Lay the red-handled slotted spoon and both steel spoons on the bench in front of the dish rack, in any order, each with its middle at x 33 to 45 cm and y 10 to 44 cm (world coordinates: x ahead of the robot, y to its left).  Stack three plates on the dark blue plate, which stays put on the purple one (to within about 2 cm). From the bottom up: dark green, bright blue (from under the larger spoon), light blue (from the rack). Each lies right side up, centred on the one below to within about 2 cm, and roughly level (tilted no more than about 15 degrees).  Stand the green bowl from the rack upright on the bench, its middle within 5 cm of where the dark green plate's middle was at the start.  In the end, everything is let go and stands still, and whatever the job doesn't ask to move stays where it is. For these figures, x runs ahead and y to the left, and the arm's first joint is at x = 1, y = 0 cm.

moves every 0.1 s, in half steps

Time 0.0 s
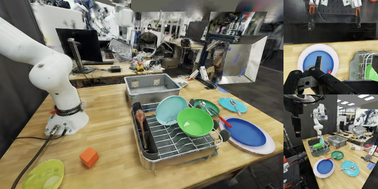C533 R650530317484595475406477475088e659449216

R495510510502502499460
R491522518502502499460
R481544536503504497460
R473562550504508494460
R459588571506510494462
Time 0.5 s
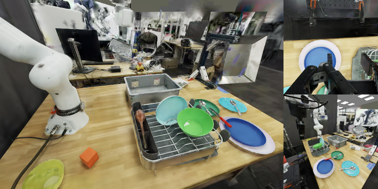C533 R649536323485596478405480476050e659447220

R449606585507514491472
R445620598509516490482
R443630603509518488492
R444634606509518488500
R444636606509518488500
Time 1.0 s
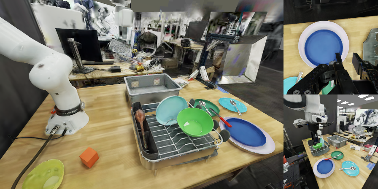C533 R639558340490599487402488482027e653444239

R446638608511520488500
R447640610512522487500
R448640611514524485500
R448642611514524485500
R447646610509520488500
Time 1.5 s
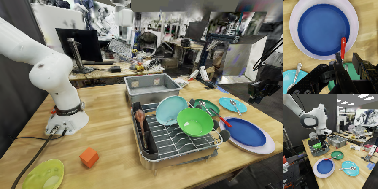C533 R630584358498600498400497494027e643447266

R451650608506514492500
R456650600502508495500
R461652594501506497500
R471638574
R477622557
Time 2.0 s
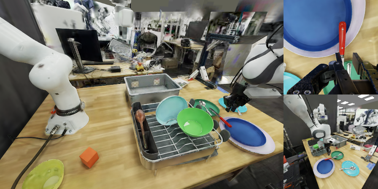C533 R623610371501600500400501497027e633460291

R486592539
R493566528
R496536520
R498514518
R496502514
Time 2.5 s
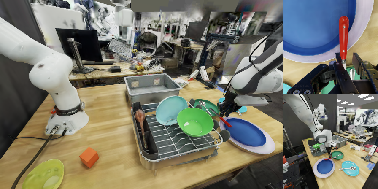C533 R622621374502600500400502498027e629468300

R496498512
R497498510
R498498507
R498500507
R498500505
R498500505
R498500505
R498500505
R498500505
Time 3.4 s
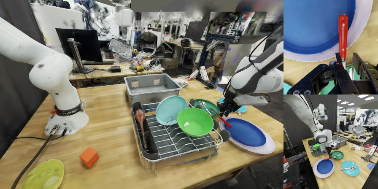C533 R622621375501600500400501499027e630468300

R498500505
R499500504
hold
hold
hold
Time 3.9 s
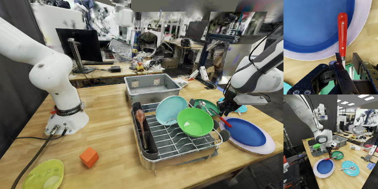C533 R622621376500600500400500499027e630468301

hold
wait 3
R499506498498498501500
R499514498498494501500
R501526497498492501500
R501534497500490500500
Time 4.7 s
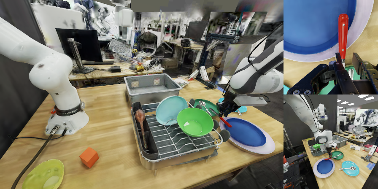C533 R622623375500600499400500496027e630469302

R503536501500494500500
R501534504
R500526506
R500520506
R500512506503500501473
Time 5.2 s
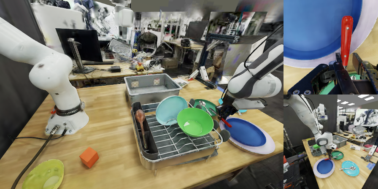C533 R622628374500600498400500494026e630473304

R500506506503500501473
R499502504502500499475
R499502503502500499485
R499502503502500499485
R499502503502500499485
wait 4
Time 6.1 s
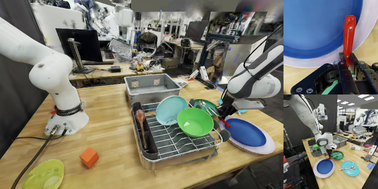C533 R622628375500600499400500494015e630473305

R500490500
R500476500
R503450497502496499490
R504424494502494499490
R517388483503480497490
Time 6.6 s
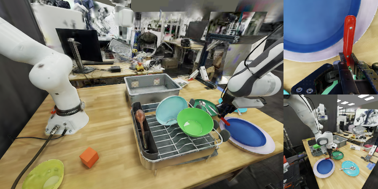C533 R621625377499600501400499492015e631471303

R529362469504468492490
R544334449503456490490
R552318435504450488490
R535314418504442488490
R519316402506436487490
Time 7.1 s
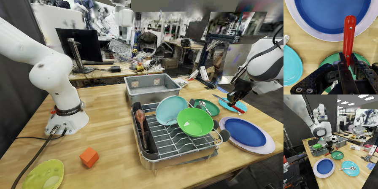C533 R627599375504600507407506464015e636456286

R479340385506432487490
R448364374506430487490
R415400365506432487490
R394428361506436487490
R387456359508440487490
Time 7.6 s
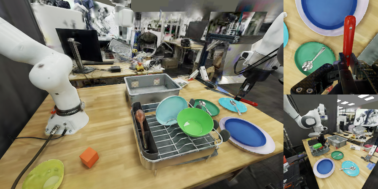C533 R612579358506599514431514429015e641445262

R389472359508442487490
R399488357509446488490
R406496357509448490490
R414508356512450492490
R418516355512452492490
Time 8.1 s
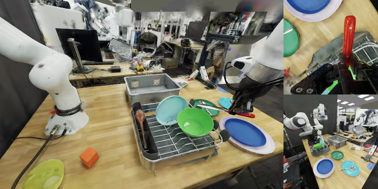C533 R589580334506598520464521409015e641443250

R426524354512454492490
R430530355513456494490
R435534357513458494490
R439538360513458494490
R441546372513460495490
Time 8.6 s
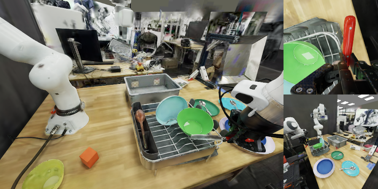C533 R573588307504596527495527404015e638443246

R440556381514462497490
R444572405513468500490
R445584426511474502490
R450598467512488509490
R450608496511500513490
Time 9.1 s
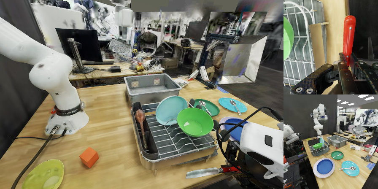C533 R563600290496593537516537408015e628447255

R457612523512508515490
R461614539512510517490
R467608545512510517490
R472600546512510515490
R475586543510508511490
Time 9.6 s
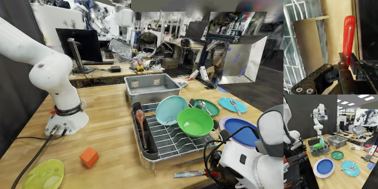C533 R558618296490590544509544411015e614458277

R478576540507506508490
R480558534506504504490
R485544531504502505490
R491526522
R495512517506500504490
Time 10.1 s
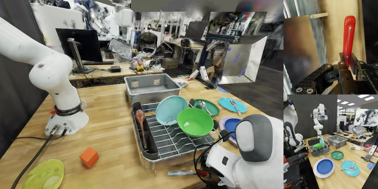C533 R556628301490589544507545411015e609467287

R498502511505502502490
R499496509505502502490
R501494508505502502490
R503494508505502502490
R505494507505502502490
R505494507505502502490
R505494507505502502490
R505494507505502502490
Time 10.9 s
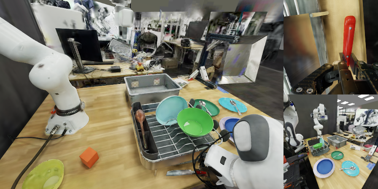C533 R555629301489589544507545411015e608468287

R505494507505502502490
R504494505
R501494504
R501494502
R503494503
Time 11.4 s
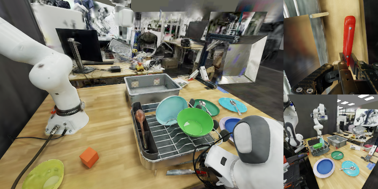C533 R555629302489589545506546411015e607468287

R503494503
R503494503
R503494503
R503492503
R503492503
R503492501
R503492501
R503492501
R503492501
R503492501
R500496506
R500500511504498501490
R499504515
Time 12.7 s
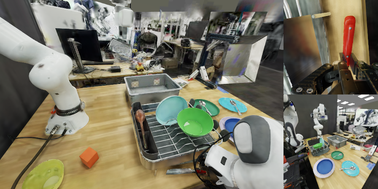C533 R555629303489588546506547412015e607468287

R495508517505498502490
R496514512
R494518508
R496522506
R496526506
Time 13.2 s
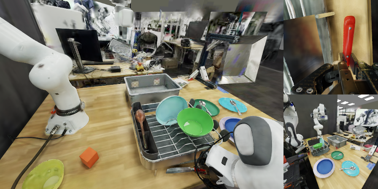C533 R555629304487587548507549413015e607468287

R496524506497502499514
R496522506497502499512
R495520504497502499512
R496518501497502499505
R496518499
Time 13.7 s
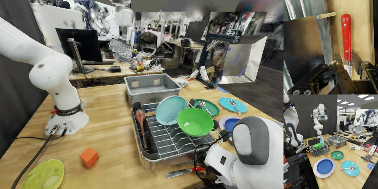C533 R555629305487586549507550413027e607468287

R497518497
R497518497
R497520497
R497520497
R497520497
R497518497
R499506490
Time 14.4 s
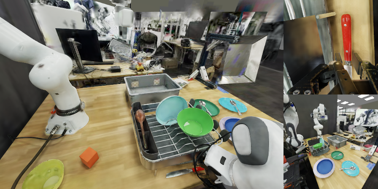C533 R555630305487587549507550413027e607468287

R501492485
R505464471
R511438458495500498500
R518402443491498493500
R528374435487494486500
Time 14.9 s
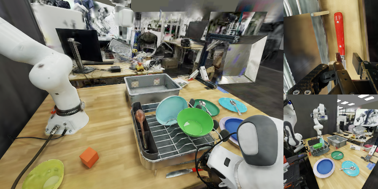C533 R555625299489589545506546411027e609464282

R537356447485492482500
R546348461485490482500
R554356492484492484500
R563368516485496486500
R571390552487506492500
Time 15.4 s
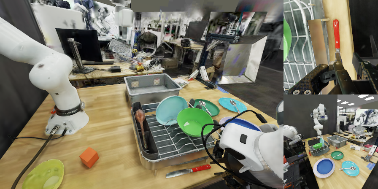C533 R560602295500594534510534406027e624449262

R572406574488516496500
R573424593489524500500
R570434605490530501500
R571444617490534501500
R571450626489536500500
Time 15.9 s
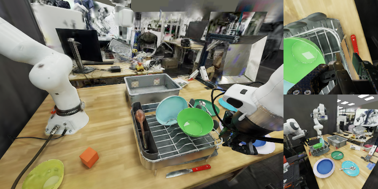C533 R572589312506596526490527404027e635444251

R573454636489536500500
R572456646487536500500
R582462649487536498500
R588468649485536499500
R597482644483538500500
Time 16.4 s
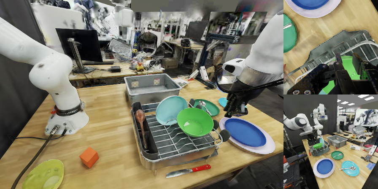C533 R588580338511597519464522409027e638444254

R602492640481538500500
R609500636482540502500
R612506633482542502500
R618510626480544503500
R621514623480546503500
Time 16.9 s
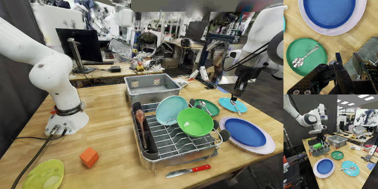C533 R610578361515599508438515423027e639446266

R626518619480544503500
R630520618480544505500
R632524613480544505500
R636528611480542505500
R637532609481542507500
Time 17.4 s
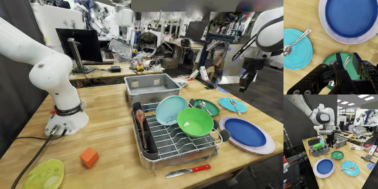C533 R636579380514599495417509446027e641452281

R637536609481542507500
R637542607481546507500
R637546609481550507500
R634554610479554507500
R632562611479560507500
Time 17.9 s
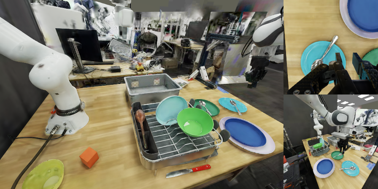C533 R663582395509598481403504475027e646466300

R618582607481558507500
R606602605484556508500
R561634583484552508500
R524658564486548507500
R484666539487544506500
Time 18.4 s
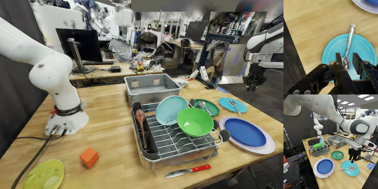C533 R677599408499596471400502509027e653490317

R459664521487542506500
R458642508489534506500
R466620499492526507500
R480588498496516506500
R491566499500510506500
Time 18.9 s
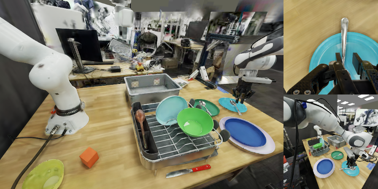C533 R670622407494594466403503525027e653506323

R497542503503506508500
R500526506503506508500
R500520506503504508500
R500518506503504508500
R499518504503504508500
R501520504503504508500
R501520504503504508500
R501520504503504508500
R501520504503504508500
R501520504503504508500
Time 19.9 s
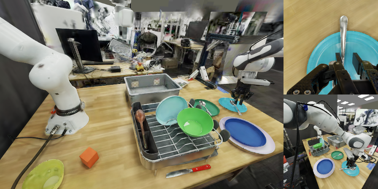C533 R670624407494594466403503526027e653508324

R503518501500504506500
R503514501
R501508504
R499502504
R498500505
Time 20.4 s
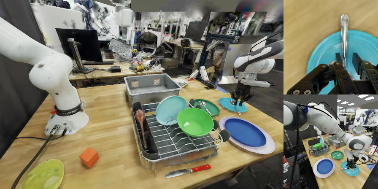C533 R670626407492594467404501527027e654509324

R499500503
R499500503
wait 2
R501504502503500501500
R501508502506500500500
R501516502510500499500
R501522496514502497500
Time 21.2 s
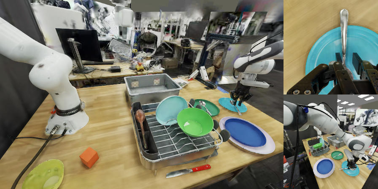C533 R671628409492595471404501528027e654509324

R499524490510502499500
R497522484508500499500
R494512483
R494506483
R495502485
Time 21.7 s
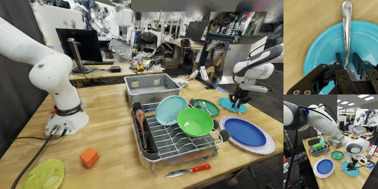C533 R671633410492597475404500529027e654509324

R493506486
R493506486500498500473
R495506485500498500473
R495506485500498500475
R496504482498498501486
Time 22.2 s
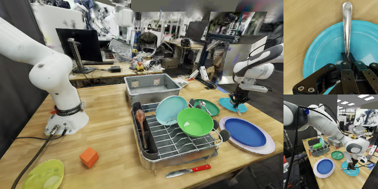C533 R671633410492597476404500529007e654509324

R496504482498498501493
R496504482498498501493
R496504482498498501493
R496504482
R496504482
R496504482
R496504482
R496490482
R496476482
R499448484500496500493
R504418486500492500493
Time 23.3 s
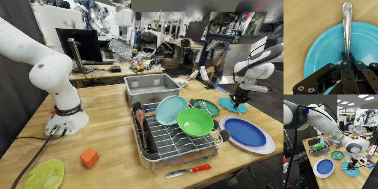C533 R671632410492597476404500530007e654507323

R517380488501482497493
R531352485501472496493
R545326476500464494493
R553312469499458492493
R521314446501454491493
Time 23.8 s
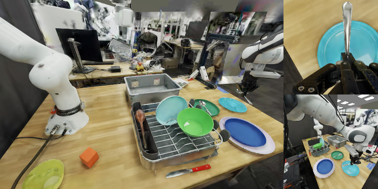C533 R677607412498598479401501514007e653492318

R484320425501452491493
R433350398500446489493
R395376382502440487493
R371406373504438486493
R361428368506436487493
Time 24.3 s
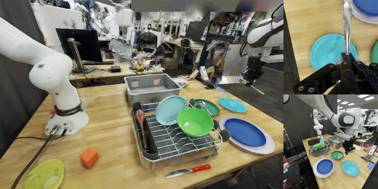C533 R662584402510598483402508483007e645469304

R360444367507440489493
R363452368506444492493
R364458372506448494493
R366460377508452493493
R369464380508454493493
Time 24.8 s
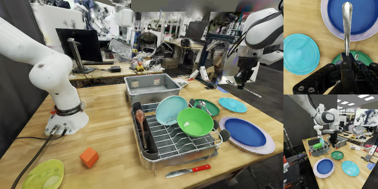C533 R632578382519598491413512452007e637455285

R370468382509456490493
R371472384509458490493
R373476383512458492493
R375480385512458492493
R379484383512458492493
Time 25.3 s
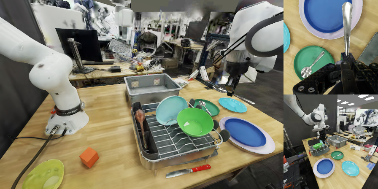C533 R603576362525597500430518430007e634449272

R383488382510460492493
R385492383510462492493
R387496383510464492493
R388498384513464494493
R390502384513464494493
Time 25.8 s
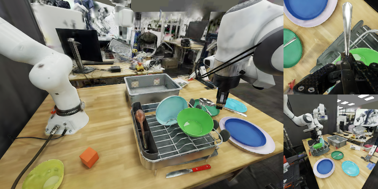C533 R578578339527596510450523416007e630447264

R392506383511464494493
R393510383511464494493
R394514384511464494493
R394522384511466494493
R392530385510466492493
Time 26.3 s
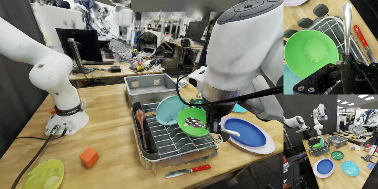C533 R556582314526594520471528408007e624448259

R390534386508466493493
R385536388508466493493
R382538391508466493493
R380540393509466490493
R381556402513464489493
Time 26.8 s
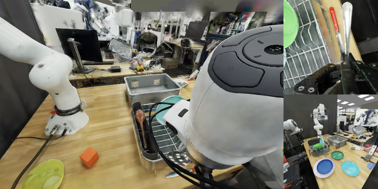C533 R535589290523593529494531405007e613452260

R382574410516462490493
R411610457525476491493
R441640501532490495493
R472650548535498496493
R500500500500500500493
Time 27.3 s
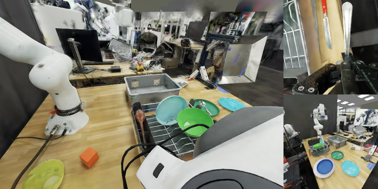C533 R526602280522590537506537407007e599461262

R500500500500500500493
R494476489
R495476491
R497476497
R499478503
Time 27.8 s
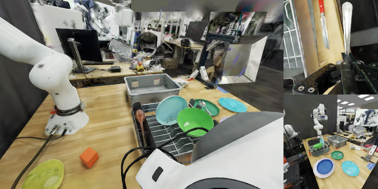C533 R525603278521591536505536407007e598462263

R502478506
R502478506
R504490511
R507500519
R511522532
R516542545
R511558551506496500493
R507566551511496500493
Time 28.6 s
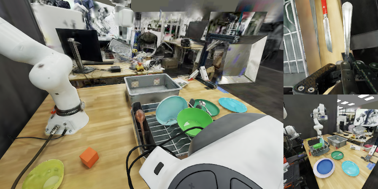C533 R527608283522590537506536407007e597464265

R496564544519496500493
R483556538526498502493
R473548533528496501493
R470540529528496501493
R472538535525498500493
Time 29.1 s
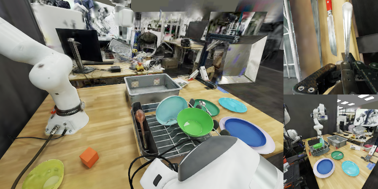C533 R527619288521586546507546412007e590471266

R472538541525498500493
R475532543523498500493
R478528540521498499493
R483514529516498499493
R485504524513498500493
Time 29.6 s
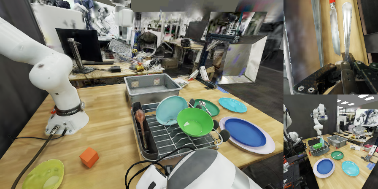C533 R525625291521582553507552415007e584477265

R488494519511498500493
R489490518511498500493
R491488518511498500493
R493490515510498499493
R493490515510498499493
R493490515508498499493
R493490515508498499493
R495490515508498499493
R495492515508498499493
R495492515508498499493
R495492515508498499493
R495492515508498499493
R495492515508498499493
R494492513508498499493
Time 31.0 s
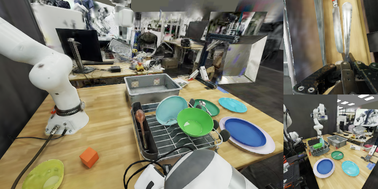C533 R524625293521581555507555416007e583478265

R496494508506498500493
R498496505
hold
hold
hold
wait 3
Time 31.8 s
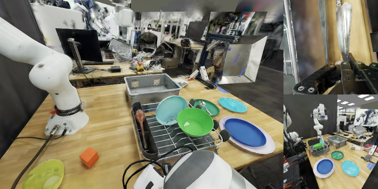C533 R523624294521580557508556418007e583478264

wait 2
R502508506
R506516511
R508524516
R508532518498502501493
R505532513
R501532508
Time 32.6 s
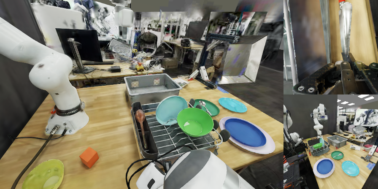C533 R525627297522579558508558419007e582480265

R496530501
R494528500
R494522500497500503516
R494516500497500503516
R493512498496500501516
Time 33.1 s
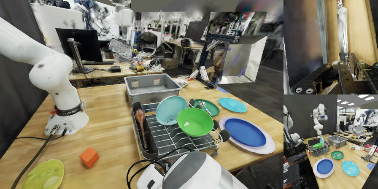C533 R526630298522578558508558419020e581482266

R494510496496500501507
R496508495
R498508494
R498508494
R498508494
R499508496
R499508496
R499508496
R495496487
R492484477
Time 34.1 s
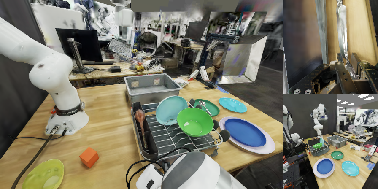C533 R525630298522579558507558419023e581482265

R504460469494500502500
R520436459494500500500
R570422471492500501507
R623414487489500500507
R666410502485500499505
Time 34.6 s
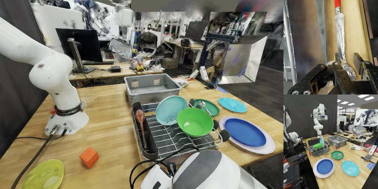C533 R530624294521580556507556417030e586475264

R691406514483500500500
R698398522479506501500
R697392525477508500500
R691386527475510500500
R688382528474512498500
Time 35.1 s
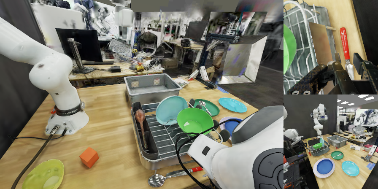C533 R561610300525586544501545411030e608456264

R682384536475514500500
R678390544473514501500
R673404558477524506500
R667416571482536508500
R652434589485544512500
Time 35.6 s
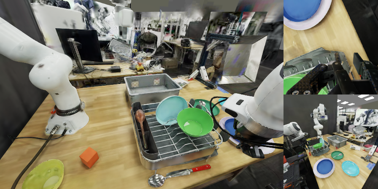C533 R590594314531591526483532407030e633445256

R639450602485548512500
R616468621486546509500
R596482636486544509500
R570496652486550507500
R552510662483558506500
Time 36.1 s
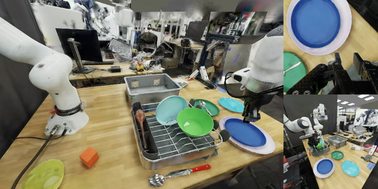C533 R610588338529595510451523416030e638445261

R535526672480560505500
R522536679479560505500
R514544679479558505500
R507548678479556505500
R502550671479554505500
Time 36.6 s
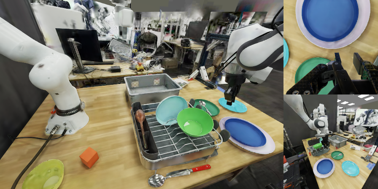C533 R615591369524597490420514442030e629457284

R498552666477554508500
R496554658480552509500
R494556654482552508500
R492570642484550508500
R488582631484546508500
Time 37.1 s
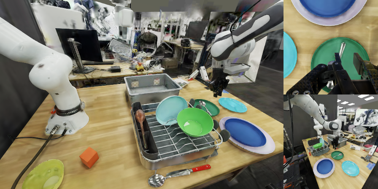C533 R616600396514596476405506469030e625479307

R486602605484544508500
R485616586486542509500
R486616558488536508500
R487610536490530508500
R489582518492520507500
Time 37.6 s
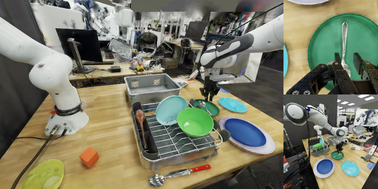C533 R615620408507595468401504489030e626504320

R490558508494514508500
R491528503496510508500
R492506503496508508500
R495494504496506508500
R496492501496506508500
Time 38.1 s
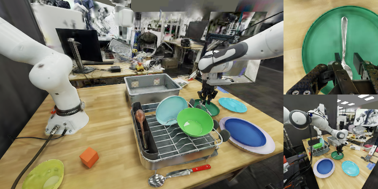C533 R614626409506595468400503491030e626511322

R497494499496506508500
R499498496496506508500
R498498494494506506500
R498498494494506506500
R498498494496506508500
R499498496496506508500
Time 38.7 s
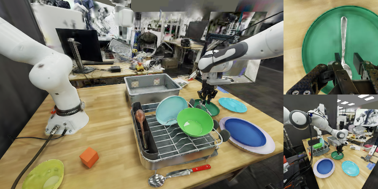C533 R614625409506595468400503491030e626512322

R499498496496506508500
R499498496496506508500
R499498496496506508500
R499498496496506508500
R499498496496506506500
R501498497497504503500
hold
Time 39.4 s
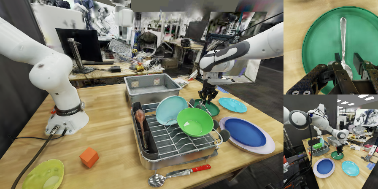C533 R614625409503594467400500493030e628512322

R495500498
R495500498
R495500498
hold
hold
hold
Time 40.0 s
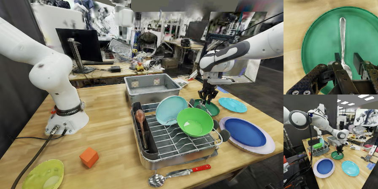C533 R614625408502594467400500494030e628512322

R498512494
R501522491
R501534491
R503542490
R501538497
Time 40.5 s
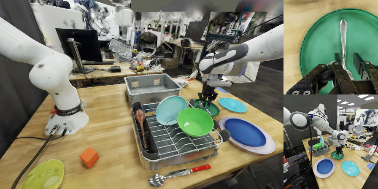C533 R614629406503594465400500494030e628513322

R501532502
R500526506
R499520509
R498514511504500501470
R498510511503502501470
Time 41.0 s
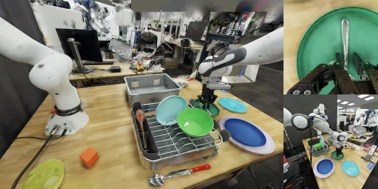C533 R614633406503593464400501494022e628516323

R498508511503502501473
R499506509503500501483
R500504506503500501493
R501504504503500501493
R501504504503500501493
R501504504
R501504504
R501504504
R501504504
R501490504
R501478504
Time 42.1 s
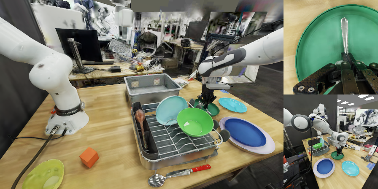C533 R614633407502594465400500495007e628516323

R499454498502502499493
R499432490502506499493
R492410458500520500493
R488396430498532501493
R488402388497538499493
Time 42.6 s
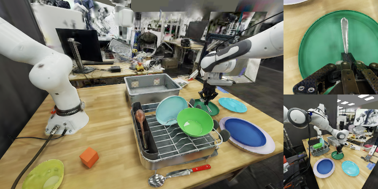C533 R613624406497594467400499505007e628506321

R492412355497540497493
R500432335497546497493
R509446325497550497493
R518456326497556497493
R524462331497560497493
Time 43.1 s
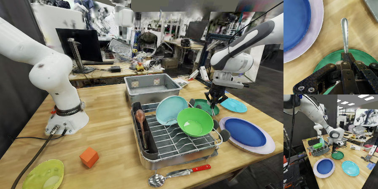C533 R610617385487594468406499534007e628482311

R526466326499566496493
R524468320499568496493
R523470306499570496493
R524468297499570496493
R523468297501570496493
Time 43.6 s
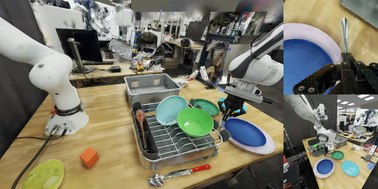C533 R613617358475594476430500571007e630465297

R521468300501570496493
R507474313501566497493
R495480328501564497493
R466496347501548497493
R444510363501532497493
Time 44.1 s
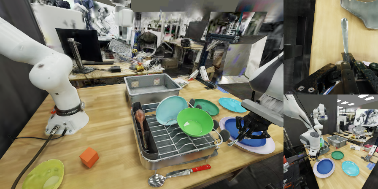C533 R611618329468594487465501594007e631456285

R420524399502514499493
R410534430
R423542461
R438552479503496497493
R462552494503494497493
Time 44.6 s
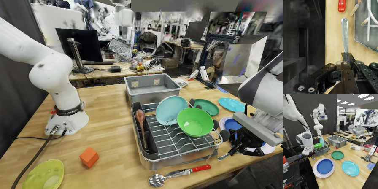C533 R595624316467594489470501595007e623458285

R479548501501494497493
R493534505
R502520506
R504508505504496499493
R506502504504496499493
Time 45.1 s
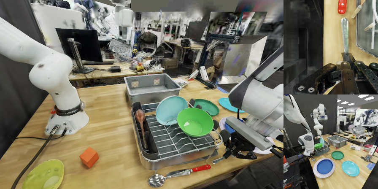C533 R593629317468594488470502595007e620463290

R505500502504496501493
R505500502504494499493
R506500500504494499493
R506500500504494499493
R506500500504494499493
R506500500504494499493
R506500500504496499493
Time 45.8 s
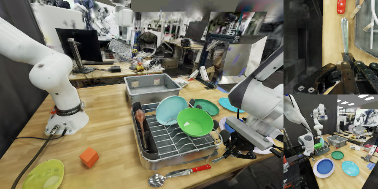C533 R593629317468594489470501595007e620463290

R506500500504496499493
R506500498
R504500499
R504500499
R504500499
R504500499
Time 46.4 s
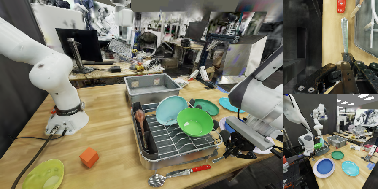C533 R593629317468594489470501595007e620463290

R504500499
R503500497
hold
hold
hold
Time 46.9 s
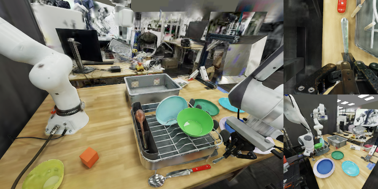C533 R593629317468594489469500595007e620463290

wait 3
R501506497
R499514496
R499520496
R496522499
R495522504
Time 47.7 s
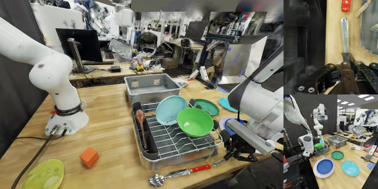C533 R593631315469594489468500595007e619464290

R494520508
R494516508500500500516
R494510508500500500516
R494506508501500502516
R496504508501500502507
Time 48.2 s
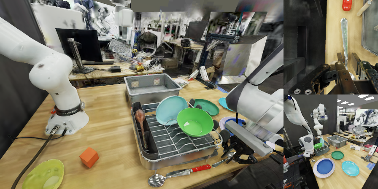C533 R593633315469594489468501595023e618466292

R496502508
R496502508
R496502508
R496502508
R496502508
R496502508
R498502505
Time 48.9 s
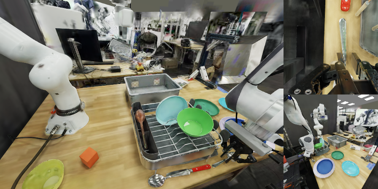C533 R593633316468594489468500595023e618466292

R504490505
R508476504
R523450511502498499500
R535426515503496501500
R562402531510490503507
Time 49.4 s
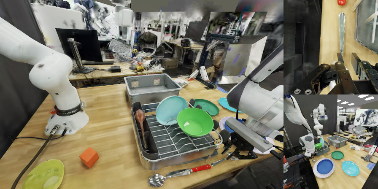C533 R596630320470595490465499594023e620463290

R584388541517482505507
R601390560522478507505
R609396574524472509500
R599420595527466510500
R589440611529462509500
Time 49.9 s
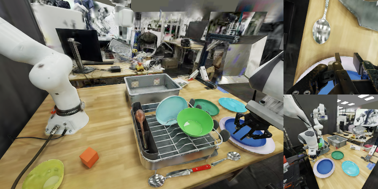C533 R615615337470596501451484585029e631455283

R571466626530460508500
R559484640530460507500
R553500651528460507500
R551514658527462505500
R554524661525462504500
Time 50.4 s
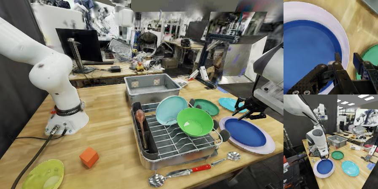C533 R627610364466593515434465566029e637458289

R555528665525462504500
R548536657525462504500
R540544651527462503500
R516562619518472502500
R494574591510482503500
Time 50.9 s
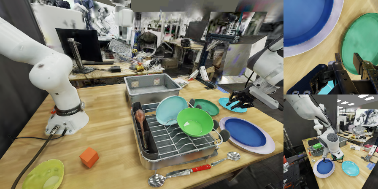C533 R637616390463590522422457545029e641469303

R475570557503492503500
R468560536499496504500
R476538521
R486518515
R493504511
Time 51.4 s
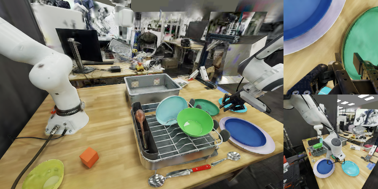C533 R634625395461590521421456543029e640478310

R494498506
R493496505
R494498502
R494498502
R494498500
R494498500
R494498500
R494498500
R494498500
R494498500
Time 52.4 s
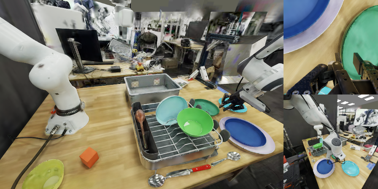C533 R633625396461590521421456543029e641478311

hold
hold
hold
hold
hold
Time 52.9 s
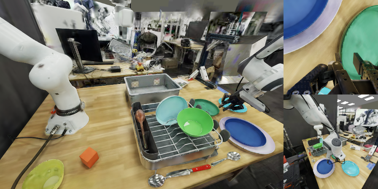C533 R633625396460589521422455543029e641478311

hold
R497510503503498501500
R494522506
R491532510
R489542512
R492540513
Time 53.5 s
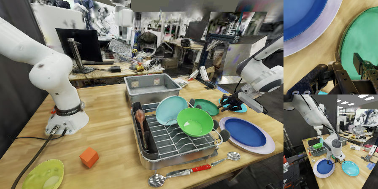C533 R631627396459589521422453542029e642480312

R494536513
R498528511
R500524511
R501518510503502497470
R503514508503502497470
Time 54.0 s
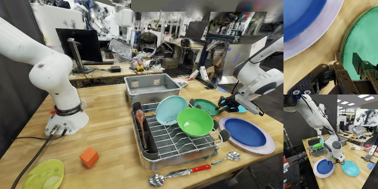C533 R630631397459588522422453542022e641483314

R504510505503502497473
R503508503501500497483
R503508503501500497493
R503508503501500497493
R503508503501500497493
R503508503
R505508502
R505508502
R505508502
R505494502
R505480502
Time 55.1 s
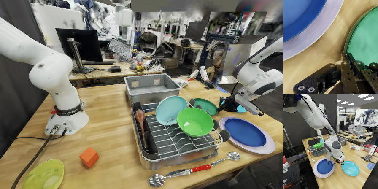C533 R630631398459588523422453541006e641483314

R509452497499498498493
R511424490499494498494
R531406455499488498493
R547396416497482499494
R567412369496476501493
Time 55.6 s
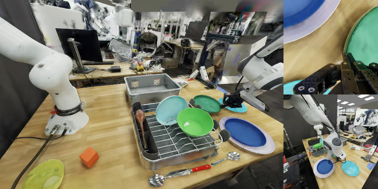C533 R635622396460589523418455536006e643477310

R583430336494468502493
R592448315494466502493
R594458308496464501493
R586462315497464503493
R578464322497464503493
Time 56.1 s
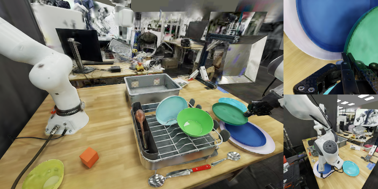C533 R654618369458590514412456519006e651465300

R563476347499470503493
R549486368499478503493
R523504409499486504493
R505520441498490505493
R493522468498494505494
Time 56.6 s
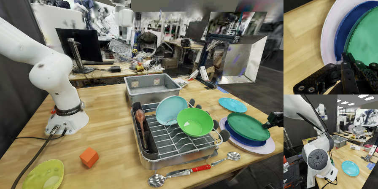C533 R663620351457590509410457509006e656462296

R490526482
R490518489
R492510496
R496502499
R496498501
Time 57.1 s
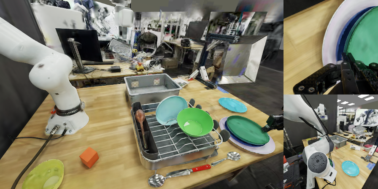C533 R662623350457590507411456508006e656464298

R498496501
R497496499
R497496499
R497496499
R497496499
R497496499
R497496499
R497496499
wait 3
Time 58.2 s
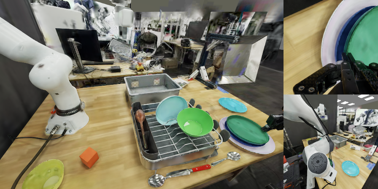C533 R662623350455589508411455509006e656464298

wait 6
R498500501
R497500499499502498494
R499502498
R499506498498504494494
R499508496495504493494
R501510496495506493494
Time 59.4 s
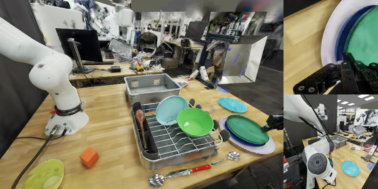C533 R662623350455589508411455509006e656464298

R501510496495506491494
R502512495495506491494
R502510493495504491517
R502510493495504493517
R504510492495504493516
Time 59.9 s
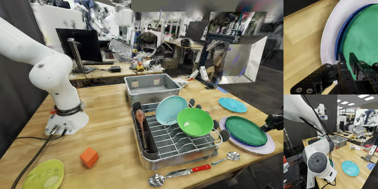C533 R662623350456589508411455510019e655464298

R504510492495504493507
R504510492495504493500
R504510492495504493500
R504510492495504493500
R501510491495502493500
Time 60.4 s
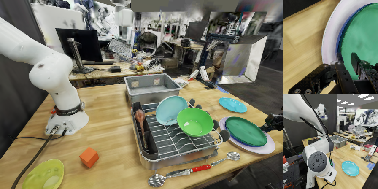C533 R662623350458590508411457512022e655464298

R500508494
R501506496
R503504497
R507490495
R511474496
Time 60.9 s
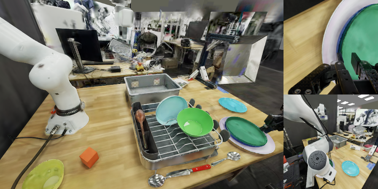C533 R662624349459591507410458513022e654463297

R518444498
R522414501
R537408540504504511500
R549414574505510521500
R569440612507514527500
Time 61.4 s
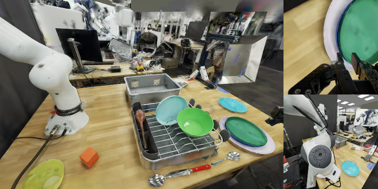C533 R669613356457590510412456516022e656461294

R585470635507516532500
R594496649505514532500
R597518657503514533500
R597532663503514533500
R593534669504516535500
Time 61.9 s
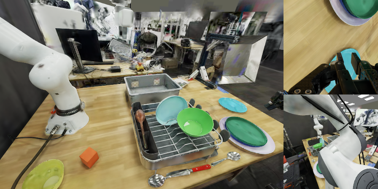C533 R686608381444580520423441523022e667472302

R578550668506516534500
R563564662506514534500
R532582629505510526500
R508594597505504520500
R492582562503500514500
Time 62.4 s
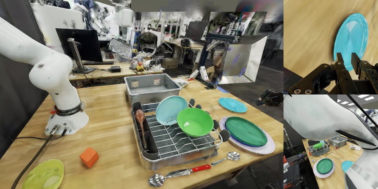C533 R694619403436572527433431527022e677494313

R485562543501500510500
R492532530503500508500
R501510521503500508500
R505498515502500506500
R506494513502500506500
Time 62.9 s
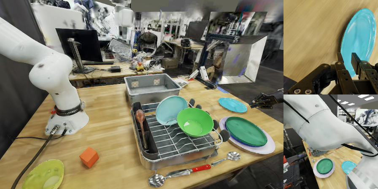C533 R692626407435571527434430527022e678502316

R505496509502500506500
R504498505502500506500
R503498503503500508500
R503500503501500508500
R503498503501500508500
R503498503503500508500
R501498504503500508500
R501498504503500508500
R501498504503500508500
R501498504503500508500
R501498504503500508500
R501498504502500506500
R503498503
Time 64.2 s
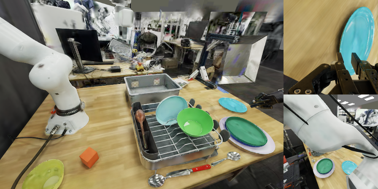C533 R692625407434570527435428527022e680503316

hold
hold
R497498503
hold
hold
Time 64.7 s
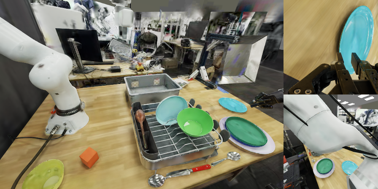C533 R692625408434569528436428526022e680503316

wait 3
R494510500
R489520504
R487526505
R487528506
R488524508
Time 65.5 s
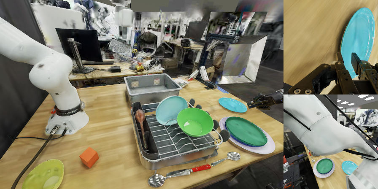C533 R690628408432569527437427526022e680505316

R489520510
R488518513
R484516516
R484516516
R483518517
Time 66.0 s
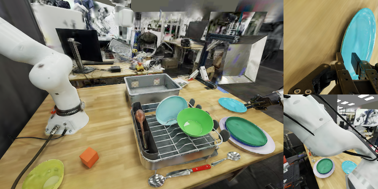C533 R687630409431568527437426526022e680507317

R488514513502502495477
R493512511502502495477
R500510506502502495480
R503508508502502495490
R504508505502502493495
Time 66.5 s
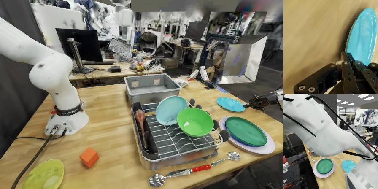C533 R685631410431567527438426526005e679508317

R504508505502502493495
R504508505502502493495
R504508505502502493495
R504508505502502493495
R503508503
R502508499
R503492497
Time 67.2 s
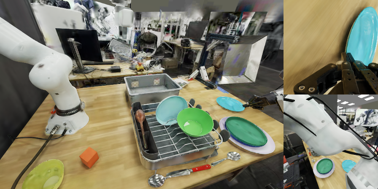C533 R686631411433568528437427526005e679507317

R504478494
R506448487499498498495
R504420482500496500495
R490390453501490502495
R476370424499486503495
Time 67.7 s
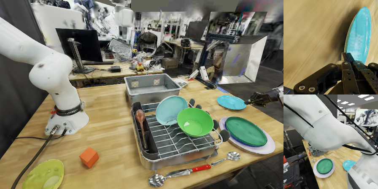C533 R687624412434569530435428524004e678502316

R450384374499480504496
R429402334500474506496
R414430301503474508496
R407448287503474508496
R405454283503474508496
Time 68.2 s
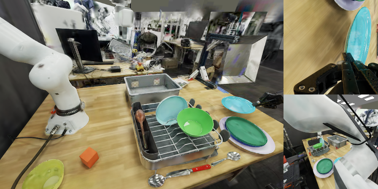C533 R677614389429567522435426515004e674483308

R407454289502476506496
R411458298504476505496
R416462307506474504496
R429482338505480502496
R441502368504486501496
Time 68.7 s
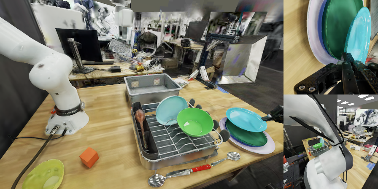C533 R664614357425565514436424505004e671470300

R462518414503492501496
R474526450503494501496
R484524478
R489524493
R489514498
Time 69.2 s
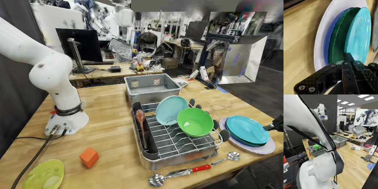C533 R661620348425565512435424504004e671470300

R490506501
R491498503
R491496503
R491496503
R491496503
R491496503
R492496503
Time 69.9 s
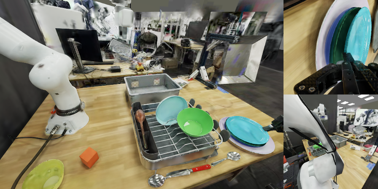C533 R660620349425565512435424503004e671471301

R494498502
R496498501
hold
hold
hold
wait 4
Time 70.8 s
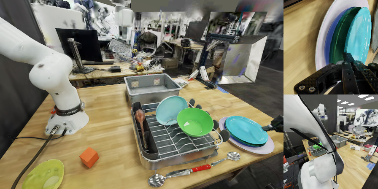C533 R660620349425565512435424502004e671471301

hold
R500496500
R502496499
R502496499
R502496499
R502496499
R502496499
R502496499
R502498499501502502496
R502500499
R502504499499504504496
R502508499498504507496
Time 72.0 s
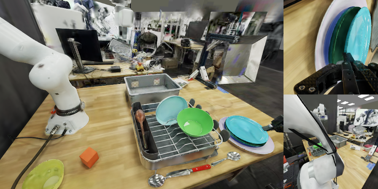C533 R660620349423563513437423503004e672472301

R500512500498502507496
R500514500498502507496
R500514500499502504519
R499512503499500503519
R499508503498500501518
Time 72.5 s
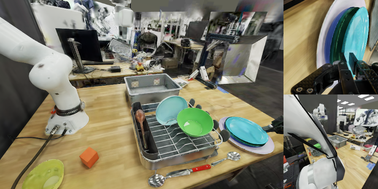C533 R660621348422561514439421504018e673473302

R499508503500500500509
R499506503
R498508501
R498508501
R498508501
R498508501
R498508501
R498506501
R508494499
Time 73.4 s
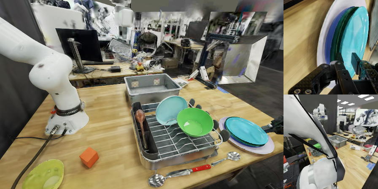C533 R660621348422561514439421504023e673473302

R518482498
R518452496501498496500
R514424491499496492500
R465402491501490478507
R416390489500486468507
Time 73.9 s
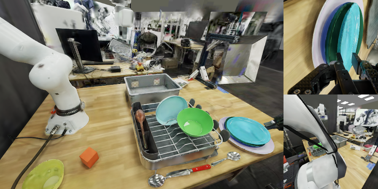C533 R661615351423563514437422500027e671469298

R369388484498482458505
R340388479498480452500
R331390476499480448500
R338392472501482447500
R350394472504484446500
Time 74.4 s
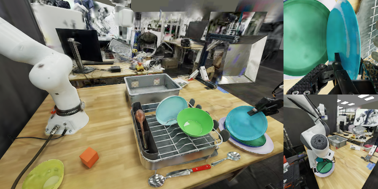C533 R631598353441581505419442489030e651452280

R357396473507484447500
R361400477508484444500
R360404481511482441500
R356414487511484445500
R352422490513488453500
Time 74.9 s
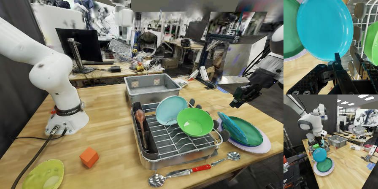C533 R601582350471596500407473474030e640445263

R361462489511490460500
R370500490511492464500
R403542496508496474500
R427574504505498485500
R458576513504502494500
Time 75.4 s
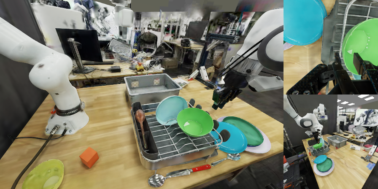C533 R581584346490599504406492467030e635446264

R474568517
R483540517
R486516515
R490500514
R494492513
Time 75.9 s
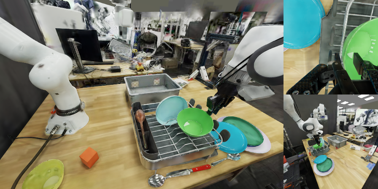C533 R579592347490599503406492467030e633449273

R495492510
R496494506
R495496504
R495496504
R496496501
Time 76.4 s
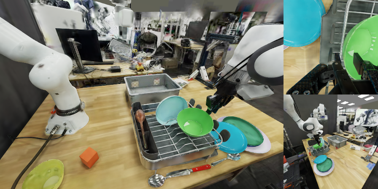C533 R579591348490599504406492468030e633449273

R496496501
R498496501
R498496501
R498496501
R498496501
R498496501
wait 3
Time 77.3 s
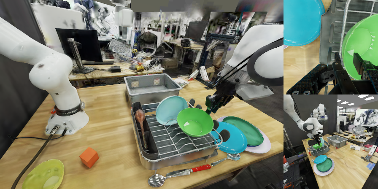C533 R579591348490599505406493468030e633449273

hold
hold
R499510503
R496520506
R494536506501500497500
R492550507
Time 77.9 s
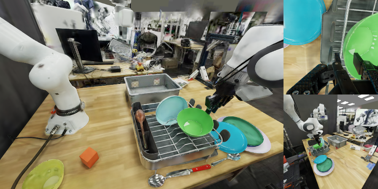C533 R579592349492599506405494468030e632450273

R489554506
R489552506
R490542508
R492534507
R492524507498500501470
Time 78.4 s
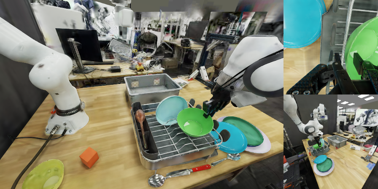C533 R578598349492599506405495468029e631452278

R493518505498500501470
R493514505498500501473
R495512504498500501483
R495512504498500501493
R496514501
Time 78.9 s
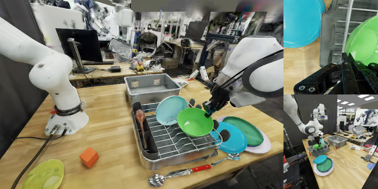C533 R578599350492599506405494468004e631452278

R496514501
R496514501
R496514501
R496514501
R496514501
R496514501
R499500496
R500488494
R505460485
R511432477
R522392467
R535362456497500503496
R567344460496500506496
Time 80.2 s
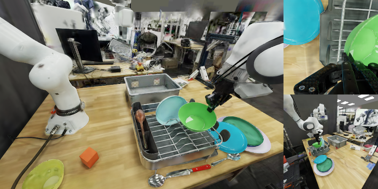C533 R578587349491599505405493471004e633449270

R596340466496500506496
R632374496494502508496
R657412524495504510496
R665458548494504513496
R663488562492504513496
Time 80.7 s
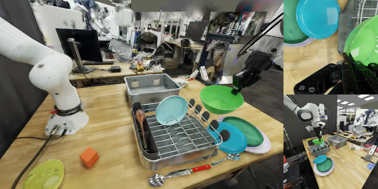C533 R603568354487599504404488476004e642444254

R650508573490504514496
R638516585490502514496
R623526603491502516496
R614536619491502516496
R594548637491502516496
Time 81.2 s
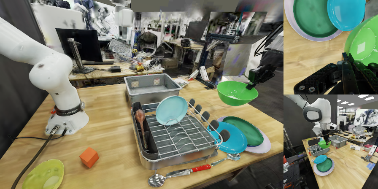C533 R631570370481598502403482483004e645447267

R577558649491502516496
R544572663491502516496
R519582669491500518496
R493600668491500518496
R478612662490502520496
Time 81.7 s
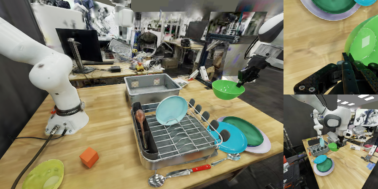C533 R640583397476597499404476489004e646460293

R464632629493500517496
R456644598495498515496
R451640555498498513496
R452626527500498513496
R460596512503498509496
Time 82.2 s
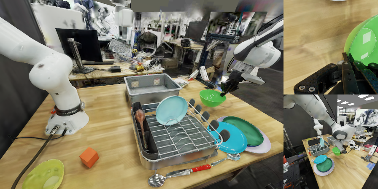C533 R634609408473596495404473491004e646479312

R467572507503498509496
R475546509505498509496
R481534511505498509496
R487518511505498509496
R488508513505498509496
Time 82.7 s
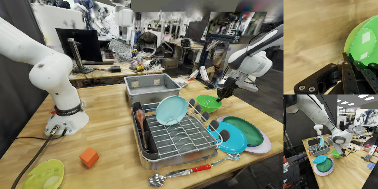C533 R632619408473596495404472491004e645485315

R488500513505496509496
R489498510505496509496
R488498508503496509496
R488498508503498509496
R488498508503498509496
R487498506503498509496
R487498506503498508496
R489498506503498508496
R489498506503498508496
R489498506503498508496
R489498506503498508496
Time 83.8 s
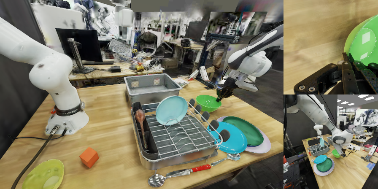C533 R631619408473596495404472490004e645485315

R489498506503498508496
R489500506503498508496
R493500505502498506496
hold
hold
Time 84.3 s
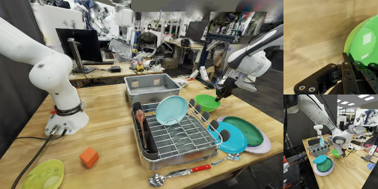C533 R630619409471596496405470489004e645485316

hold
hold
hold
hold
hold
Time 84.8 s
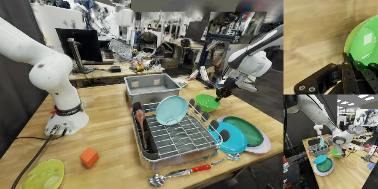C533 R630619409470595496405469489004e646486316

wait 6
R499504498
R501508497
R502510499501498502496
R502512499
R503514501
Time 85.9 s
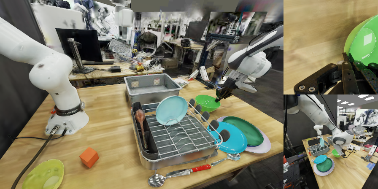C533 R630620409469595496406469488004e646486316

R503512501
R501510504501500502526
R499506504501500502526
R499502504501500502525
R501502502500500500515
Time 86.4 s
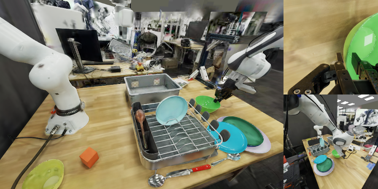C533 R630621409468595496406468488027e647487317

R500502500500500500506
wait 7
R504486501
R507470502
R511440500
R516412497
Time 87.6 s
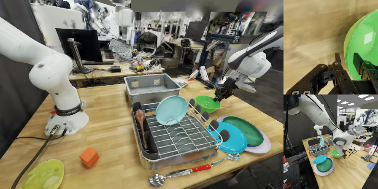C533 R631619411468595497406468488030e647487316

R521398480487516500500
R527392463477532502500
R533412442460560501506
R534434427449580501506
R532450415441592501505
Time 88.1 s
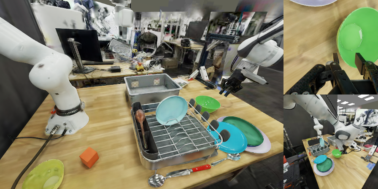C533 R635604407463592491408465520036e649479312

R530460411439596502500
R528462410437600503500
R526460410437600501500
R522460410437600501500
R518462411437602501500
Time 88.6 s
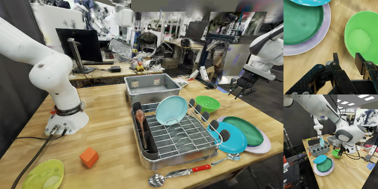C533 R641601395452586483440482578036e651476309

R513466409433600502500
R511470405430598501500
R508476402423592497500
R504480403416586495500
R498484403412582497500
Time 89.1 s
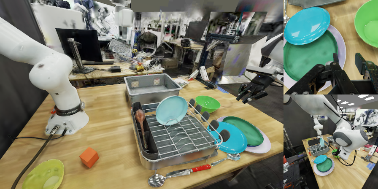C533 R643599381440577477492522597036e652473307

R497490406409580496500
R496500408409580496500
R494508411407578494500
R493516413408578496500
R492520416408576496500
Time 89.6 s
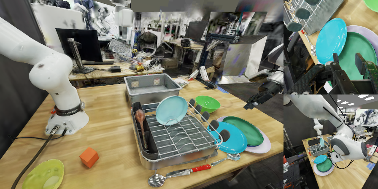C533 R642601367428563470533568566036e654475308

R490520427414572496500
R489520438420566496500
R483526446439548496500
R478534448457532498500
R470544455473520497500
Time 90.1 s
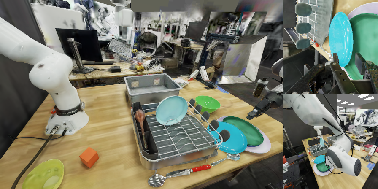C533 R640607357419552473547585524036e655479311

R463554462482512498500
R467552471488508496500
R469546479490504495500
R482530485494502494500
R492514490494502494500
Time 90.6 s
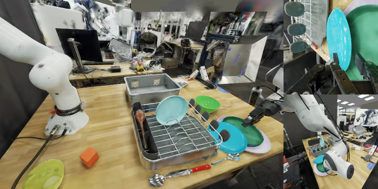C533 R634616353418551473547586519036e654483314

R498504494496502495500
R501500496496504495500
R501500496496504495500
R502500495496502495500
R502498495496502495500
R502498493496502495500
R502498493496502495500
R502498493496502495500
R502498493496502495500
R502498493496502495500
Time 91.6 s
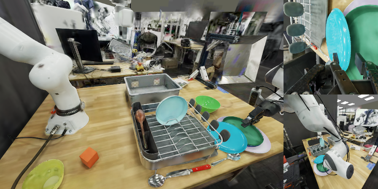C533 R634616353418551473547586519036e654483314

R502498493496502495500
R502498493496502495500
R500496494
R501494496
R501492496
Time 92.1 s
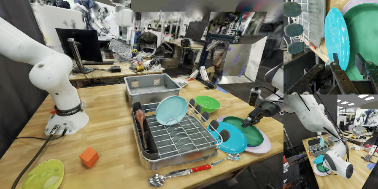C533 R634617353419552473549586517036e653483314

R501492497
R501492497
R501492497
R499492498
R499492498
R499494498
R499496498
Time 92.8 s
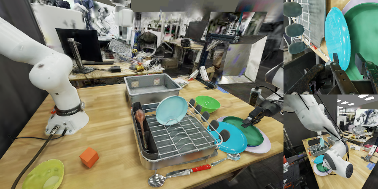C533 R634616353419552473549585517036e653482313

hold
hold
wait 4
R493506498
R486514496
R479520495
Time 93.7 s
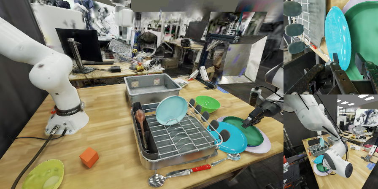C533 R634616352419553473550585517036e652482313

R473524495
R473524497
R474524498
R476524498
R477524500
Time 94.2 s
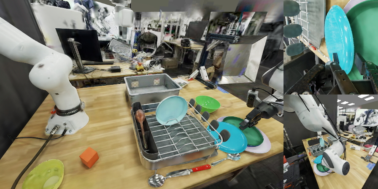C533 R630618351420553472551585516036e651482313

R476526498
R476526498
R476526498
R478526497
R483524500501500504464
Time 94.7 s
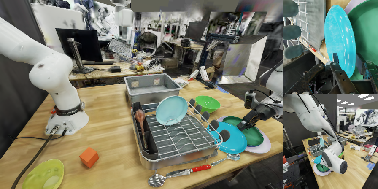C533 R627620350420553472551585516035e649482314

R488520502501500504464
R491518505504500505466
R493516505504500505477
R494516506504500505487
R493516505504500505489
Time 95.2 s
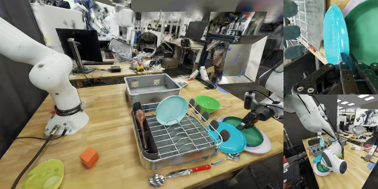C533 R626621349420553472551585515010e649483314

R493516505504500505490
R493516505504500505490
R493516505
R495516504
R497514503
R499514504
R502500506
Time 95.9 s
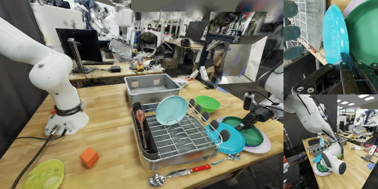C533 R625622349419552473549585516010e649483314

R503486508
R502470506
R500456506
R495438504
R491424499
R482412491
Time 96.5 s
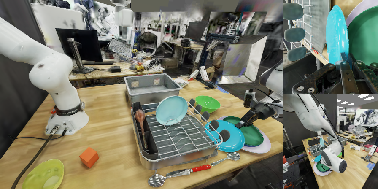C533 R624618351418552475549585518008e649480312

R475404483
R464402476495498498492
R459400472493498498493
R455402469493498498494
R455404467495498498495
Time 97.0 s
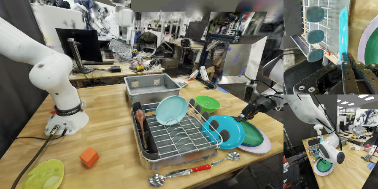C533 R617605350418551475548586518005e647471305

R464404468495498498495
R473404471495498498495
R485416476494500496495
R495428479494500496495
R500446481495500498496
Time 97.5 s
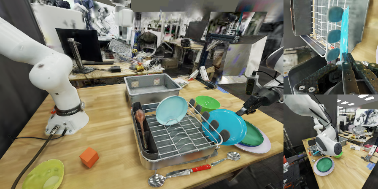C533 R612593348418552474548586518004e646463298

R502462482
R502472482495498498496
R503476484495498498496
R501478485495498498496
R502478487495498498496
R502476487495498498496
R502476489
R516476490
R528476495
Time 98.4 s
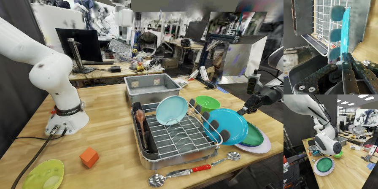C533 R613592348418552474549586518004e646462296

R543474502
R555472506
R562464512498496501496
R565460516501494502496
R571448522506490506496
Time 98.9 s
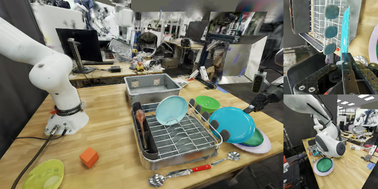C533 R622590350419553475550585519004e648462296

R575436527513486508496
R582434529520480510496
R586436527525478510496
R572446517536468511496
R558458509545460514496
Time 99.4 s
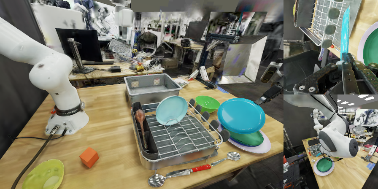C533 R635582356419554476543582539004e653462296

R548468504558450516496
R545472501567444517496
R549476500574440519496
R551474499579438519496
R552476499581436519496
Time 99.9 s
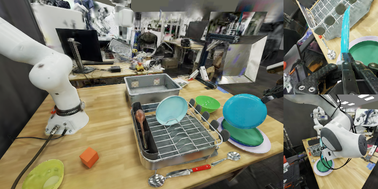C533 R643581357422557475515556582004e655461295

R551478499582436518496
R548482498582436518496
R546486499584438517496
R542490498585442519496
R539492497588446522496
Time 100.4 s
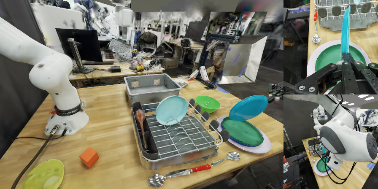C533 R651581358424561478475504597004e659461294

R536496494589450524496
R531500491590454528496
R525504491589456530496
R521508493590458532496
R519514493590458532496
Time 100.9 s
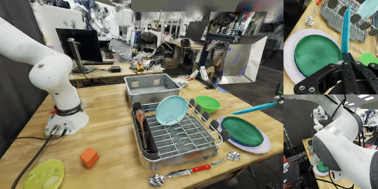C533 R657583358418556489454447571004e664462293

R518518496590456532496
R515520495590456532496
R513518495588456535496
R513514500581458533496
R514512504576460531496
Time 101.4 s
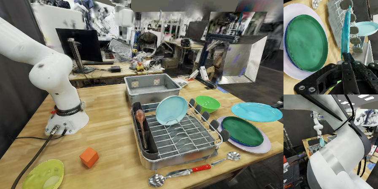C533 R659589355411546494454413518004e672467297

R513516506560468528496
R511520507548474523496
R506538504531482521496
R501554502517488519496
R496566499507494519496
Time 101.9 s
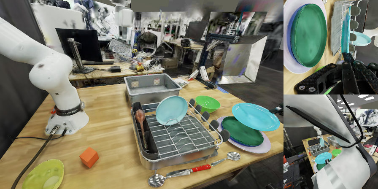C533 R659597355408538493463408490004e678476302

R491572499502496518496
R490570497500498517496
R491568499500498517496
R494552502501498515496
R498538505500498513496
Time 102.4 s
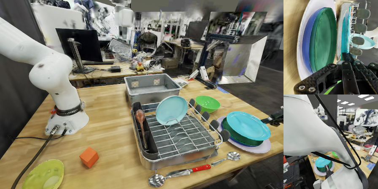C533 R656612353405531492470405490004e683488308

R503516508501498510496
R505500509501498508496
R507488508502498506496
R509484507502498506496
R508482506
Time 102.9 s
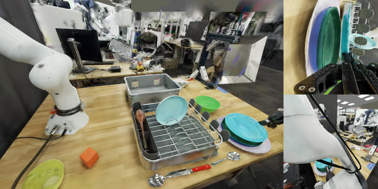C533 R656615354405530492471405490004e684492309

R506482504500498506496
R505484502500500506496
R504484501
R504486501
R504486501
R504486501
R504486501
R504486501
R505488502
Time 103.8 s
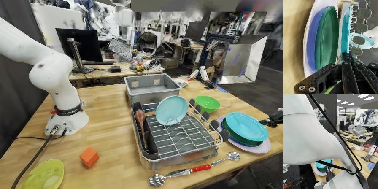C533 R656613354404528493473404489004e684492309

R503492503
R503496501
hold
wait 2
R500506500
R501510502499498496496
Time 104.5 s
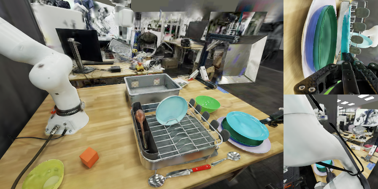C533 R657613354404527493474404489004e685492309

R503518501496500495496
R505526502495500493496
R505532502495502491496
R508534504494502489496
R506532504494502489496
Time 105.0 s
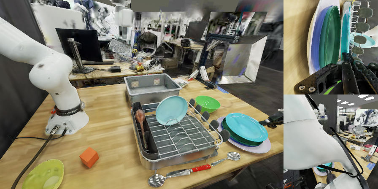C533 R657616354404528493473404490004e685494310

R504528505495502491496
R504528505495500491496
R502528506495500493496
R502524506495500493514
R501520504495500493512
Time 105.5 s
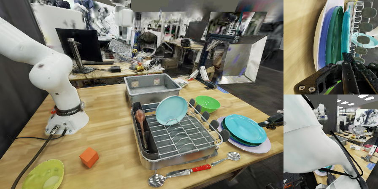C533 R658618354404529493472405490009e686496310

R501516504495500493511
R499512504495500493500
R499512504495500493500
R499512503495500493500
R499512503495500493500
R499512503495500493500
R499512503495500493500
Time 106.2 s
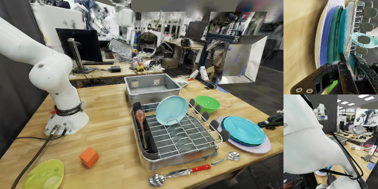C533 R658619354405529493472405490015e686496310

R499512503495500493500
R499510503495500493500
R498506501
R513498500
R530492500
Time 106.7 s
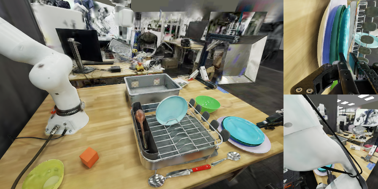C533 R658620355405531493469405492015e685496311

R551480501
R570470501
R564438497503494497500
R552410492508488493500
R522384490514480485500
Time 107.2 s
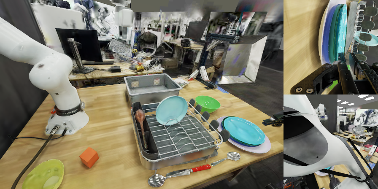C533 R667615357406535492466406489015e685493309

R494364489518472479500
R456378484525462468508
R426402475533454461508
R398434470539450455507
R382456465542446451500
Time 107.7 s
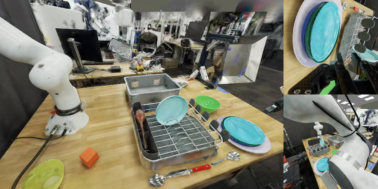C533 R659598360419555479454418465023e672475303

R377468462545444453500
R380472459545444453500
R389476460547444452500
R395480460547444452500
R394488463546444454500
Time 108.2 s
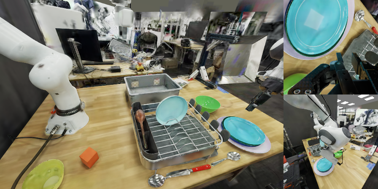C533 R634597360449582474451447431024e652459293

R388494465546444454500
R386506470543444453500
R385516472543446453500
R390524477541448454500
R398530480542448456500
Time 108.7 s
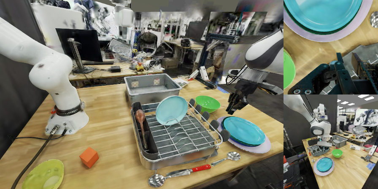C533 R609601358484598487470482406024e638455285

R423544485534458463500
R443556488526468472500
R479582495516482484500
R506604500507490491500
R522606503502496495500
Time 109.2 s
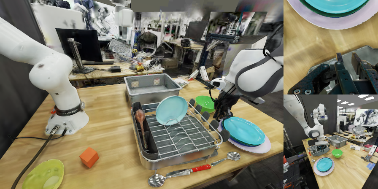C533 R597613356499600499484498401024e628459289

R525600504
R518586509
R512574511
R512560511
R512550509
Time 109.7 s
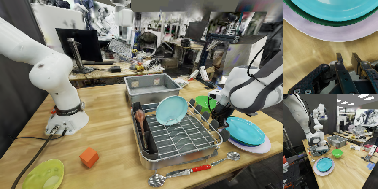C533 R599628355499600498483498401024e625468298

R512532509
R512518509
R512506509
R511500507
R511498507
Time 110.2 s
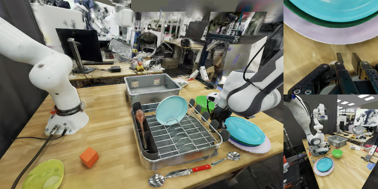C533 R599631356499600498483498401024e624471301

R512498504
R512498504
R512500504
R511500502
R511500502
R511500502
R511500502
R511500502
R511500502
R509500501
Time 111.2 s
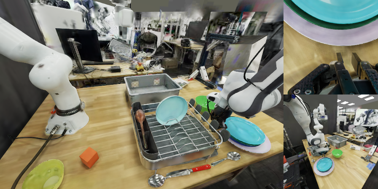C533 R600631356500600499485499401024e624471301

R504500501
R504500499
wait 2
R512500498
R523500498
R528500496
R530500496
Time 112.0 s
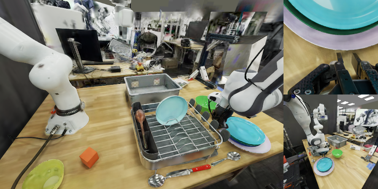C533 R602631357500600499484499401024e625471301

R530500494
R526498491
R526498491
R528496488
R528496488
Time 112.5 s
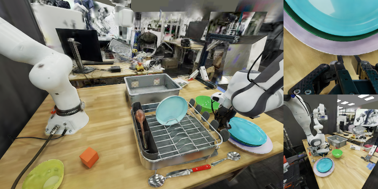C533 R606632357501600499483499401024e626471302

R527496486
R521494488
R515492488
R507478489
R501464491
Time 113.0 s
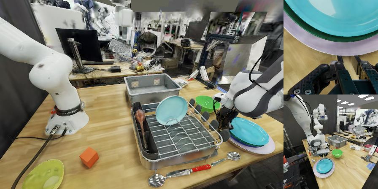C533 R608632357501600499483499401024e628470301

R495434491502496499500
R490406491
R485368486506492498506
R483340483509490495506
R479318476513488494505
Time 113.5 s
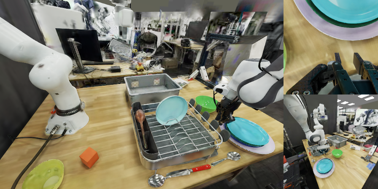C533 R605617360501600505488505401030e629462292

R474308469514490493500
R462308463524484490500
R452312460533478486500
R436324457543472485500
R425334454549470483500
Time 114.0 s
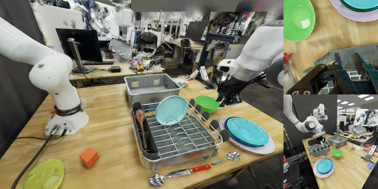C533 R594585360506596527505527404030e634448269

R407356452554470483500
R392374453555468483500
R374408453555468483500
R362434455555470481500
R351464461553472482500
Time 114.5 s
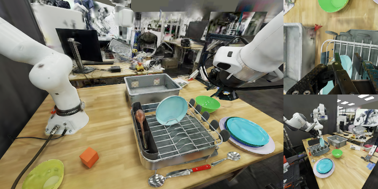C533 R571566352505580560531556423030e636445256

R340482467552474484500
R332506480552472486500
R325526489550472487500
R338552516538478489500
R352572537527486493500
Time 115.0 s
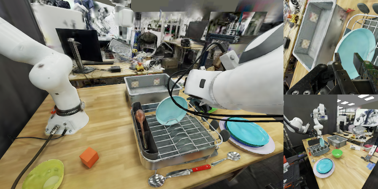C533 R542567348498557582549572452030e623449262

R389578558516494497500
R418580569508500499500
R447564561
R464546549
R477524531
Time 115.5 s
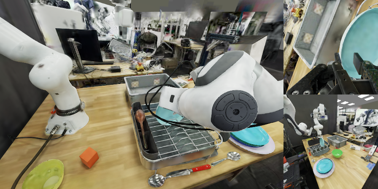C533 R530579357497553585551574456030e610459275

R484508516
R492498507
R495496504
R498496501
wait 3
R497502510
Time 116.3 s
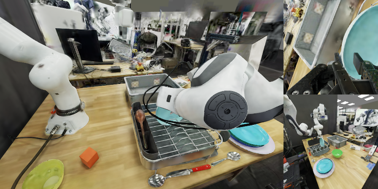C533 R529580359497553585551574456030e608461277

R498508520
R495516529502504499500
R498522537
R496524537
R495524535
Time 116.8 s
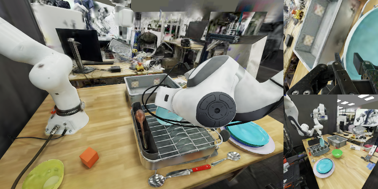C533 R529582364498552586551574456030e607463279

R497520529
R495516523
R496510514498502501470
R496506508499500503470
R497504503499500503472
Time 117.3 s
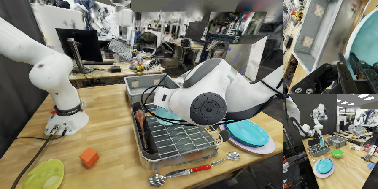C533 R529584367499552586550574456012e605465281

R498504501498500501483
R499502503498500501493
R499502503498500501493
R499502503498500501493
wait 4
R499488503
R497474503
R498446505
R496416506
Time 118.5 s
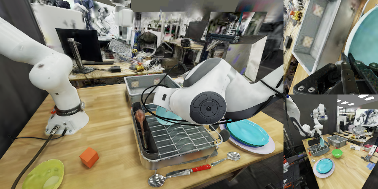C533 R529584367499552585549575455006e606464281

R496372506497500499493
R497336503493502498493
R524322496487504500493
R549322489483504500493
R602362490478506499493
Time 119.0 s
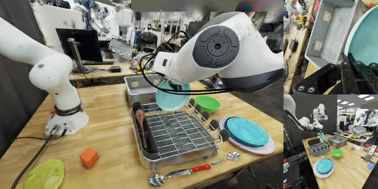C533 R529557371501557582545573449006e616456274

R648404487477508500493
R683448485463514502494
R699476482453520504493
R702486483449522505494
R695490481449520507494
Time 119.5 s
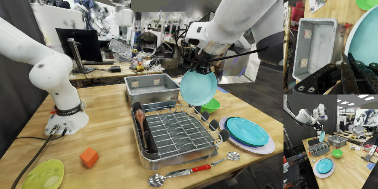C533 R559549375509576564534558426006e631447263

R689496478454518508494
R685502478456516507494
R683508479458514508494
R679512480458514508494
R679518478456516507494
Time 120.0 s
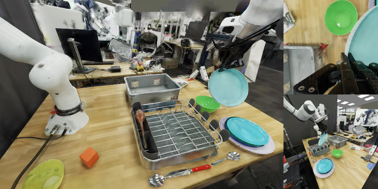C533 R595551377511591540520537409006e640444258

R676524475453516506494
R667534476450518509494
R660540478444520511494
R647558485446520510494
R638576494448518510494
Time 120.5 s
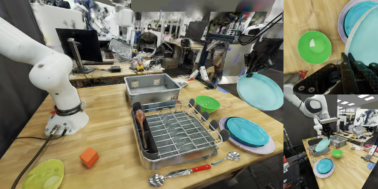C533 R629558375510599509503509400006e644445263

R611612495451516511494
R589636494453516510494
R549660489453516510494
R519672487453516510494
R497674486451516511494
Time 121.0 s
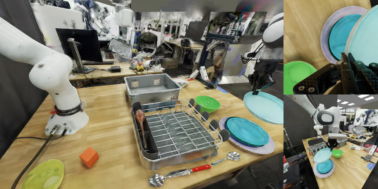C533 R646584373505598481490482402006e641454284

R489672487451518513494
R485654493463512511494
R486638496478506510494
R483606500488500508494
R482582502494498508494
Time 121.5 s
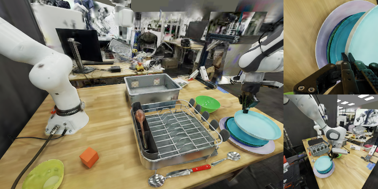C533 R647612371502593465484465408006e638470304

R480554503497498510494
R480538503499500509494
R482520502499500509494
R483508500499500509494
R483500500499498509494
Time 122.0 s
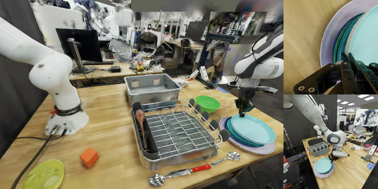C533 R647619371502593464484465408006e637475308

R482496498499498509494
R482496496499498509494
R482496496499500509494
R483498493499500509494
R483498495498500507494
R483498493498500507494
R483498493498500507494
R483498493498500507494
R483498493498500507494
R483498493498500507494
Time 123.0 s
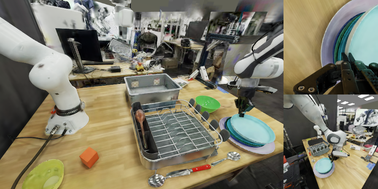C533 R646619372501593464484465408006e637475308

R485496495498498507494
R490496495498498505494
R496496495
R498496494
R498496494
R498496494
R496496495
R496496495
R498494494
R498494494
R499494496
R499494496
R498496494
R498498494496502501494
R498502494494504500494
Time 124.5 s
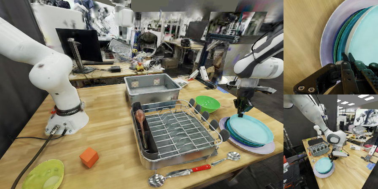C533 R644619371499593464485464408006e637475308

R498506494491506499494
R499510496491508499494
R497512499490508497494
R497512499492508496494
R497510499492508494494
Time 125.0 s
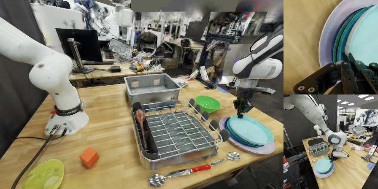C533 R644621371498592461484461409006e637477310

R497506499494508496517
R499504498494508496517
R499502498497506497516
R499500498497506497507
R499500498497506497500
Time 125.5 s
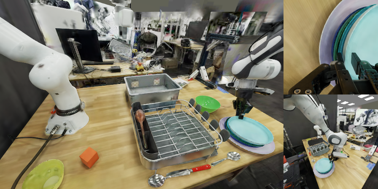C533 R644621371498592460483460410022e637478310

R499500498497506497500
R499500498497506497500
R499500498497506497500
R499500498497506497500
R500500500497504497500
hold
R501486504
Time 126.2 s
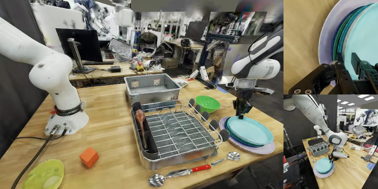C533 R644621371498591459480459411022e637478311

R501472508
R503442514
R505414520
R507378519501500497540
R510352516501500497540
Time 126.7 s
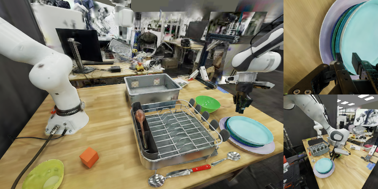C533 R643611375497591458480458411030e638476308

R511336507502498495540
R511332500502498495540
R511350494502498495540
R509370490501498496534
R511404490501498496525
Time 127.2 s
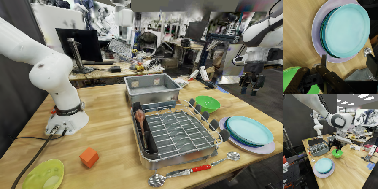C533 R643584377496591459480459411077e640465300

R511432490500498494515
R511462490500498494506
R511480490500498494500
R511490490
R511492490
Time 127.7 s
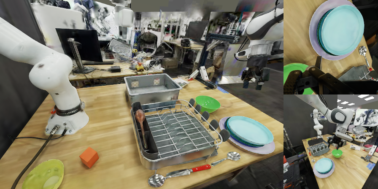C533 R643578377496591459480459411088e641463297

R510492492
R510492492
R510492492
R510492492
R510492492
R507492491
R504492492
R501494491
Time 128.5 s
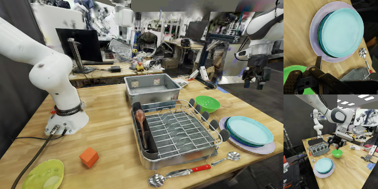C533 R644578377498591459480459411088e640463297

R499496492
R499498492
R499498492
R499498492
R499498492
R499498492
R500498494
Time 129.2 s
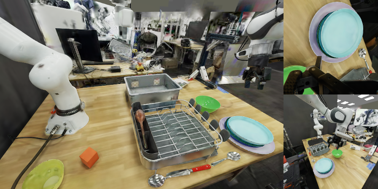C533 R644577376499591459480459411088e640462297

hold
hold
hold
R501502502
R499504504
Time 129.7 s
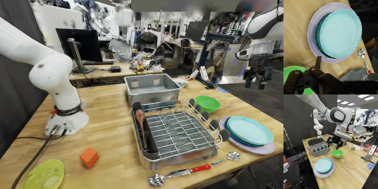C533 R644577375499591458480459411088e640462296

R499504504
R499502504
R499502504
R499504504
R499504504
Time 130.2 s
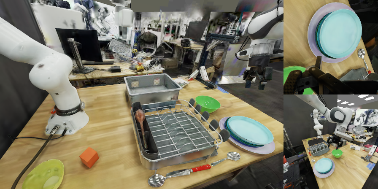C533 R644577375499591458480459411088e640462296

R499502504
R499502504
R499502504
R499502504
R499502504
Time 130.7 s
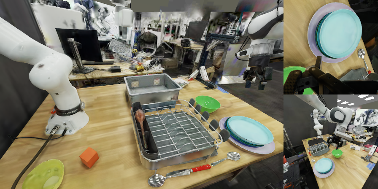C533 R644577375499591458480459411088e640462296

R499502504
done
